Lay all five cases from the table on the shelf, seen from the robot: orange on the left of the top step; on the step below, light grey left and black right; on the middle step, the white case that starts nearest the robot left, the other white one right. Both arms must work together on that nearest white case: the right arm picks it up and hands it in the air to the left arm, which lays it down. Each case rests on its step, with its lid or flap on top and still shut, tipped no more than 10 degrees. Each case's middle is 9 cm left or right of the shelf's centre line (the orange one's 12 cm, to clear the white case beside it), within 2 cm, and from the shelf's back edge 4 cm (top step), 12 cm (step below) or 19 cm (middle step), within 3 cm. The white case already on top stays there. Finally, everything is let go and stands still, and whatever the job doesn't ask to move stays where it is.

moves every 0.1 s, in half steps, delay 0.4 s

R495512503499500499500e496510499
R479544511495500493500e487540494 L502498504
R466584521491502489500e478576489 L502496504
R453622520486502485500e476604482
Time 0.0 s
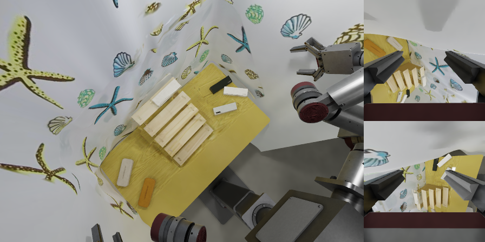C577 R606666351464581546552559437082e594637293 L438666204447561559461421547082e505638205

R450652512482502484500e480622474
R453666499481502486500e488622468
R462660485479502487500e498610463
R473638479481502491500e504586469
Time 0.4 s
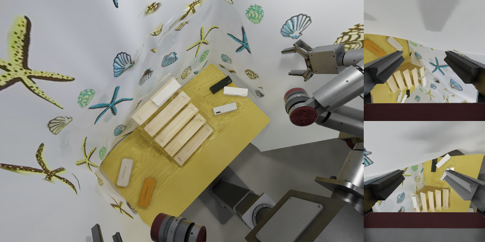C577 R602677355469584544551554434082e592646291 L438666204447561559461421547082e505638205

R486590482488500495500e504554477
R495538488494498498500e502522489
R498510493
R497502497
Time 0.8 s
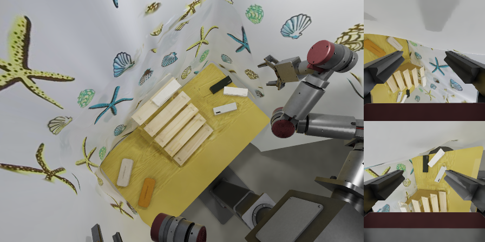C577 R593708355477591534552541425082e590667286 L438666204447561559461421547082e505638205

hold
R498502496
R498502496
hold
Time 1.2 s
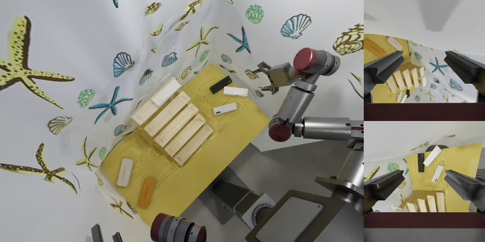C577 R592716354479593531553537424082e590675283 L438666204447561559461421547082e505638205

R496518504499502499500e501510499
R484562515493504496500e506532502
R470622522484508497500e513558506
R465676515477512499500e523578507
R470716492470518500500e531590504
R477730466465524504500e538592502
R488716447465528506500e541582499
R502674443472526505500e537566495
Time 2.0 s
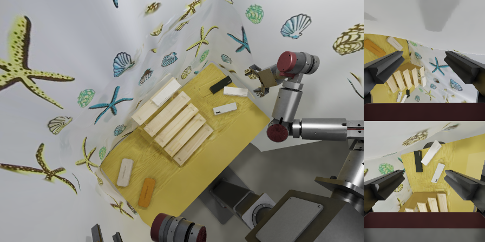C577 R585738358481595523548529417082e593684284 L438666204447561559461421547082e505638205

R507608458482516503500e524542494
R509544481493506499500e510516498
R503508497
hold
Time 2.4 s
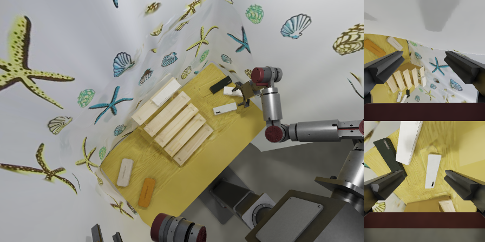C577 R581778350479598505531511406082e599698284 L438666204447561559461421547082e505638205

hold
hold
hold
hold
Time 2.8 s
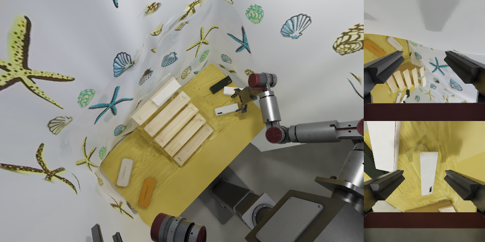C577 R582788347479598501526506404082e602703284 L438666204447561559461421547082e505638205

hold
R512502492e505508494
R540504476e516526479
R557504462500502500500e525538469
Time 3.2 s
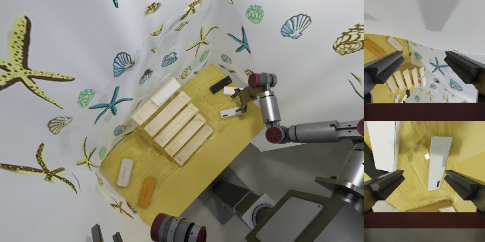C577 R582788347479598501526506404082e602703283 L438666204447561559461421547082e505638205

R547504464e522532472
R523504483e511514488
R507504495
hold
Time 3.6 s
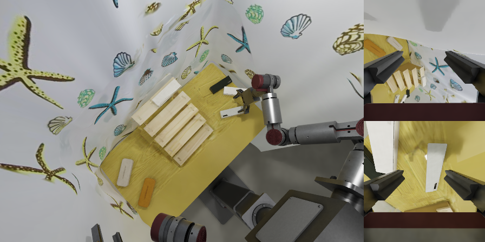C577 R587787344479598502525507404082e603705281 L438666204447561559461421547082e505638205

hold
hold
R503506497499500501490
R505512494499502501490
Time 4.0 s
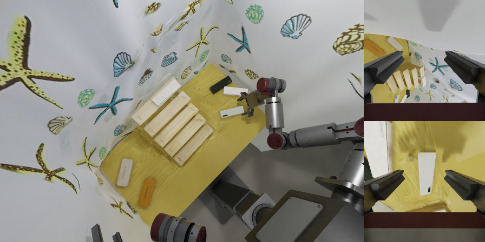C577 R591788341479598502525507403082e606709278 L438666204447561559461421547082e505638205

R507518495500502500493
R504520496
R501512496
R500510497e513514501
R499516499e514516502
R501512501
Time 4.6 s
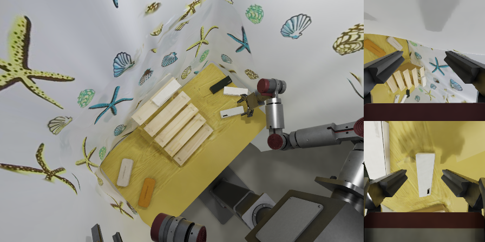C577 R592791340478598502524507403073e607710277 L438666204447561559461421547082e505638205

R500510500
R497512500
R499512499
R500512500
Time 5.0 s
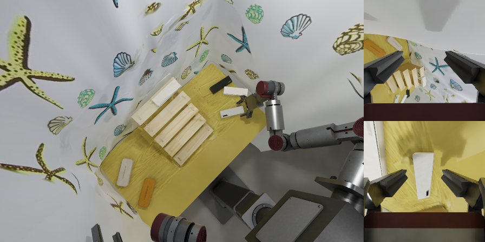C577 R592793339478598501524506403073e608712276 L438666204447561559461421547082e505638205

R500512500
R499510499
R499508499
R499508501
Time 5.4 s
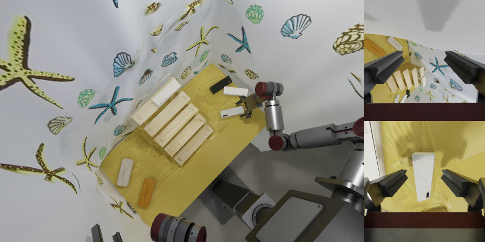C577 R591796339478598501524506403073e609713276 L438666204447561559461421547082e505638205

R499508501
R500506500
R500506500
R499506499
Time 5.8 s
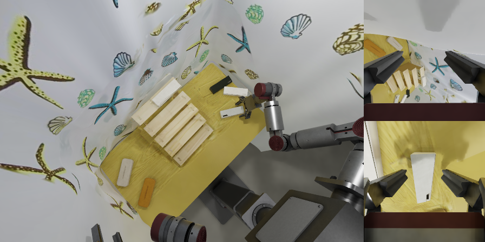C577 R591798339478598501524506403073e609713276 L438666204447561559461421547082e505638205

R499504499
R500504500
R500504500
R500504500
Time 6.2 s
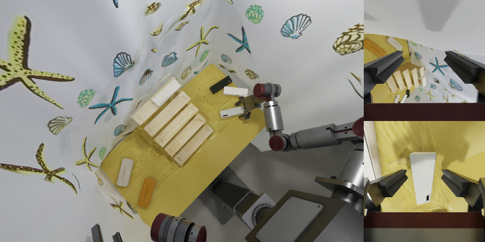C577 R591799339478598501524506403073e610713276 L438666204447561559461421547082e505638205

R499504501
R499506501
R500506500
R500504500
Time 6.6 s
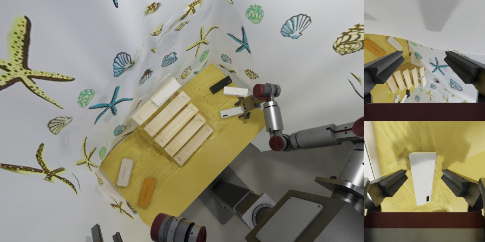C577 R590800339478598501524506403073e610714276 L438666204447561559461421547082e505638205

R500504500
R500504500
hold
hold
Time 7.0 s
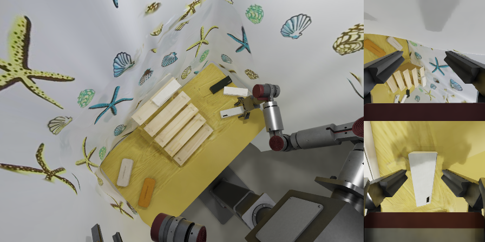C577 R590801339478598501524506403073e610714276 L438666204447561559461421547082e505638205

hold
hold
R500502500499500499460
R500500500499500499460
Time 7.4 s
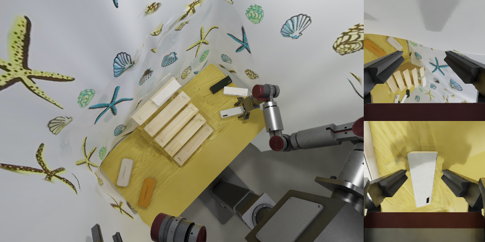C577 R590801339478598501524506403073e610714276 L438666204447561559461421547082e505638205

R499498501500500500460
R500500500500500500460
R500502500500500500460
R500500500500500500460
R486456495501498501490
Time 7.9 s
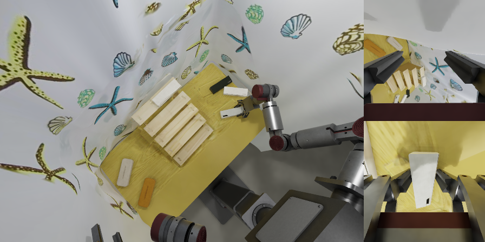C577 R590802339479598500524505403047e610714276 L438666204447561559461421547082e505638205

R473412492502494504490
R450404488503494505490
R435410486503494505490
R427416483503492505490
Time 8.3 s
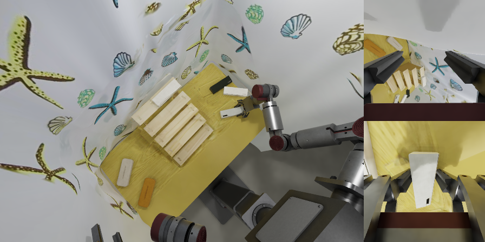C577 R590799339479598501524506403047e609713276 L438666204447561559461421547082e505638205

R425420485504492504490
R422424482504492504490
R420424482503494503490
R417426482503494503490
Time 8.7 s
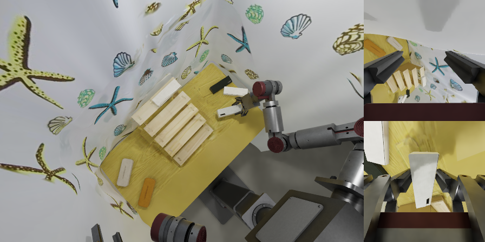C577 R578779336475597502528509405047e604707274 L438666204447561559461421547082e505638205

R415426481503492505490
R415428481503492505490
R414430483504494504490
R412430481504494504490
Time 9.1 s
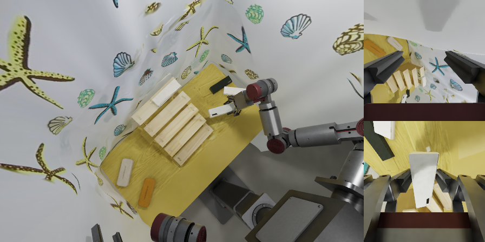C577 R561763332473596503532512406047e601701274 L438666204447561559461421547082e505638205

R411430480503492505490
R410430481503492505490
R410430481504494504490
R447456491
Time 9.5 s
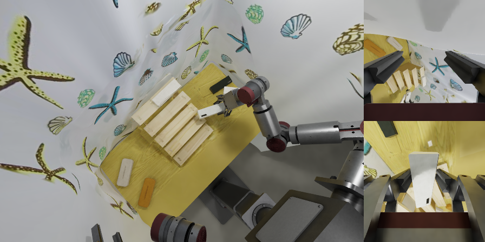C577 R543750327471596503535514407047e596692276 L438666204447561559461421547082e505638205

R486486498
R499500501
hold
hold
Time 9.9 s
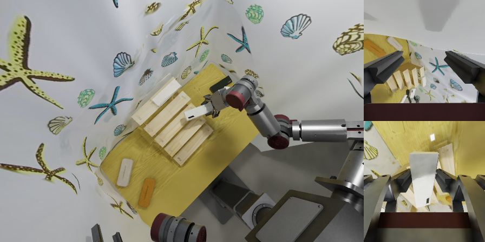C577 R527737323468595504539517410047e592682277 L438666204447561559461421547082e505638205

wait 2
R490502505e497494503
R467506516503494503490e495480509
R439508524506488508490e491464513
R426508520508486509490e491456516
R428502511508486509490e492458515
R453500501505490507490e495470512
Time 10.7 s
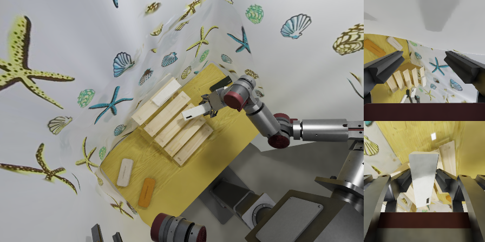C577 R525738324468595504540517410047e591679278 L438666204447561559461421547082e505638205

R480496501e499488504
R496498499
hold
hold
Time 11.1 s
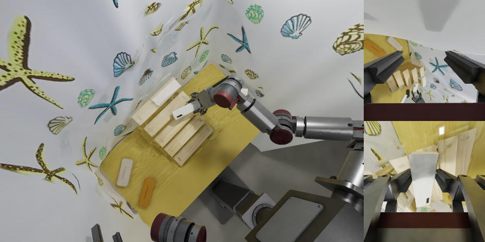C577 R511740327461592505548525416047e590672281 L438666204447561559461421547082e505638205

hold
L493496502499500501500e501504501
L474484512493498505500e503512503
L458468530486498509500e507524507
L451456555482502514500e510530509
L454454582484504515500e512534508
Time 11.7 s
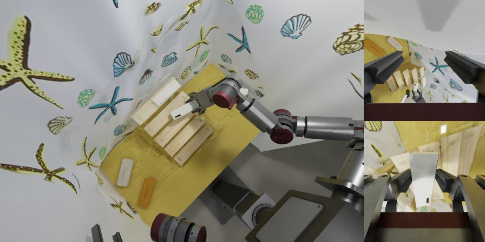C577 R510740327461592505548525416047e590671281 L438665204447561559461421547082e505639205

L465460603487506515500e512536508
L483472610489510512500e512532505
L496486598493510507500e510524504
L500496564496508504500e506514502
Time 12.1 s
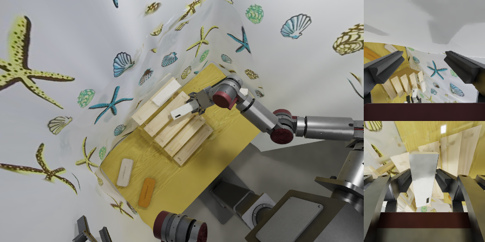C577 R510740327461592505548525416047e590671281 L429657213442562553466422553082e507643206

L502500525e501506501
L502500504
hold
hold
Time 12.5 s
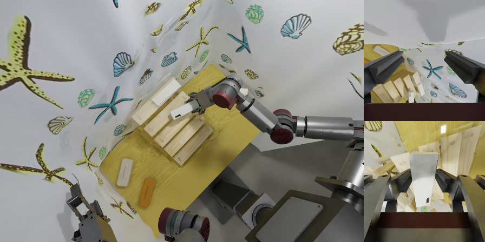C577 R510740327461592505548525416047e590671281 L425652235440560553476423559082e509649207

hold
L499500507e500502500
L497500527499502501500e499506501
L496502555496506502500e496510502
L501510584497510500500e493514502
L509520607496514499500e493518502
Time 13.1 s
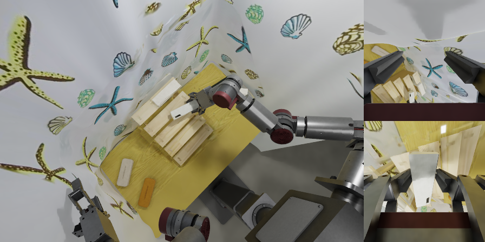C577 R510740327461592505548525416046e590671281 L425652236440560553476423560082e509650207

L521536628496518496500e493522502
L537558642497520492500e493526502
L558582652496520486500e493528502
L577608648494520479500e490528502
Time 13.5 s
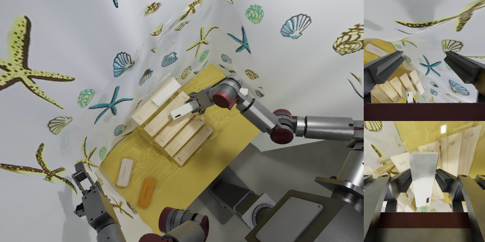C577 R510740327461592505548525416046e590671281 L426653253444561556480425563082e509653208

L596630639494522471500e489528501
L612646621492520466500e490528499
L623654596491514465500e493530499
L626652572491510462500e496530499
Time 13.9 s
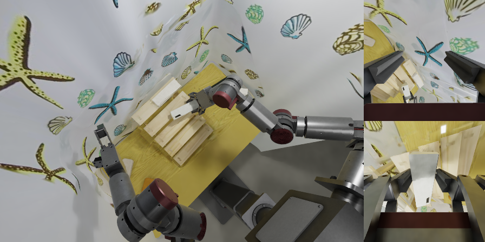C577 R510740327461592505548525416046e590671281 L435666281457566561482427566082e507657208

L625646549488508462500e493524499
L617630528488506465500e493520499
L596604513490502469500e496518499
L572576503490500478500e496512499
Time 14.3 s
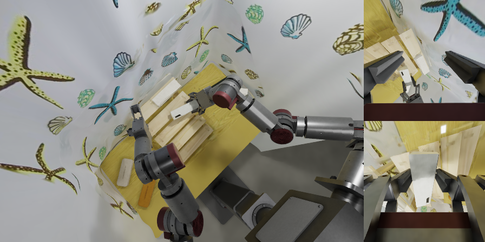C577 R510740327461592505548525416046e590671281 L463700307486578561471437572082e506664208

L543544500495500488500e496506499
L514516499e497502500
L503504500
hold
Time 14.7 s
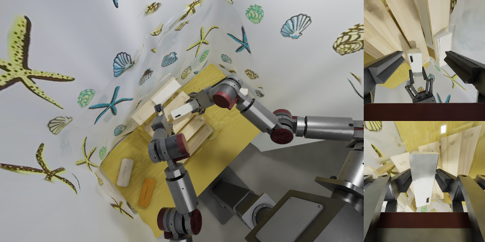C577 R510740327461592505548525416046e590671281 L484723311505583555459451577082e505668208

hold
hold
hold
R488486492
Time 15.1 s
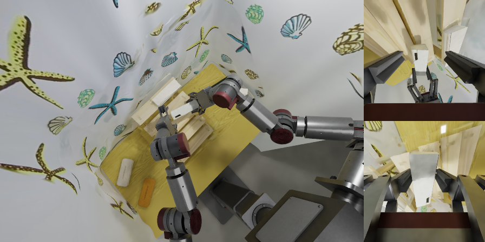C577 R510740327461592505548525416046e590670281 L486725311507583555458453577082e505669208

R476470482
R472460480
R472458480
R471458482501498501490e499434510
R472458480e502422515
R481470488
R494488498
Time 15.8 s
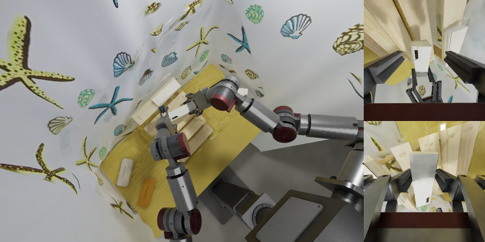C577 R505733323461592505548524416046e589662282 L486725311507583555458453577082e505669208

hold
hold
hold
L500500500500500500460
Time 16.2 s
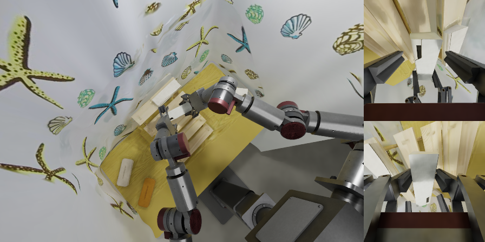C577 R501727321460592505548526416046e589653283 L486725311507583555458453577082e505669208

L500500500500500500460
L500500500500500500460
L500500500500500500460
L500500500500500500460
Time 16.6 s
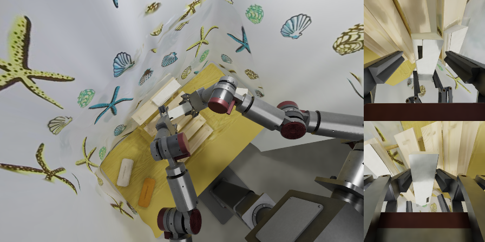C577 R501727321460592505548526416046e589653283 L486725311507583555458453577072e505669208

L500500500500500500460
L500500500500500500460
hold
hold
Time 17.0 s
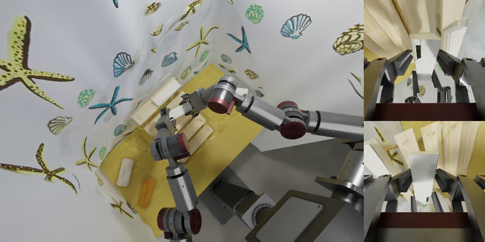C577 R501727321461592505548525416046e589653283 L485725312507583555458452577051e505669208

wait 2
R500500500500498500527
R500500500500498500527
R500500500500500500523
R500500500500500500506
hold
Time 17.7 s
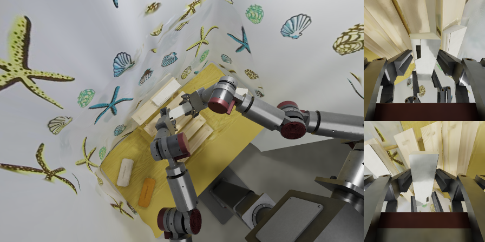C577 R501728321461592505549526417048e589653283 L485725312507583555458452577051e505669208

hold
hold
R515484508
R532468515
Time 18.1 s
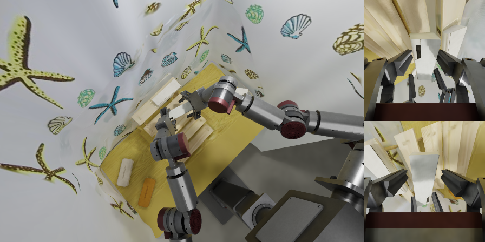C577 R501728321461592505549526417071e589654283 L485725312507583555458452577051e505669208

R536466516
R536466516
R537464522
R535464523
R536466526
R537468527
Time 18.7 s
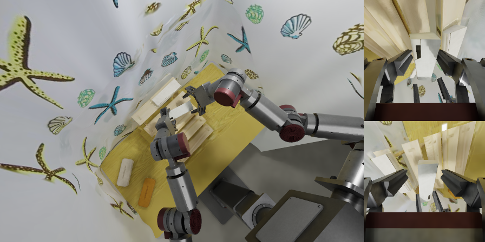C577 R507721325460592505549526417071e589655281 L485725312507583555458452577051e505669208

R522482517
R505494507
hold
hold
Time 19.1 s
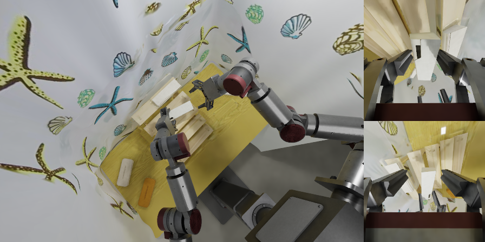C577 R516713330461592505549525417071e589654281 L485725312507583555458452577051e505669208

hold
hold
R505512507499504499500e499506504
R516546530498514496500e499528510
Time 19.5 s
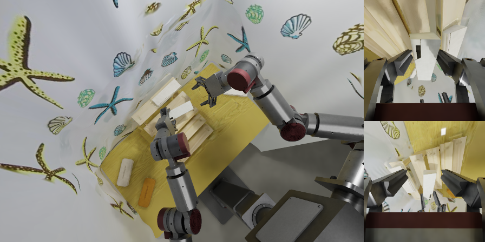C577 R517712331460592505549526417071e589655282 L485725312507583555458452577051e505669208

R536590559499526492500e500560516
R560632580499536489500e505590518
R586660592502542486500e514612518
R614678595505544483500e525628514
R634680590507544483500e537634509
R652676578512542481500e551634500
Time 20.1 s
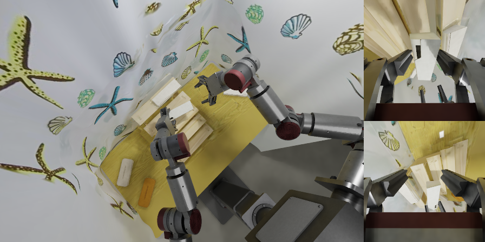C577 R523728342466593511534523409071e590665284 L485725312507583555458452577051e505669208

R657660564513538479500e559626494
R650636547512530481500e565610490
R631602536512522487500e560588486
R603574522509516490500e549566484
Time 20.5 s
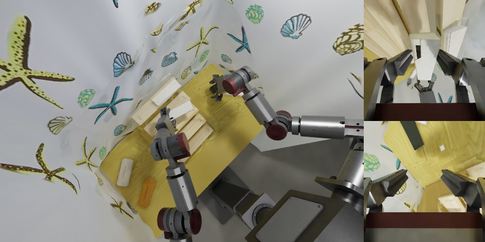C577 R549763362482595525505527404071e596690286 L485725312507583555458452577051e505669208

R563544510505510494500e532538491
R526518504e514516496
R506506500
hold
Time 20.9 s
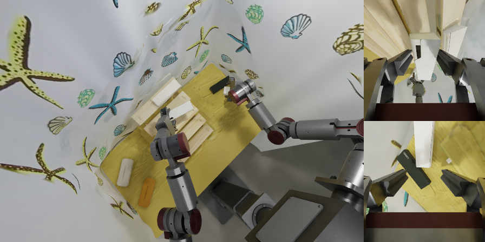C577 R576785370498593536490535407071e607708284 L485725312507583555458452577051e505669208

hold
hold
L496502496499498499490e497502500
L486510485498496496490e500516497
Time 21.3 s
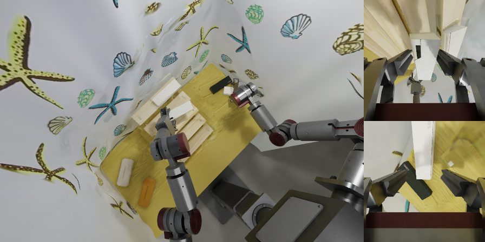C577 R579787371499593537489536408071e610712283 L485725312507583555458452577051e505669207

L476520470498490493490e505534494
L469530457498486490490e511550491
L468536445498486487490e512558487
L469538438498484487490e513558485
L475536438498486490490e515552484
L481528449498490493490e512542487
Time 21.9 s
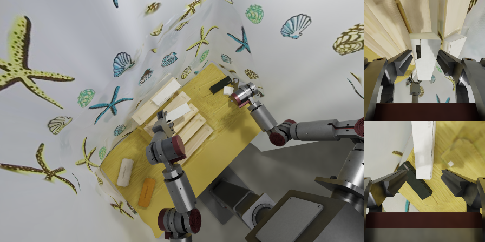C577 R579787371499593537489536408071e610712283 L480728306507583555451455575051e505674206

L492522466497494495490e505526491
L498512487e504510496
hold
hold
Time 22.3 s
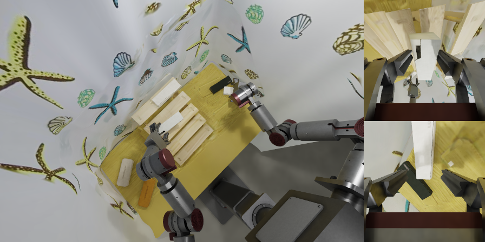C577 R579787371499593537489536408071e610712283 L474734294507583555441460570051e507684204

hold
hold
L496522486501496499490e508520491
L486572456500490494490e515558474
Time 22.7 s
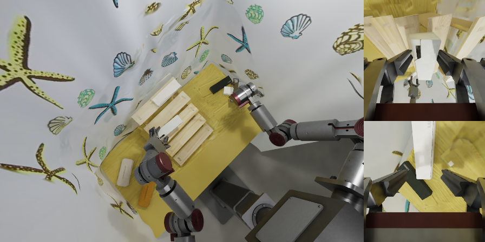C577 R579787371499593537489536408071e610712283 L474736292508584554439461569051e508687203

L481610427498488493490e520582459
L486598431496490496490e519570461
L498552463496494496490e510532480
L501512493
hold
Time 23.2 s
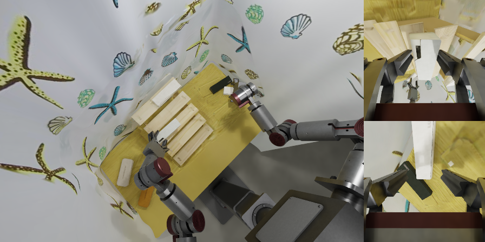C577 R579787371499593537489536408071e610712283 L471747284507583555435462566051e510693200

hold
hold
hold
R500506503 L500502503
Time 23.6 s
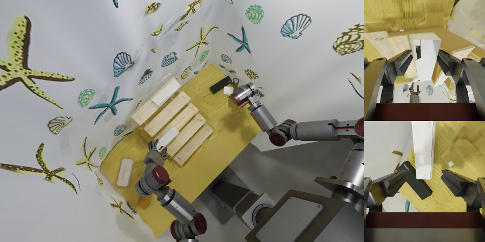C577 R579787371499593537489536408071e610712283 L471754279507584553433464565051e512700196

R500512506500500497500 L500502506
R499516507 L500504506
R501518508 L501504508e512484508
R501516508 L501504508e513480509
R502516507 L503500508
R502516507e511508512 L503502505
R500516506e511508512 L502504507
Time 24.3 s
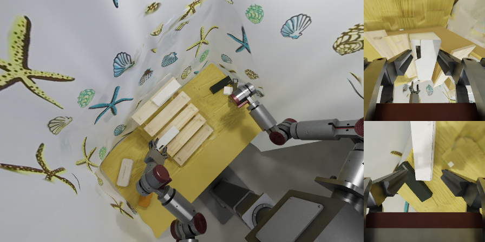C577 R579791372500593537489537408071e610712285 L470754281507584554433464565051e512699196

R503510505 L502504504
R502508504 L500504503
R500512506 L500506503
R500510506 L499504501
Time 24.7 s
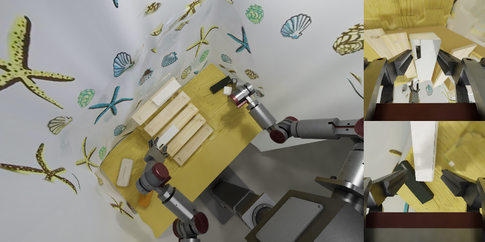C577 R578793374500593537489537408071e611713287 L471755283507584554433464565051e513697197

R500508506 L500504500
R500510503 L500506500
R500510503 L500506500
R500506503 L500504500
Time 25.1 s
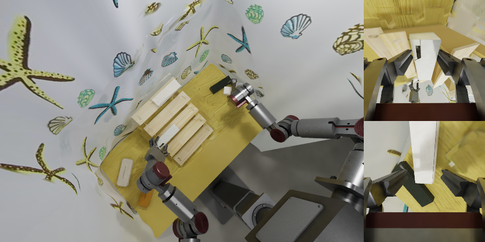C577 R579796374500593537489537408071e612713288 L471755283507584554433464565051e513697197

R500506503 L500504500
R500506503
R500506503 L500504500
R500506503
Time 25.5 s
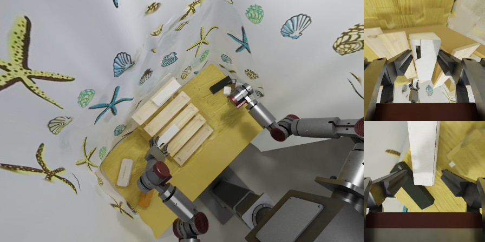C577 R579798375500593537489537408071e613713289 L471756284507584554433464565051e513697197

R500504503e491494498
R500504503e491492498 L500502500
hold
L500504500
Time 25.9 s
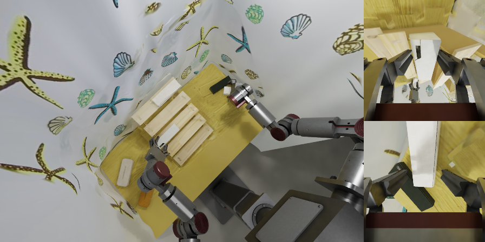C577 R579799375500593537489537408071e613713290 L471757284507584554433464565051e513698197

L500506500
L500506500
L500504500
L500500500
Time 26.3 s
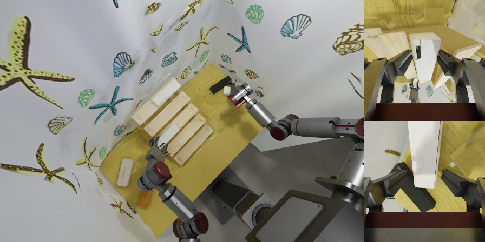C577 R579800376500593537489537408071e612713290 L471757284507584554433464565051e513698197

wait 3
R500500500500500500460 L500502500500500500522
R500500500500500500460 L500500500500500500522
R500500500500500500460 L500502500500500500519
R500500500500500500460
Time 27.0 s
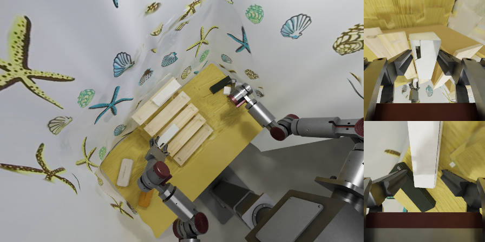C577 R579800376500593537489537408071e612713290 L471757284507584554433464565051e513698197

R500500500500500500460
R500500500500500500460
hold
R490480494504484501490 L493484483
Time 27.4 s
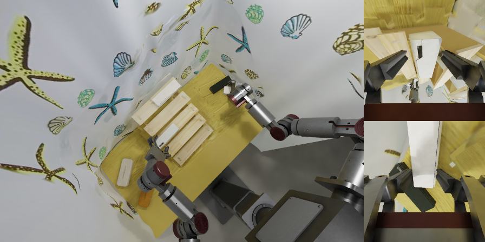C577 R579800376500593537489537408052e612713290 L471757284507584554433464564071e513698197

R481460486509470502490 L487466470
R472456478509472505490 L484462467
R468464469504474504490 L484466464
R466464470504476504490 L484464464
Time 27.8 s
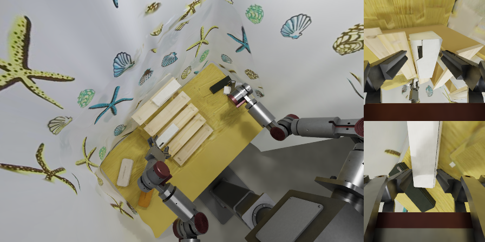C577 R578797377498592539494539408052e612713288 L471756283507584554433464565071e513698197

R464462471506478502490 L482466466e501484508
R464464468506480502490 L481466464e498482509
R463464470504480504490 L481464464
R479480481501488501490e510508498 L487480481
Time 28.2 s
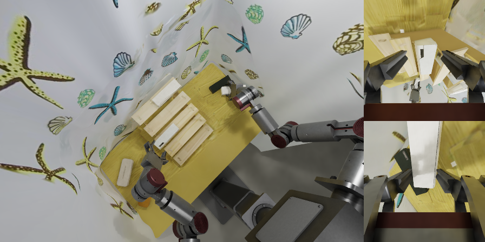C577 R571788372487590542512544411052e613716280 L468749275507584554433464565071e513697198

R494496495e510508506 L494496495
hold
hold
hold
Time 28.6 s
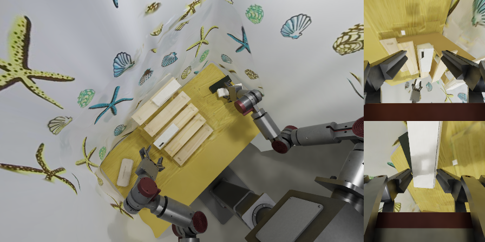C577 R564781365480588542523546415052e614717276 L464743268507584554432464564071e512695199

hold
L486512495496494499500e496500499
L448550481486476498500e484504500
L404592458476458497500e471508496
L371622434469446499500e459508495
L359634418466442505500e450510493
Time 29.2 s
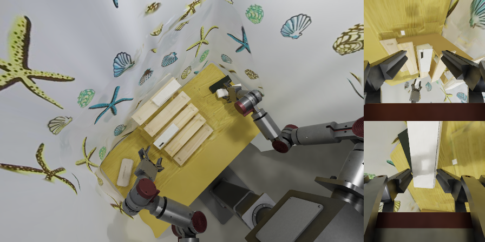C577 R564781366480588543524546415052e615717276 L464744268507584554432465564071e511695199

L359626415469448510500e448512489
L372610421474458514500e447512488
L394588441483468517500e454510486
L423560464491478513500e465508488
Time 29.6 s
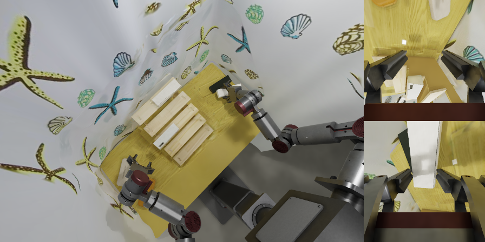C577 R564781366480588543524546415052e615717276 L439767255490594534411477539071e503696198

L456534480496490507500e477504493
L483512493e490502496
L496504499
hold
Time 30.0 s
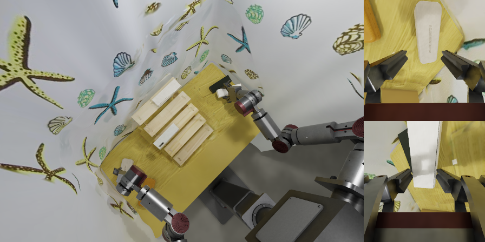C577 R564781366480588543524546415052e615717276 L418785244476595517406472519071e495698196

hold
hold
hold
R488480489503488503490
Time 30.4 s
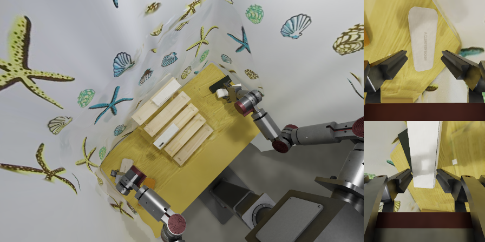C577 R564781366480588543524546415052e615717276 L414788242473595516406470517071e493698195

R478460480506474502490
R461454468507472504490
R448448459507472504490
R442446454506472502490e503500497
R439444454507474504490e501500501
R439446457507474504490
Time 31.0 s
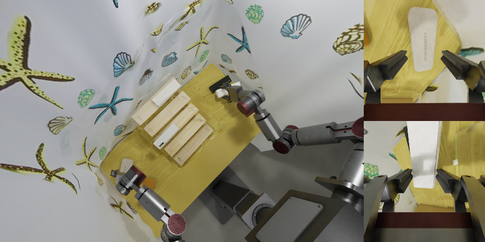C577 R560775363473586543535550421052e616718275 L414788242473595516406470517071e493698195

R436448454506474502490
R435446453506474502490
R435444453506476505490
R462466474503488503490
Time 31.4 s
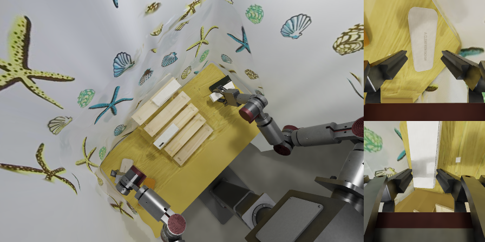C577 R548764353463584540550555433052e615717273 L414788242473595516406470517071e493698195

R490490494e501500508
Re505504510
hold
hold
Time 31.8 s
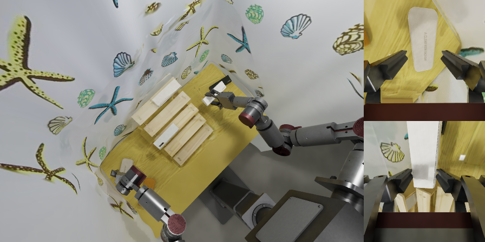C577 R536754344455581537558558443052e613715272 L414788242473595516406470517071e493698195

hold
R487498491499498501490e499498501
R455496466497496503490e492490501
R422490437495496503490e483480501
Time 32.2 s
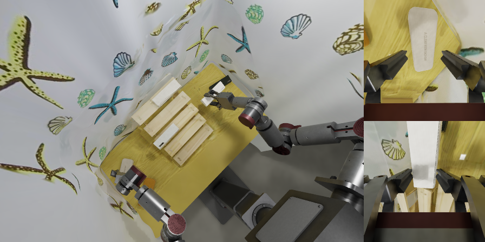C577 R536754344455581537558558443052e613714273 L414788242473595516406470517071e493698195

R403486414495496503490e473470503
R399486406497494500490e470464503
R409486409e469460505
R429488424505500497490e472460505
R450492442508502497490e476464503
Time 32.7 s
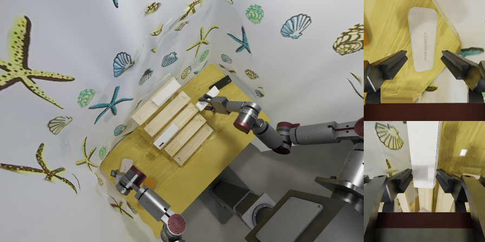C577 R525754335454582533558557441052e610712274 L414788242473595516406470517071e493698195

R465494464510502498490e483472501
R479494481506502500490e489482501
R494498495e496492502
hold
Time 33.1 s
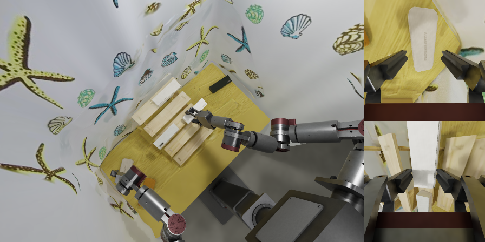C577 R507752315455582534559556442052e605704274 L414788242473595516406470517071e493698195

hold
hold
hold
R497502503 L502506504500498500511
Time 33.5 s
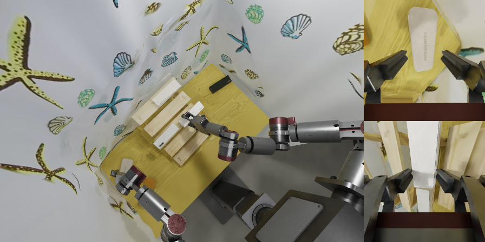C577 R504751313455581537559558443052e603701274 L414788242473595516406470517071e493698195

R493502505 L502512507500498500511
R493502505 L499516504497500500508
R493500505e495492482 L497518503
R493502505e494492479 L495516503
R494506500 L495516503
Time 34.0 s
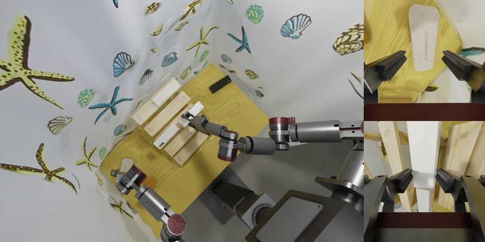C577 R504751313455581537559558443052e602700274 L415790243473595516406471516081e492699195

R495504503 L494516500
R496504504 L494516500
R497502503 L496510502
R497504503 L496510502
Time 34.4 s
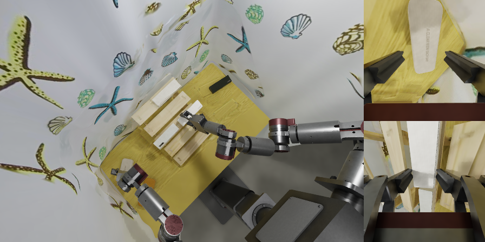C577 R502752314455581537558558443052e601699273 L414793244473595515406471516082e490699194

R496504502 L496512502
R497504500 L496510499
R499504501 L496508499
L496508502
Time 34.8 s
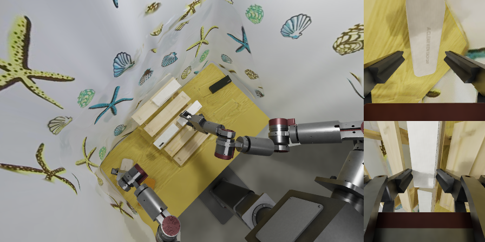C577 R502753315455581537559558444052e601699273 L414796244473595515406471516082e487699193

R499504501 L496510502
R500504500 L497508500
R500502500 L497506500
R500504500 L497506500
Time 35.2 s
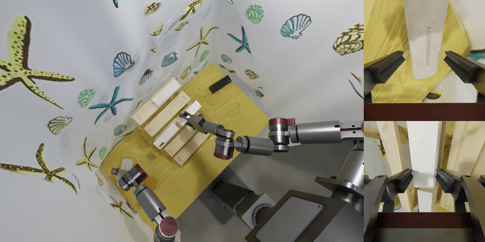C577 R501753315455581537559558444051e601698273 L413798245473595515406471516082e485699192

L497506500
R501504501 L499504501
L499504501
R500502500 L497504500
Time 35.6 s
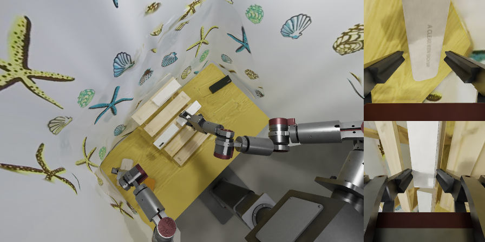C577 R501754315455581537559558443051e601698273 L412800245473595515406471516082e483699192

hold
R499502501
R499506501
R500506500
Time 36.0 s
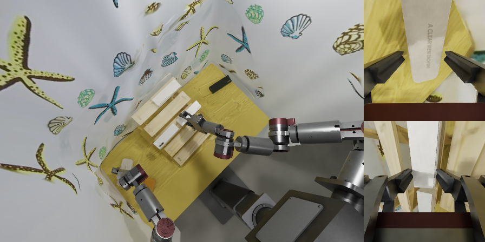C577 R501754315455581537558558443051e601699273 L412801245473595515406471516082e482699191

hold
R500504500
R500506500
R500504500
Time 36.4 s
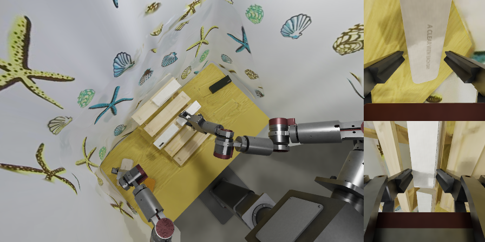C577 R501755315455581537558558443051e601699273 L412801245473595514406471516082e482699191

R500504500
R500504500
R500504500
hold
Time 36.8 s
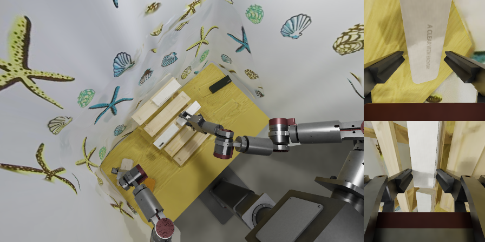C577 R500756315454581537558558443051e601699273 L412801245473595514406471516082e482699191

R500500500
hold
hold
hold
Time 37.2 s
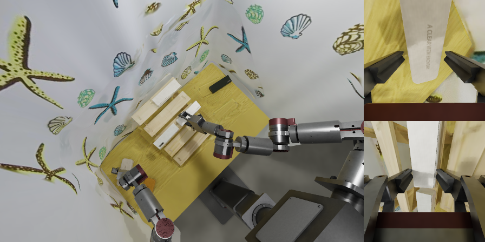C577 R500756315454581537558558444051e601699273 L412801245473595514406471516082e482699191

R500500500500500500521 L500500500500500500460
R500500500500500500521 L500500500500500500460
R500500500500500500519 L500500500500500500460
L500500500500500500460
L500500500500500500460
L500500500500500500460
hold
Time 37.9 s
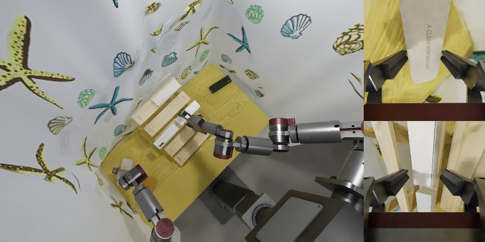C577 R500756315454581537558558443071e601699273 L411801245473595515406470516070e482699191

R518480497 L506468502501506501490
R537460495 L510434506502512504490
R542456497 L521424516503512505490
R544458499 L528428522504514504490
R544458502 L531430525506516505490
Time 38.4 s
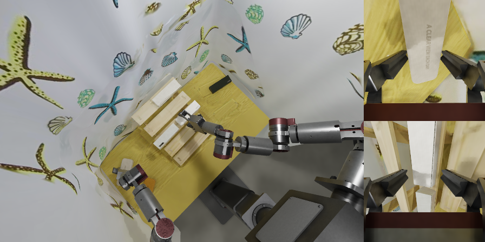C577 R502754315454581537558558443071e602700273 L411799243472595514407470519070e485699192

R544458504 L533430526505516507490
R527478503 L524462518503508503490
R507496501 L509490508e501504499
Le494508495
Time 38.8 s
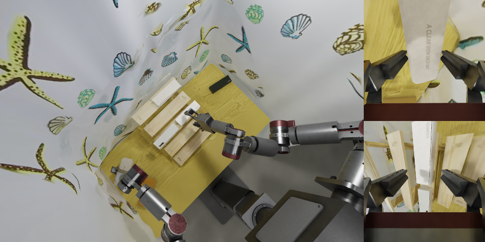C577 R510746314454581536558558443071e604704271 L414785246470594519410466527070e494698196

hold
hold
hold
hold
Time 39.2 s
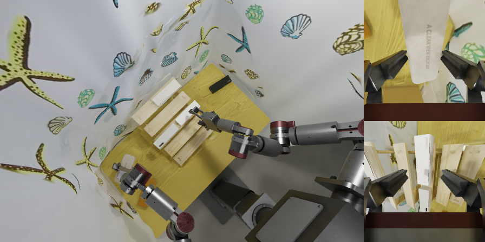C577 R515742315455581537558558443071e606705271 L418777250469592523412463531070e500697197

hold
R502504510e499500501
R511516539501504496500e498498509
R525534578501512490500e494496519
R539548610501516487500e492494527
R556558633499516486500e494496534
R574570643498518485500e494494540
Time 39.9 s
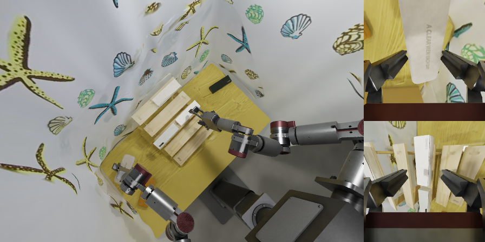C577 R516744318456582537559558443071e605705273 L418777250469592523412463531070e500697197

R590578643496520483500e494492546
R601580637495518482500e495490551
R605580622492516485500e496488553
R606578604489516488500e497488551
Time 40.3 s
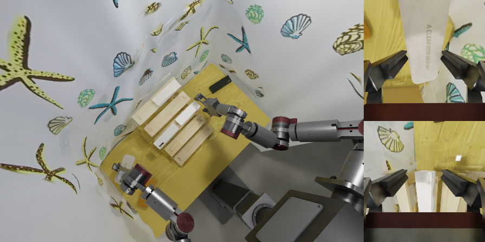C577 R527757344470586541558551436071e604704279 L418777250469592523412463531070e500697197

R599570582490512491500e500488548
R585560561491510492500e501488544
R568552544491508495500e502488540
R549536532493504496500e502490531
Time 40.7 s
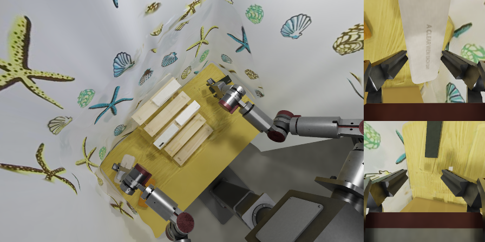C577 R546772368484591539556541428071e603702288 L418777250469592523412463531070e500697197

R528520517496504499500e503494518
R510504506e500498506
R501500501
hold
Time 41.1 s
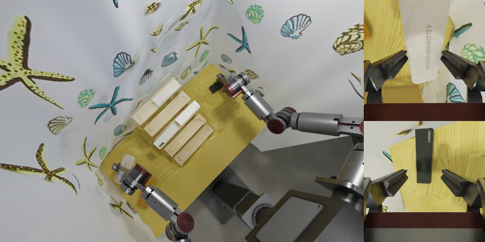C577 R563785379491594533554533422071e603700296 L418777250469592523412463531070e500697197

hold
hold
L513462512502512504490
L530424524503524508490
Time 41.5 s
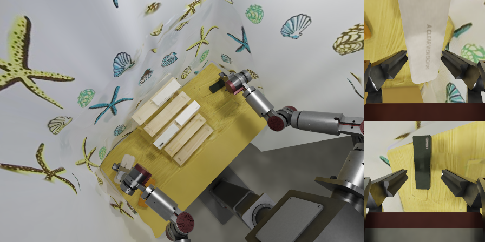C577 R566786382492594532553532421071e604699298 L418777250469592523412463531070e501697197

L545416540506524508490
L555424549506522508490
L559430554505522507490e530502500
L559432557505522507490e518506497
L557436553503522508490
L560438556505522507490
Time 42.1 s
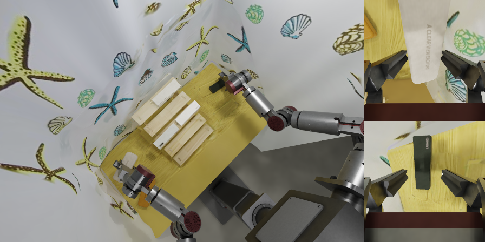C577 R566786382492594532553532421071e604699298 L424764254468590529420458543070e507695199

L563438558505522507490
L559438557503520508490
L533464532503512505490
L509490508
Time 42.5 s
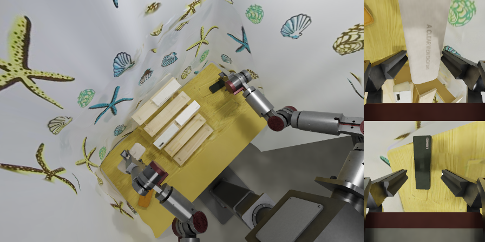C577 R566786382492594533553532421071e604699298 L436750266469588537430453553070e512694199

hold
hold
hold
hold
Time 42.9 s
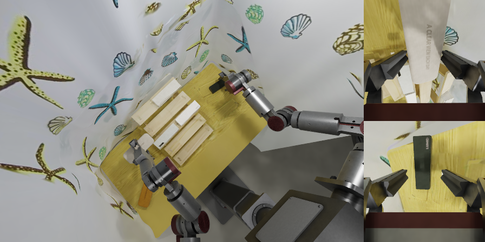C577 R566786382492594533553532421071e604699298 L446740276470585543439448560070e514693200

L506496511e497496503
L524486540503502500490e496488507
L545476569504506501490e495480512
L563472585504508501490e492472515
L569476585503506500490e491468516
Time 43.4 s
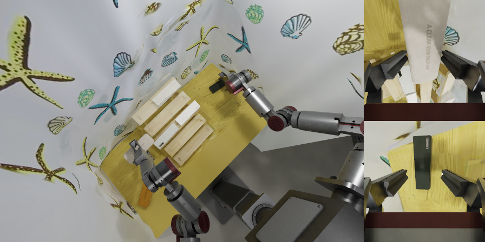C577 R566786382492594533553532421071e604699298 L447741276470586542438449560070e514693200

L565486574e490464518
L554498556499498501490e491466516
L539506534496496502490e491468513
L521508519496496502490e492472512
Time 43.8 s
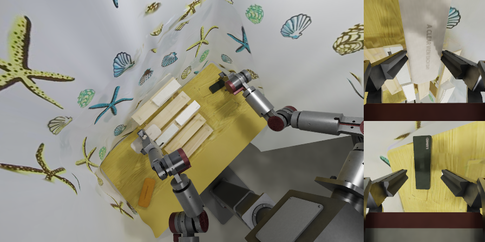C577 R566786382492594533553532421071e604699298 L459737292473585546440448560070e513689202

L510504509497496500490e495482506
L503500505e496490504
hold
hold
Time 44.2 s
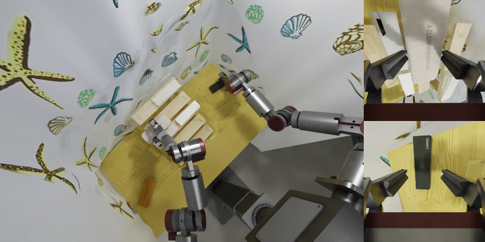C577 R566786382492594533553532421071e604699298 L469738301471585544438449560070e512683205

hold
hold
R496506502 L499500501
R493512505501500501500 L496502504
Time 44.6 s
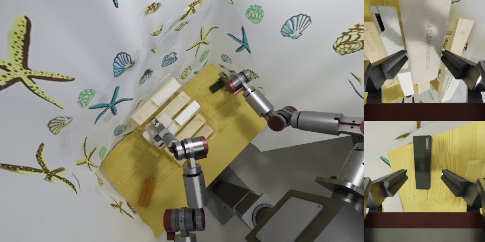C577 R566786382492594533553532421071e604699298 L469738301471585543438449560070e511681206

R495514506 L495502506
R498516506 L496500504
R496514507 L496502504
R496514507 L495504506
R499514507 L495504506
R499516507 L496502504
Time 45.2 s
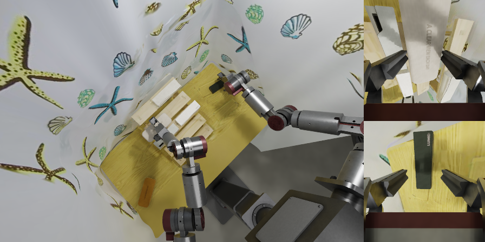C577 R564789382491594533553532421071e604699299 L468738302471585543438449560070e510680206

R499516507 L497504503500500503490e507490501
R499514507e496492504 L499504504e507490501
R500506506e494494498 L501504501
R499506504 L501506501
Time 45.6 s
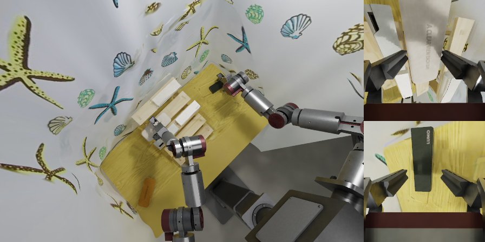C577 R564793383491594533553532421071e604698301 L467739303471585543438449560070e509679206

R499510504 L500506503
R499508504 L499504501
R498508506 L500502500
R500508506 L500504500
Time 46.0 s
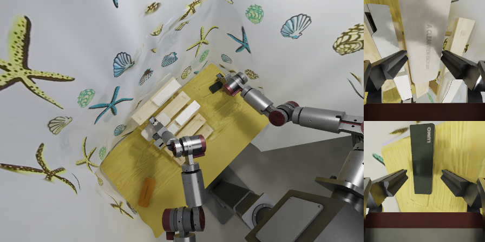C577 R563795384491594533553532421071e604697303 L467740304470585543438448559070e510678206

R500506506e497498500 L500506500
R499506504 L500504500
R499504504 L500502500
R499504504e500502497 L500502500
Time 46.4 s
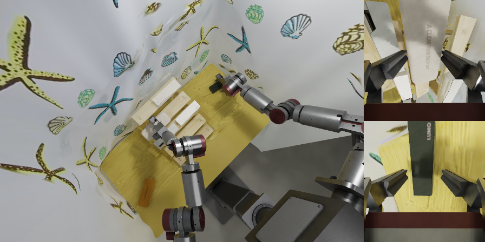C577 R563798385491594533553532421071e605696306 L467740304470585543439448560070e510678206

R500506503e500502497 L500504500
R502504504e498502496 L500504500
R500504503e498502496
R500504503e498500496 L500502500
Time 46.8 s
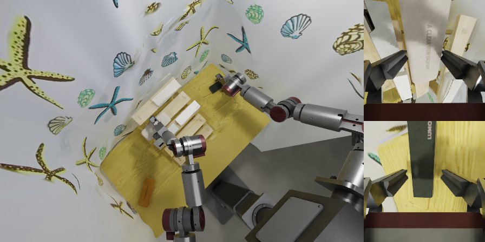C577 R563799385491594533553532421071e605694307 L467740304470585543439448560070e510678206

Re497502492 L500504500
Re495504490 L500506500
Re496506489 L500506500
Re496506489
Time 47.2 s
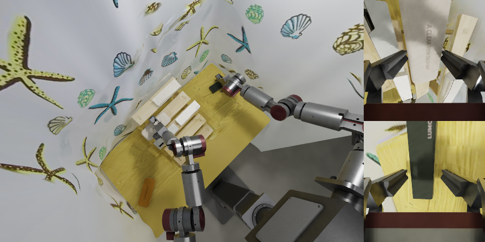C577 R563800385491594533553532421071e605694308 L467741304470585543439448560070e510679206

Re496506489 L500504500
Re496506489 L500504500
Re496506489 L500504500
Re496506489 L500506500
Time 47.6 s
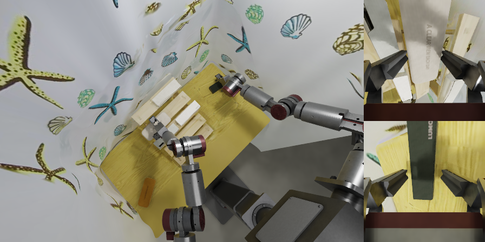C577 R563800386491594533553532422071e605693309 L467741304470585543439448559070e510679206

Re496506489 L500506500
Re496506489 L500504500
Re496506489
Re496506489
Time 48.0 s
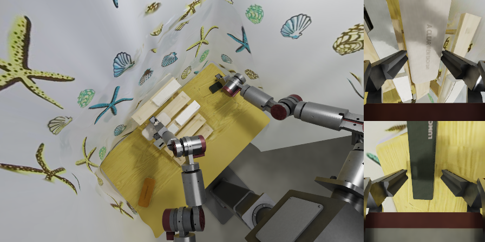C577 R563800386491594533553532422071e605693309 L467742305470585543439448559070e510679206

Re496506489
Re496506489
R499500499501500501460e501510490 L500502500500500500514
R500500500501500501460e501510490 L500502500500500500513
R500502497500500500460 L500502500500500500511
R501502499500500500460
R501500501500500500460
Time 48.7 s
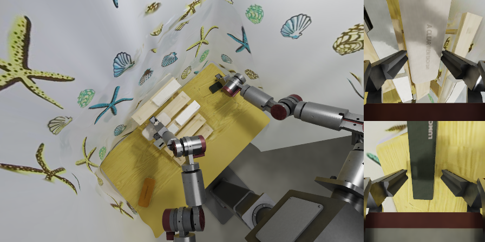C577 R563799387491594534553533422066e605694309 L467742305470585543439448559070e510679206

R501500499500500500460
hold
R497470495501498501490 L497482482
R492438491503494505490 L495464463
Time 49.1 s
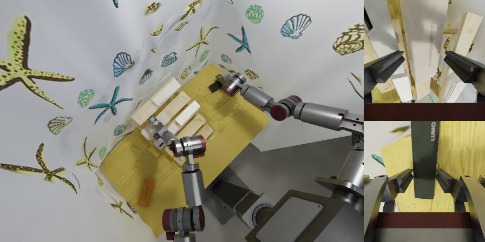C577 R562799387490593534552534422051e605694308 L467743305470585544439448559081e510680206

R485428484503496508490 L493462457
R482432476502498507490 L493464457
R477434474502496507490 L490462457
R473434473503494508490 L490460457
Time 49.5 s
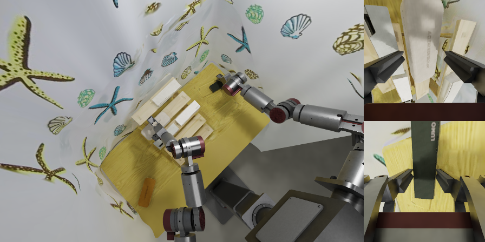C577 R562793387489593535555535424051e604696303 L465738301469584544439447559081e511682205

R469436472505494507490 L487460457
R467438471505496507490 L486462458
R482466481502498504490 L493478478
R495490493 L500496494e490506499
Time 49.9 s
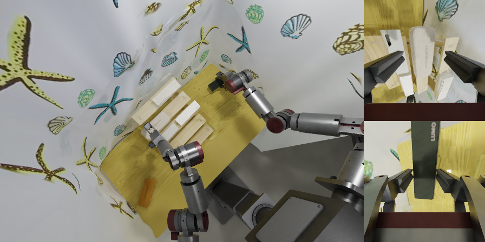C577 R557778382482591537555540427051e601697293 L463730291469585543439447559081e514686204

Le490504499
R504500501e506510500
R504500501e506510500
R504500501
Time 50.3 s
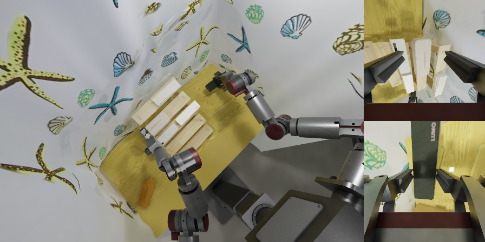C577 R552770378479590537555543428051e598695288 L462725286470585544439448559081e514687203

hold
hold
hold
hold
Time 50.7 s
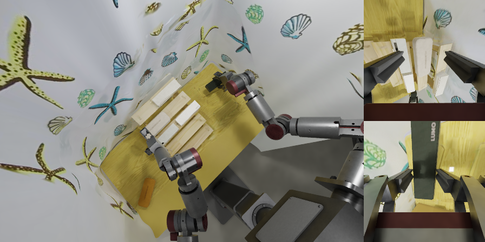C577 R553770378479590537555543428051e599696288 L462725286470585543439448559081e513687203

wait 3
L498516490500500494500e498510496
L491562465500496484500e496538483
L479612428501488474500e498570466
L468644389500482470500e501590448
L462652365497478473500e503592439
L462626368496478480500e506576442
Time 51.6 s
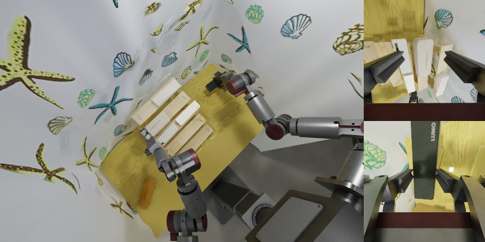C577 R553770378479590537555543428051e599696288 L461730284473586544436450558081e513692201

L476584404496484489500e506548457
L492538458497494495500e503520481
L499510489
hold
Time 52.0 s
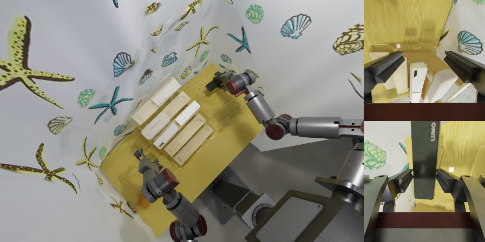C577 R553770378479590537555543428051e599696288 L453757259483590541421463548081e513705192

hold
hold
L499514486500496500500e508508491
L495550442498488496500e517528469
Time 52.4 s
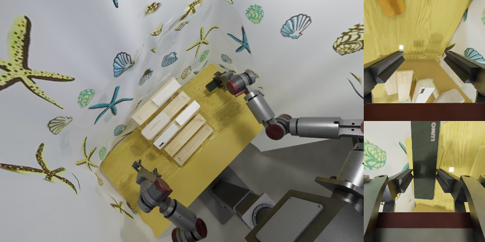C577 R553770378479590537555543428051e599696288 L452762253484591539418466546081e514711188

L492588389495478490500e526546446
L489608343491472489500e534554428
L489606319487470494500e538552421
L492586330487472497500e538540427
L500552385490482496500e525522453
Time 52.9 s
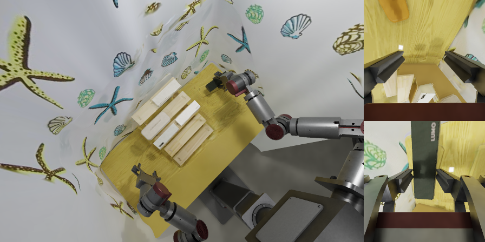C577 R553770378479590537555543428051e599696288 L450770241483591537414468539081e516715182

L504524450494494498500e510510480
L501506490
hold
hold
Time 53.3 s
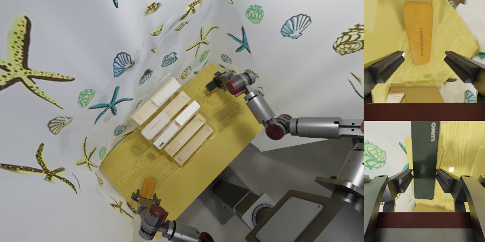C577 R553770378479590537555543428051e599696288 L448787209481595526406474524081e522723171

hold
R487464488503496505490
R473428476508490509490
R454424462506490511490
R443430455505492510490
R438434453505490510490e501502477
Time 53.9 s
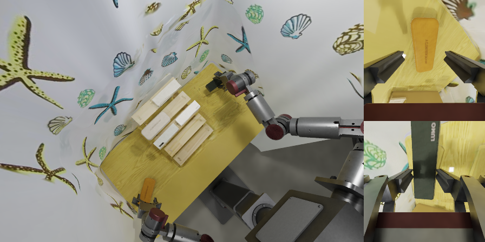C577 R553768378478590538556544429051e598695286 L448788208481595526406474524081e523723169

R436436454506490508490e506510484
R435440456507490507490
R436444454506492508490
R433442452506492508490e501498490
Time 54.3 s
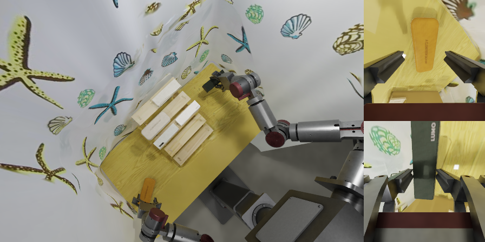C577 R543754370469586540557551435051e596693280 L448788208481595526406474524081e523723169

R433444452506490508490e503500500
R462468474504494504490
R493492496
hold
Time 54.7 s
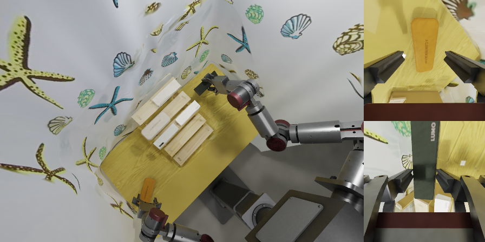C577 R528740359461582542557557441051e597693276 L448788208481595526406474524081e523723169

hold
hold
R488496492500498500490e499496501
R457486470497496503490e495488503
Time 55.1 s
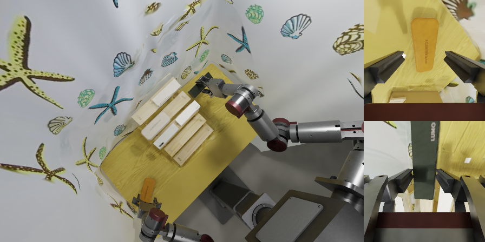C577 R523736356458580543557560444051e597693276 L448788208481595526406474524081e523723169

R423478445498494506490e492478503
R408476426499492504490e489470504
R411482416500492500490e488462505
R427488422e488460508
R448496441503500497490e489460506
R469504462504506496490e491462508
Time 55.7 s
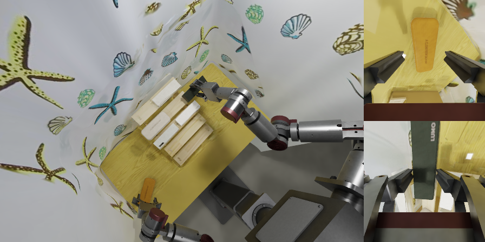C577 R510733345455580539557559444051e595689277 L448788208481595526406474524081e523723169

R486502480504506496490e492470506
R497502495504504496490e496480504
Re499492501
hold
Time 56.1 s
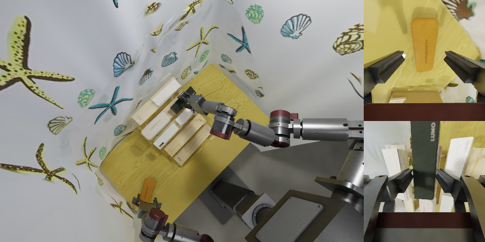C577 R498733331457581540558559443051e593682277 L448788208481595526406474524081e523723169

hold
hold
hold
R497500500 L500504506
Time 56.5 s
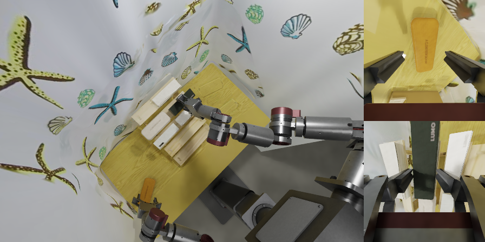C577 R497733330459581542558559443051e592678278 L448788208481595526406474524081e523723169

R495502503 L499510510
R495500506 L499514507
R495502506 L498516506
R495502506e495492485 L496516504e496510483
R496502504e496492483 L498516506e495512482
R494504500 L496516502
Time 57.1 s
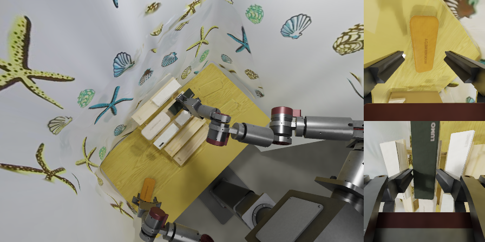C577 R497733331459581543558559444051e592677278 L448789210480595526407474524081e523724168

R493504502 L496516502
R496502504 L497516503
R495504503e498500493 L497516503
R497504503 L499510501
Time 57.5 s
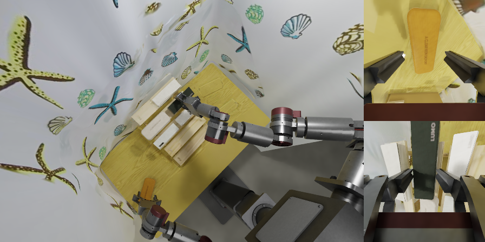C577 R496734332459581543558559444051e591675277 L447792211481594526407474524081e522725167

R499502499e501506493 L497508500
R499506499e500508494 L497510503
R499506499 L497510503
R500504500e501508496 L499510501
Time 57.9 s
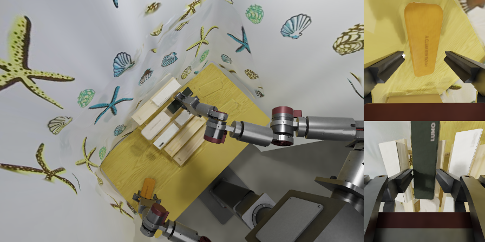C577 R495735333460581543558559443051e591673277 L447795212480594526407474525081e521725166

R500504500 L499510501
R500506500 L499508501
R499506499 L497506500
R499504499 L497506500
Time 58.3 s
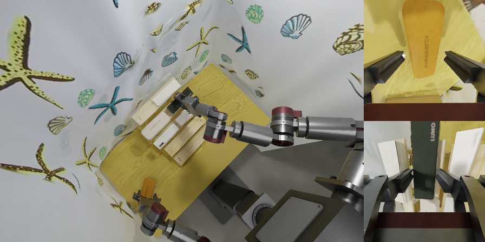C577 R495735334459581543558559444051e591673277 L446797213480594526407474525081e521725166

R500504500e501510496 L499506501
Re502510494 L499506501
Re501510496 L499506501
R499504499e501510496 L499506501
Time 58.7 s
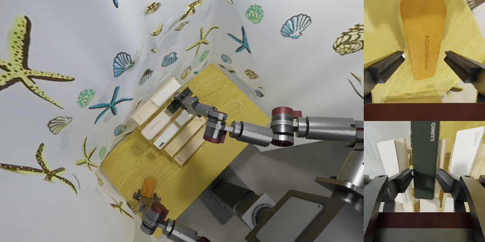C577 R495736333459581543558559444051e591672277 L446799213480594526407474525081e521726166

Re501510496 L497506500
R500504500e502512494
R500506500e502514494
R501506499e502514494
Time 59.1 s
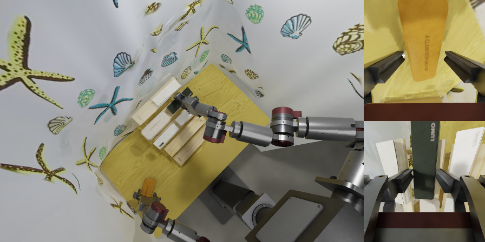C577 R495736333459581543558559444051e591672277 L446800214480594526407474525081e521726166

R500504500e501512496
R500506500
R500506500e501512496
R500506500e501512496
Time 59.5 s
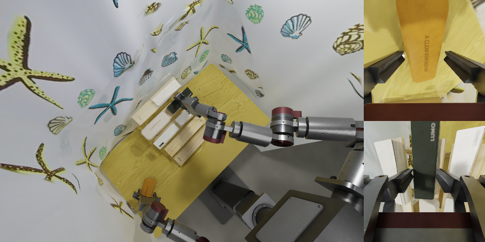C577 R495737334459581543558559444051e591673277 L446800214480594526407474525081e520726166

R500504500e501510496
R500506500e501512496
R500508497e501512496
Re501510496
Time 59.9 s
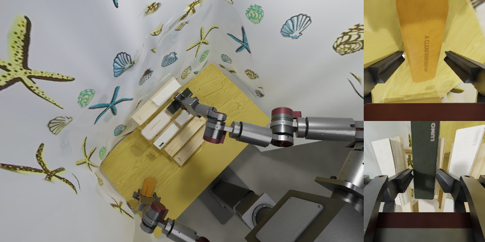C577 R495737334459581543558559444051e591673277 L446800214480594526407474525081e520726166

Re501510496
Re501510496
Re501510496
R500504500e503514497
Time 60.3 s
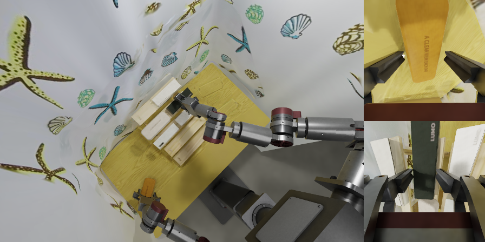C577 R495738334459581543558559444051e591674277 L446800214480594526407474525081e520726166

R501504501499500501490e503516497
R501504501e503516497
R501508499
R500506500
hold
Re501510496
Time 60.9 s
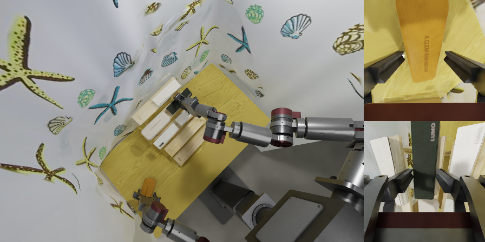C577 R494738334458580543557560444051e591674277 L446800214480594526407474525081e520726166

Re501510496
Re501510496
Re501510496
R501500499500500500522e503510497 L500500500500500503460
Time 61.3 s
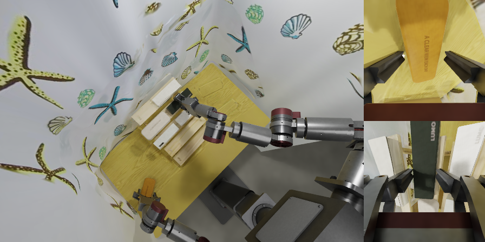C577 R494739334458580543557560444051e591675277 L446800214480594526407474525081e520726165

R500500500500500500522e503510497 L500500500500500503460
R500502500500498500519 L503500500500500500460
Re503510497 L509500502501500499460
L504496501500500500460
L500498500500500500460
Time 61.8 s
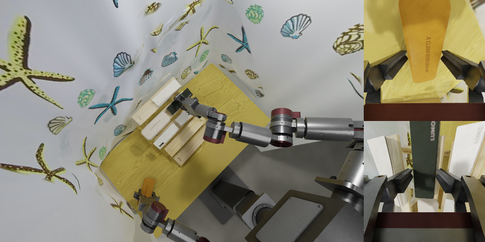C577 R495740333459581542557559443068e591675277 L445800213479594527407472524069e521726165

hold
R528472498 L500454506502506504490
R556442494 L504408511503512508490
R563436492 L504394525505512510490
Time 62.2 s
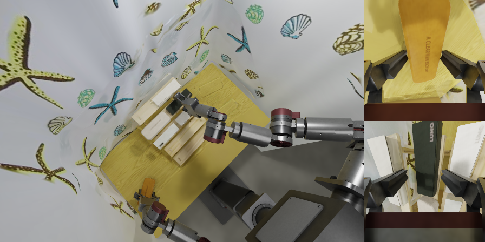C577 R494739333458580542557560444071e592677277 L446800213480594526407473524069e521726165

R565440490 L505396537505514510490
R563434492 L504400549508516509490
R565434490 L502402558508514509490
R535464494 L502442537505508507490
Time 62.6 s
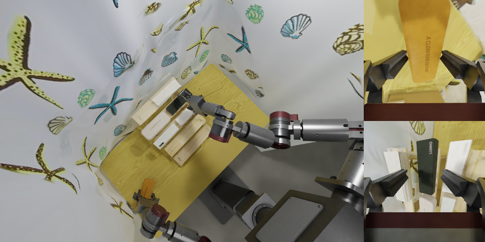C577 R504729333458580543558560444071e594684276 L446786215478593529410469530069e521724168

R508492497 L499482513e492502501
R500500500 Le493506493
hold
hold
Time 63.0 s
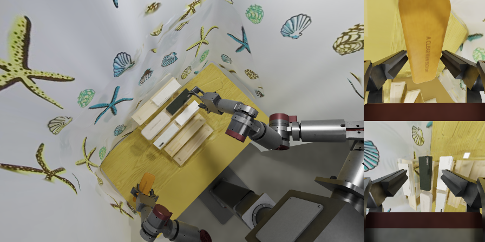C577 R515717331458580542557560444071e595687275 L447767225476590535415463537069e519721174

hold
L502464525503510505490
L503430548506520511490
L500420567508518512490
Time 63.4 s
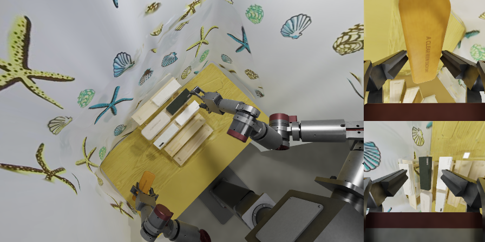C577 R515717331458580542557560444071e595687275 L447767225475590535415462537069e518721175

L500426575506516511490
L501428581505516510490
L501428581505514510490
L499428582505514510490
L499428582506514508490
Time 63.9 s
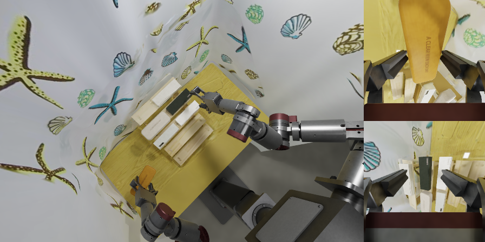C577 R515717331458580542557560444071e595687275 L449754237474587542424455546069e515717181

L501430584506514508490
L501430584506512508490
L501432584506512508490
L501432584505512510490
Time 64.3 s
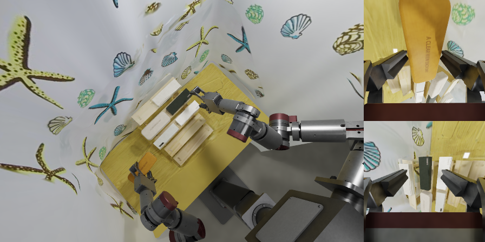C577 R515717331458580542557560444071e595687275 L449740253474584547432449553069e511709190

L500458548503508505490
L499484513
hold
hold
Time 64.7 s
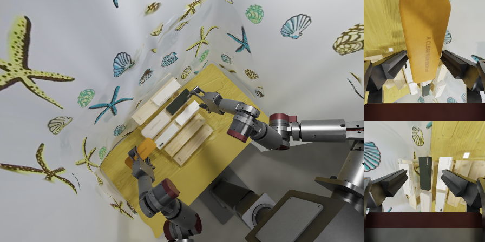C577 R515717331458580542557560444071e595687275 L449726271474581552440444557069e508701196

hold
hold
L498500506e499498501
L493498517500498500490e496488507
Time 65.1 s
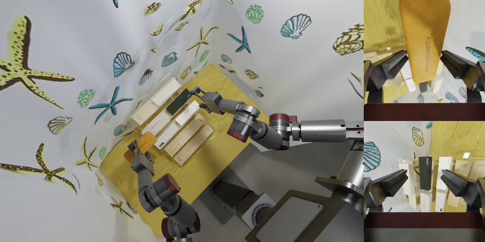C577 R515717331458580542557560444071e595687275 L450724273474580554441443557069e507698198

L486498533500496500490e492478512
L483494549500496500490e488466516
L481492561e484456521
L486492567499498501490e483450522
L492492570e483446522
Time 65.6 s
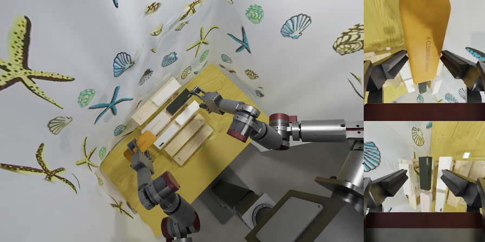C577 R515717331458580542557560444071e595687275 L449724276474580553441443557069e506696199

L496488571e483442519
L504488568501504501490e485444516
L512490559e488448513
L513488549503504500490e489454509
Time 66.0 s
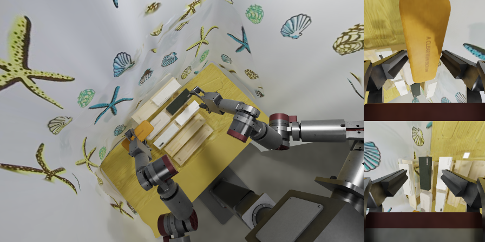C577 R515717331458580542557560444071e595687275 L446724289472581552439443556069e504688203

L514490536e492464506
L508492521e493478505
L503496508e496490502
hold
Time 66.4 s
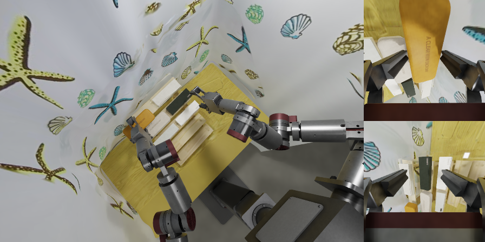C577 R515717331458580542557560444071e595687275 L447723302473581553440443557069e501678206

hold
hold
hold
L498502506
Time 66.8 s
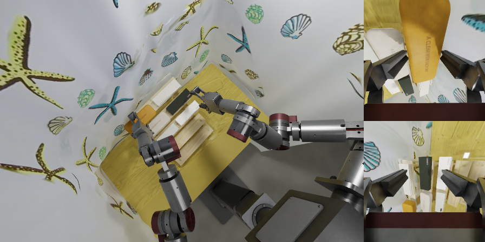C577 R515717331458580542557560444071e595687275 L448722306474580554441443557069e500674207

L495502512
L495500509
L493500507
L495504509500502500490
L495504509
L495504506
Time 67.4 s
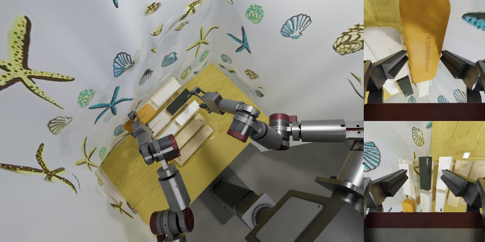C577 R515717331458580542557560444071e595687275 L448722307474580554441443557069e499672207

L497506503e497486500
L499508501e500488500
L500508503
L501504501
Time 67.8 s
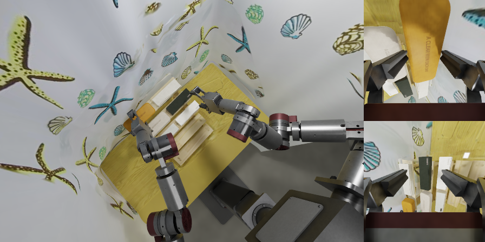C577 R515717331458580542557560444071e595687275 L447723309474580554442443557069e497670207

L500504500
L500506500
L500506500
L500506500
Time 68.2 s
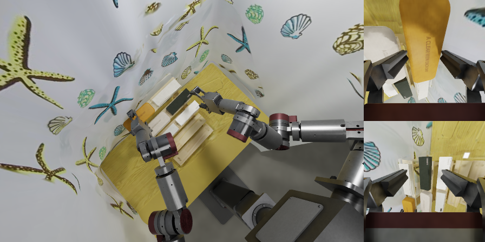C577 R515717331458580542557560444071e595687275 L446725310474580554441443557069e497669207

L500506500
L501506499
L501506499
L500506500
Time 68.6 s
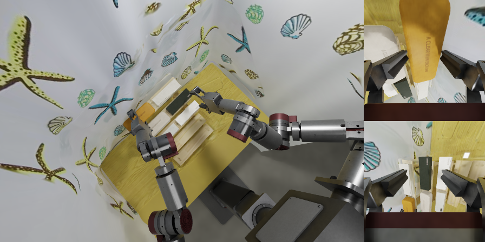C577 R515717331458580542557560444071e595687275 L446724310474580554441442557069e497669207

L501506501
L501504501
L500504500
L500504500
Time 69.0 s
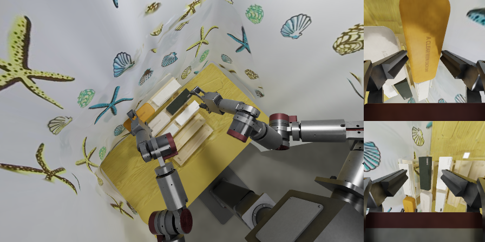C577 R515717331458580542557560444071e595687275 L446726310474580554441442557069e497670207

L501506499
L501504499
L501504499
hold
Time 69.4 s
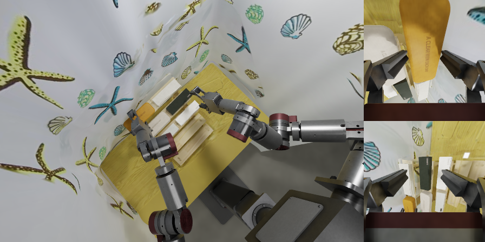C577 R515717331458580542557560444071e595687275 L446726310474580555441442557069e497670207

hold
L500502500499500499514
L500502500499500499514
L501502499500500500512
hold
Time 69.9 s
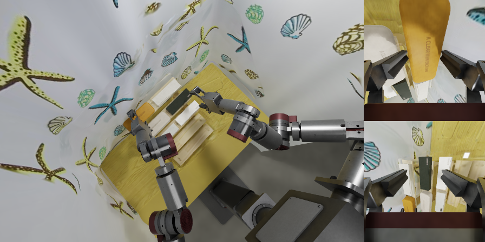C577 R515717331458580542557560444071e595687275 L446726310474579555441442556069e497670207

hold
hold
hold
L497478476
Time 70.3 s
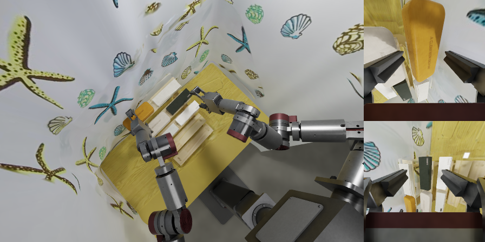C577 R515717331458580542557560444071e595687275 L445726310473580554441442557081e497670207

L496458451
L501458442
L500452446
L500450446
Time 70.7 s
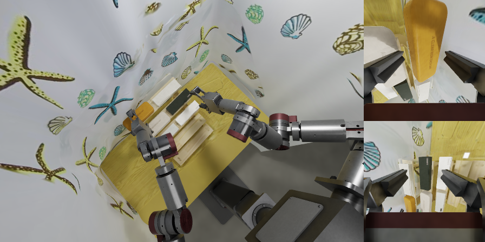C577 R515717331458580542557560444071e595687275 L445725308474580554442442557081e499671207

L500450446
L500450446e497502500
L500448446e492502501
L498472469
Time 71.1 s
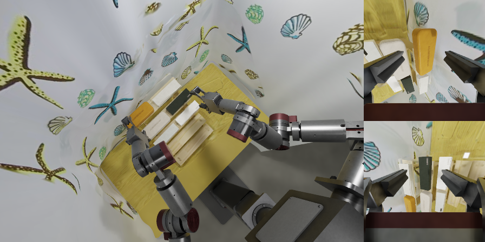C577 R515717331458580542557560444071e595687275 L445714296474580554441442557081e503675207

L499492492
hold
hold
hold
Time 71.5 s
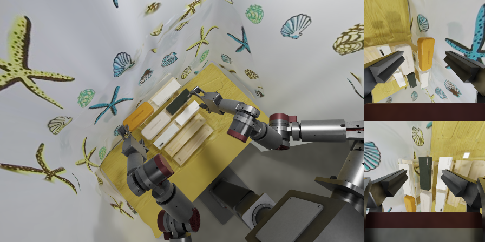C577 R515717331458580542557560444071e595687275 L445706286474580554441443557081e504675207

hold
hold
hold
hold
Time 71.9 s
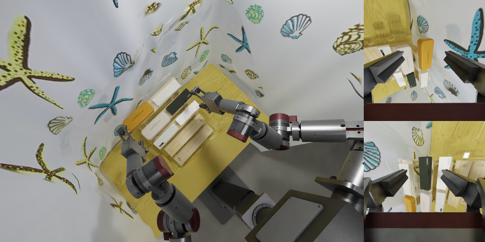C577 R515717331458580542557560444071e595687275 L445705286474580554441443557081e504675207

hold
hold
hold
hold
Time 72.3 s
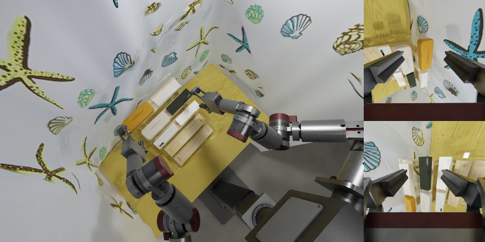C577 R515717331458580542557560444071e595687275 L445705286474580554441443557081e504675207

hold
hold
hold
hold
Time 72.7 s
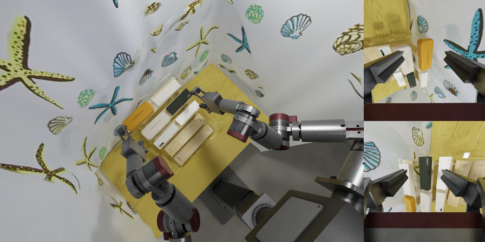C577 R515717331458580542557560444071e595687275 L445705286474580554441443557081e504675207

done
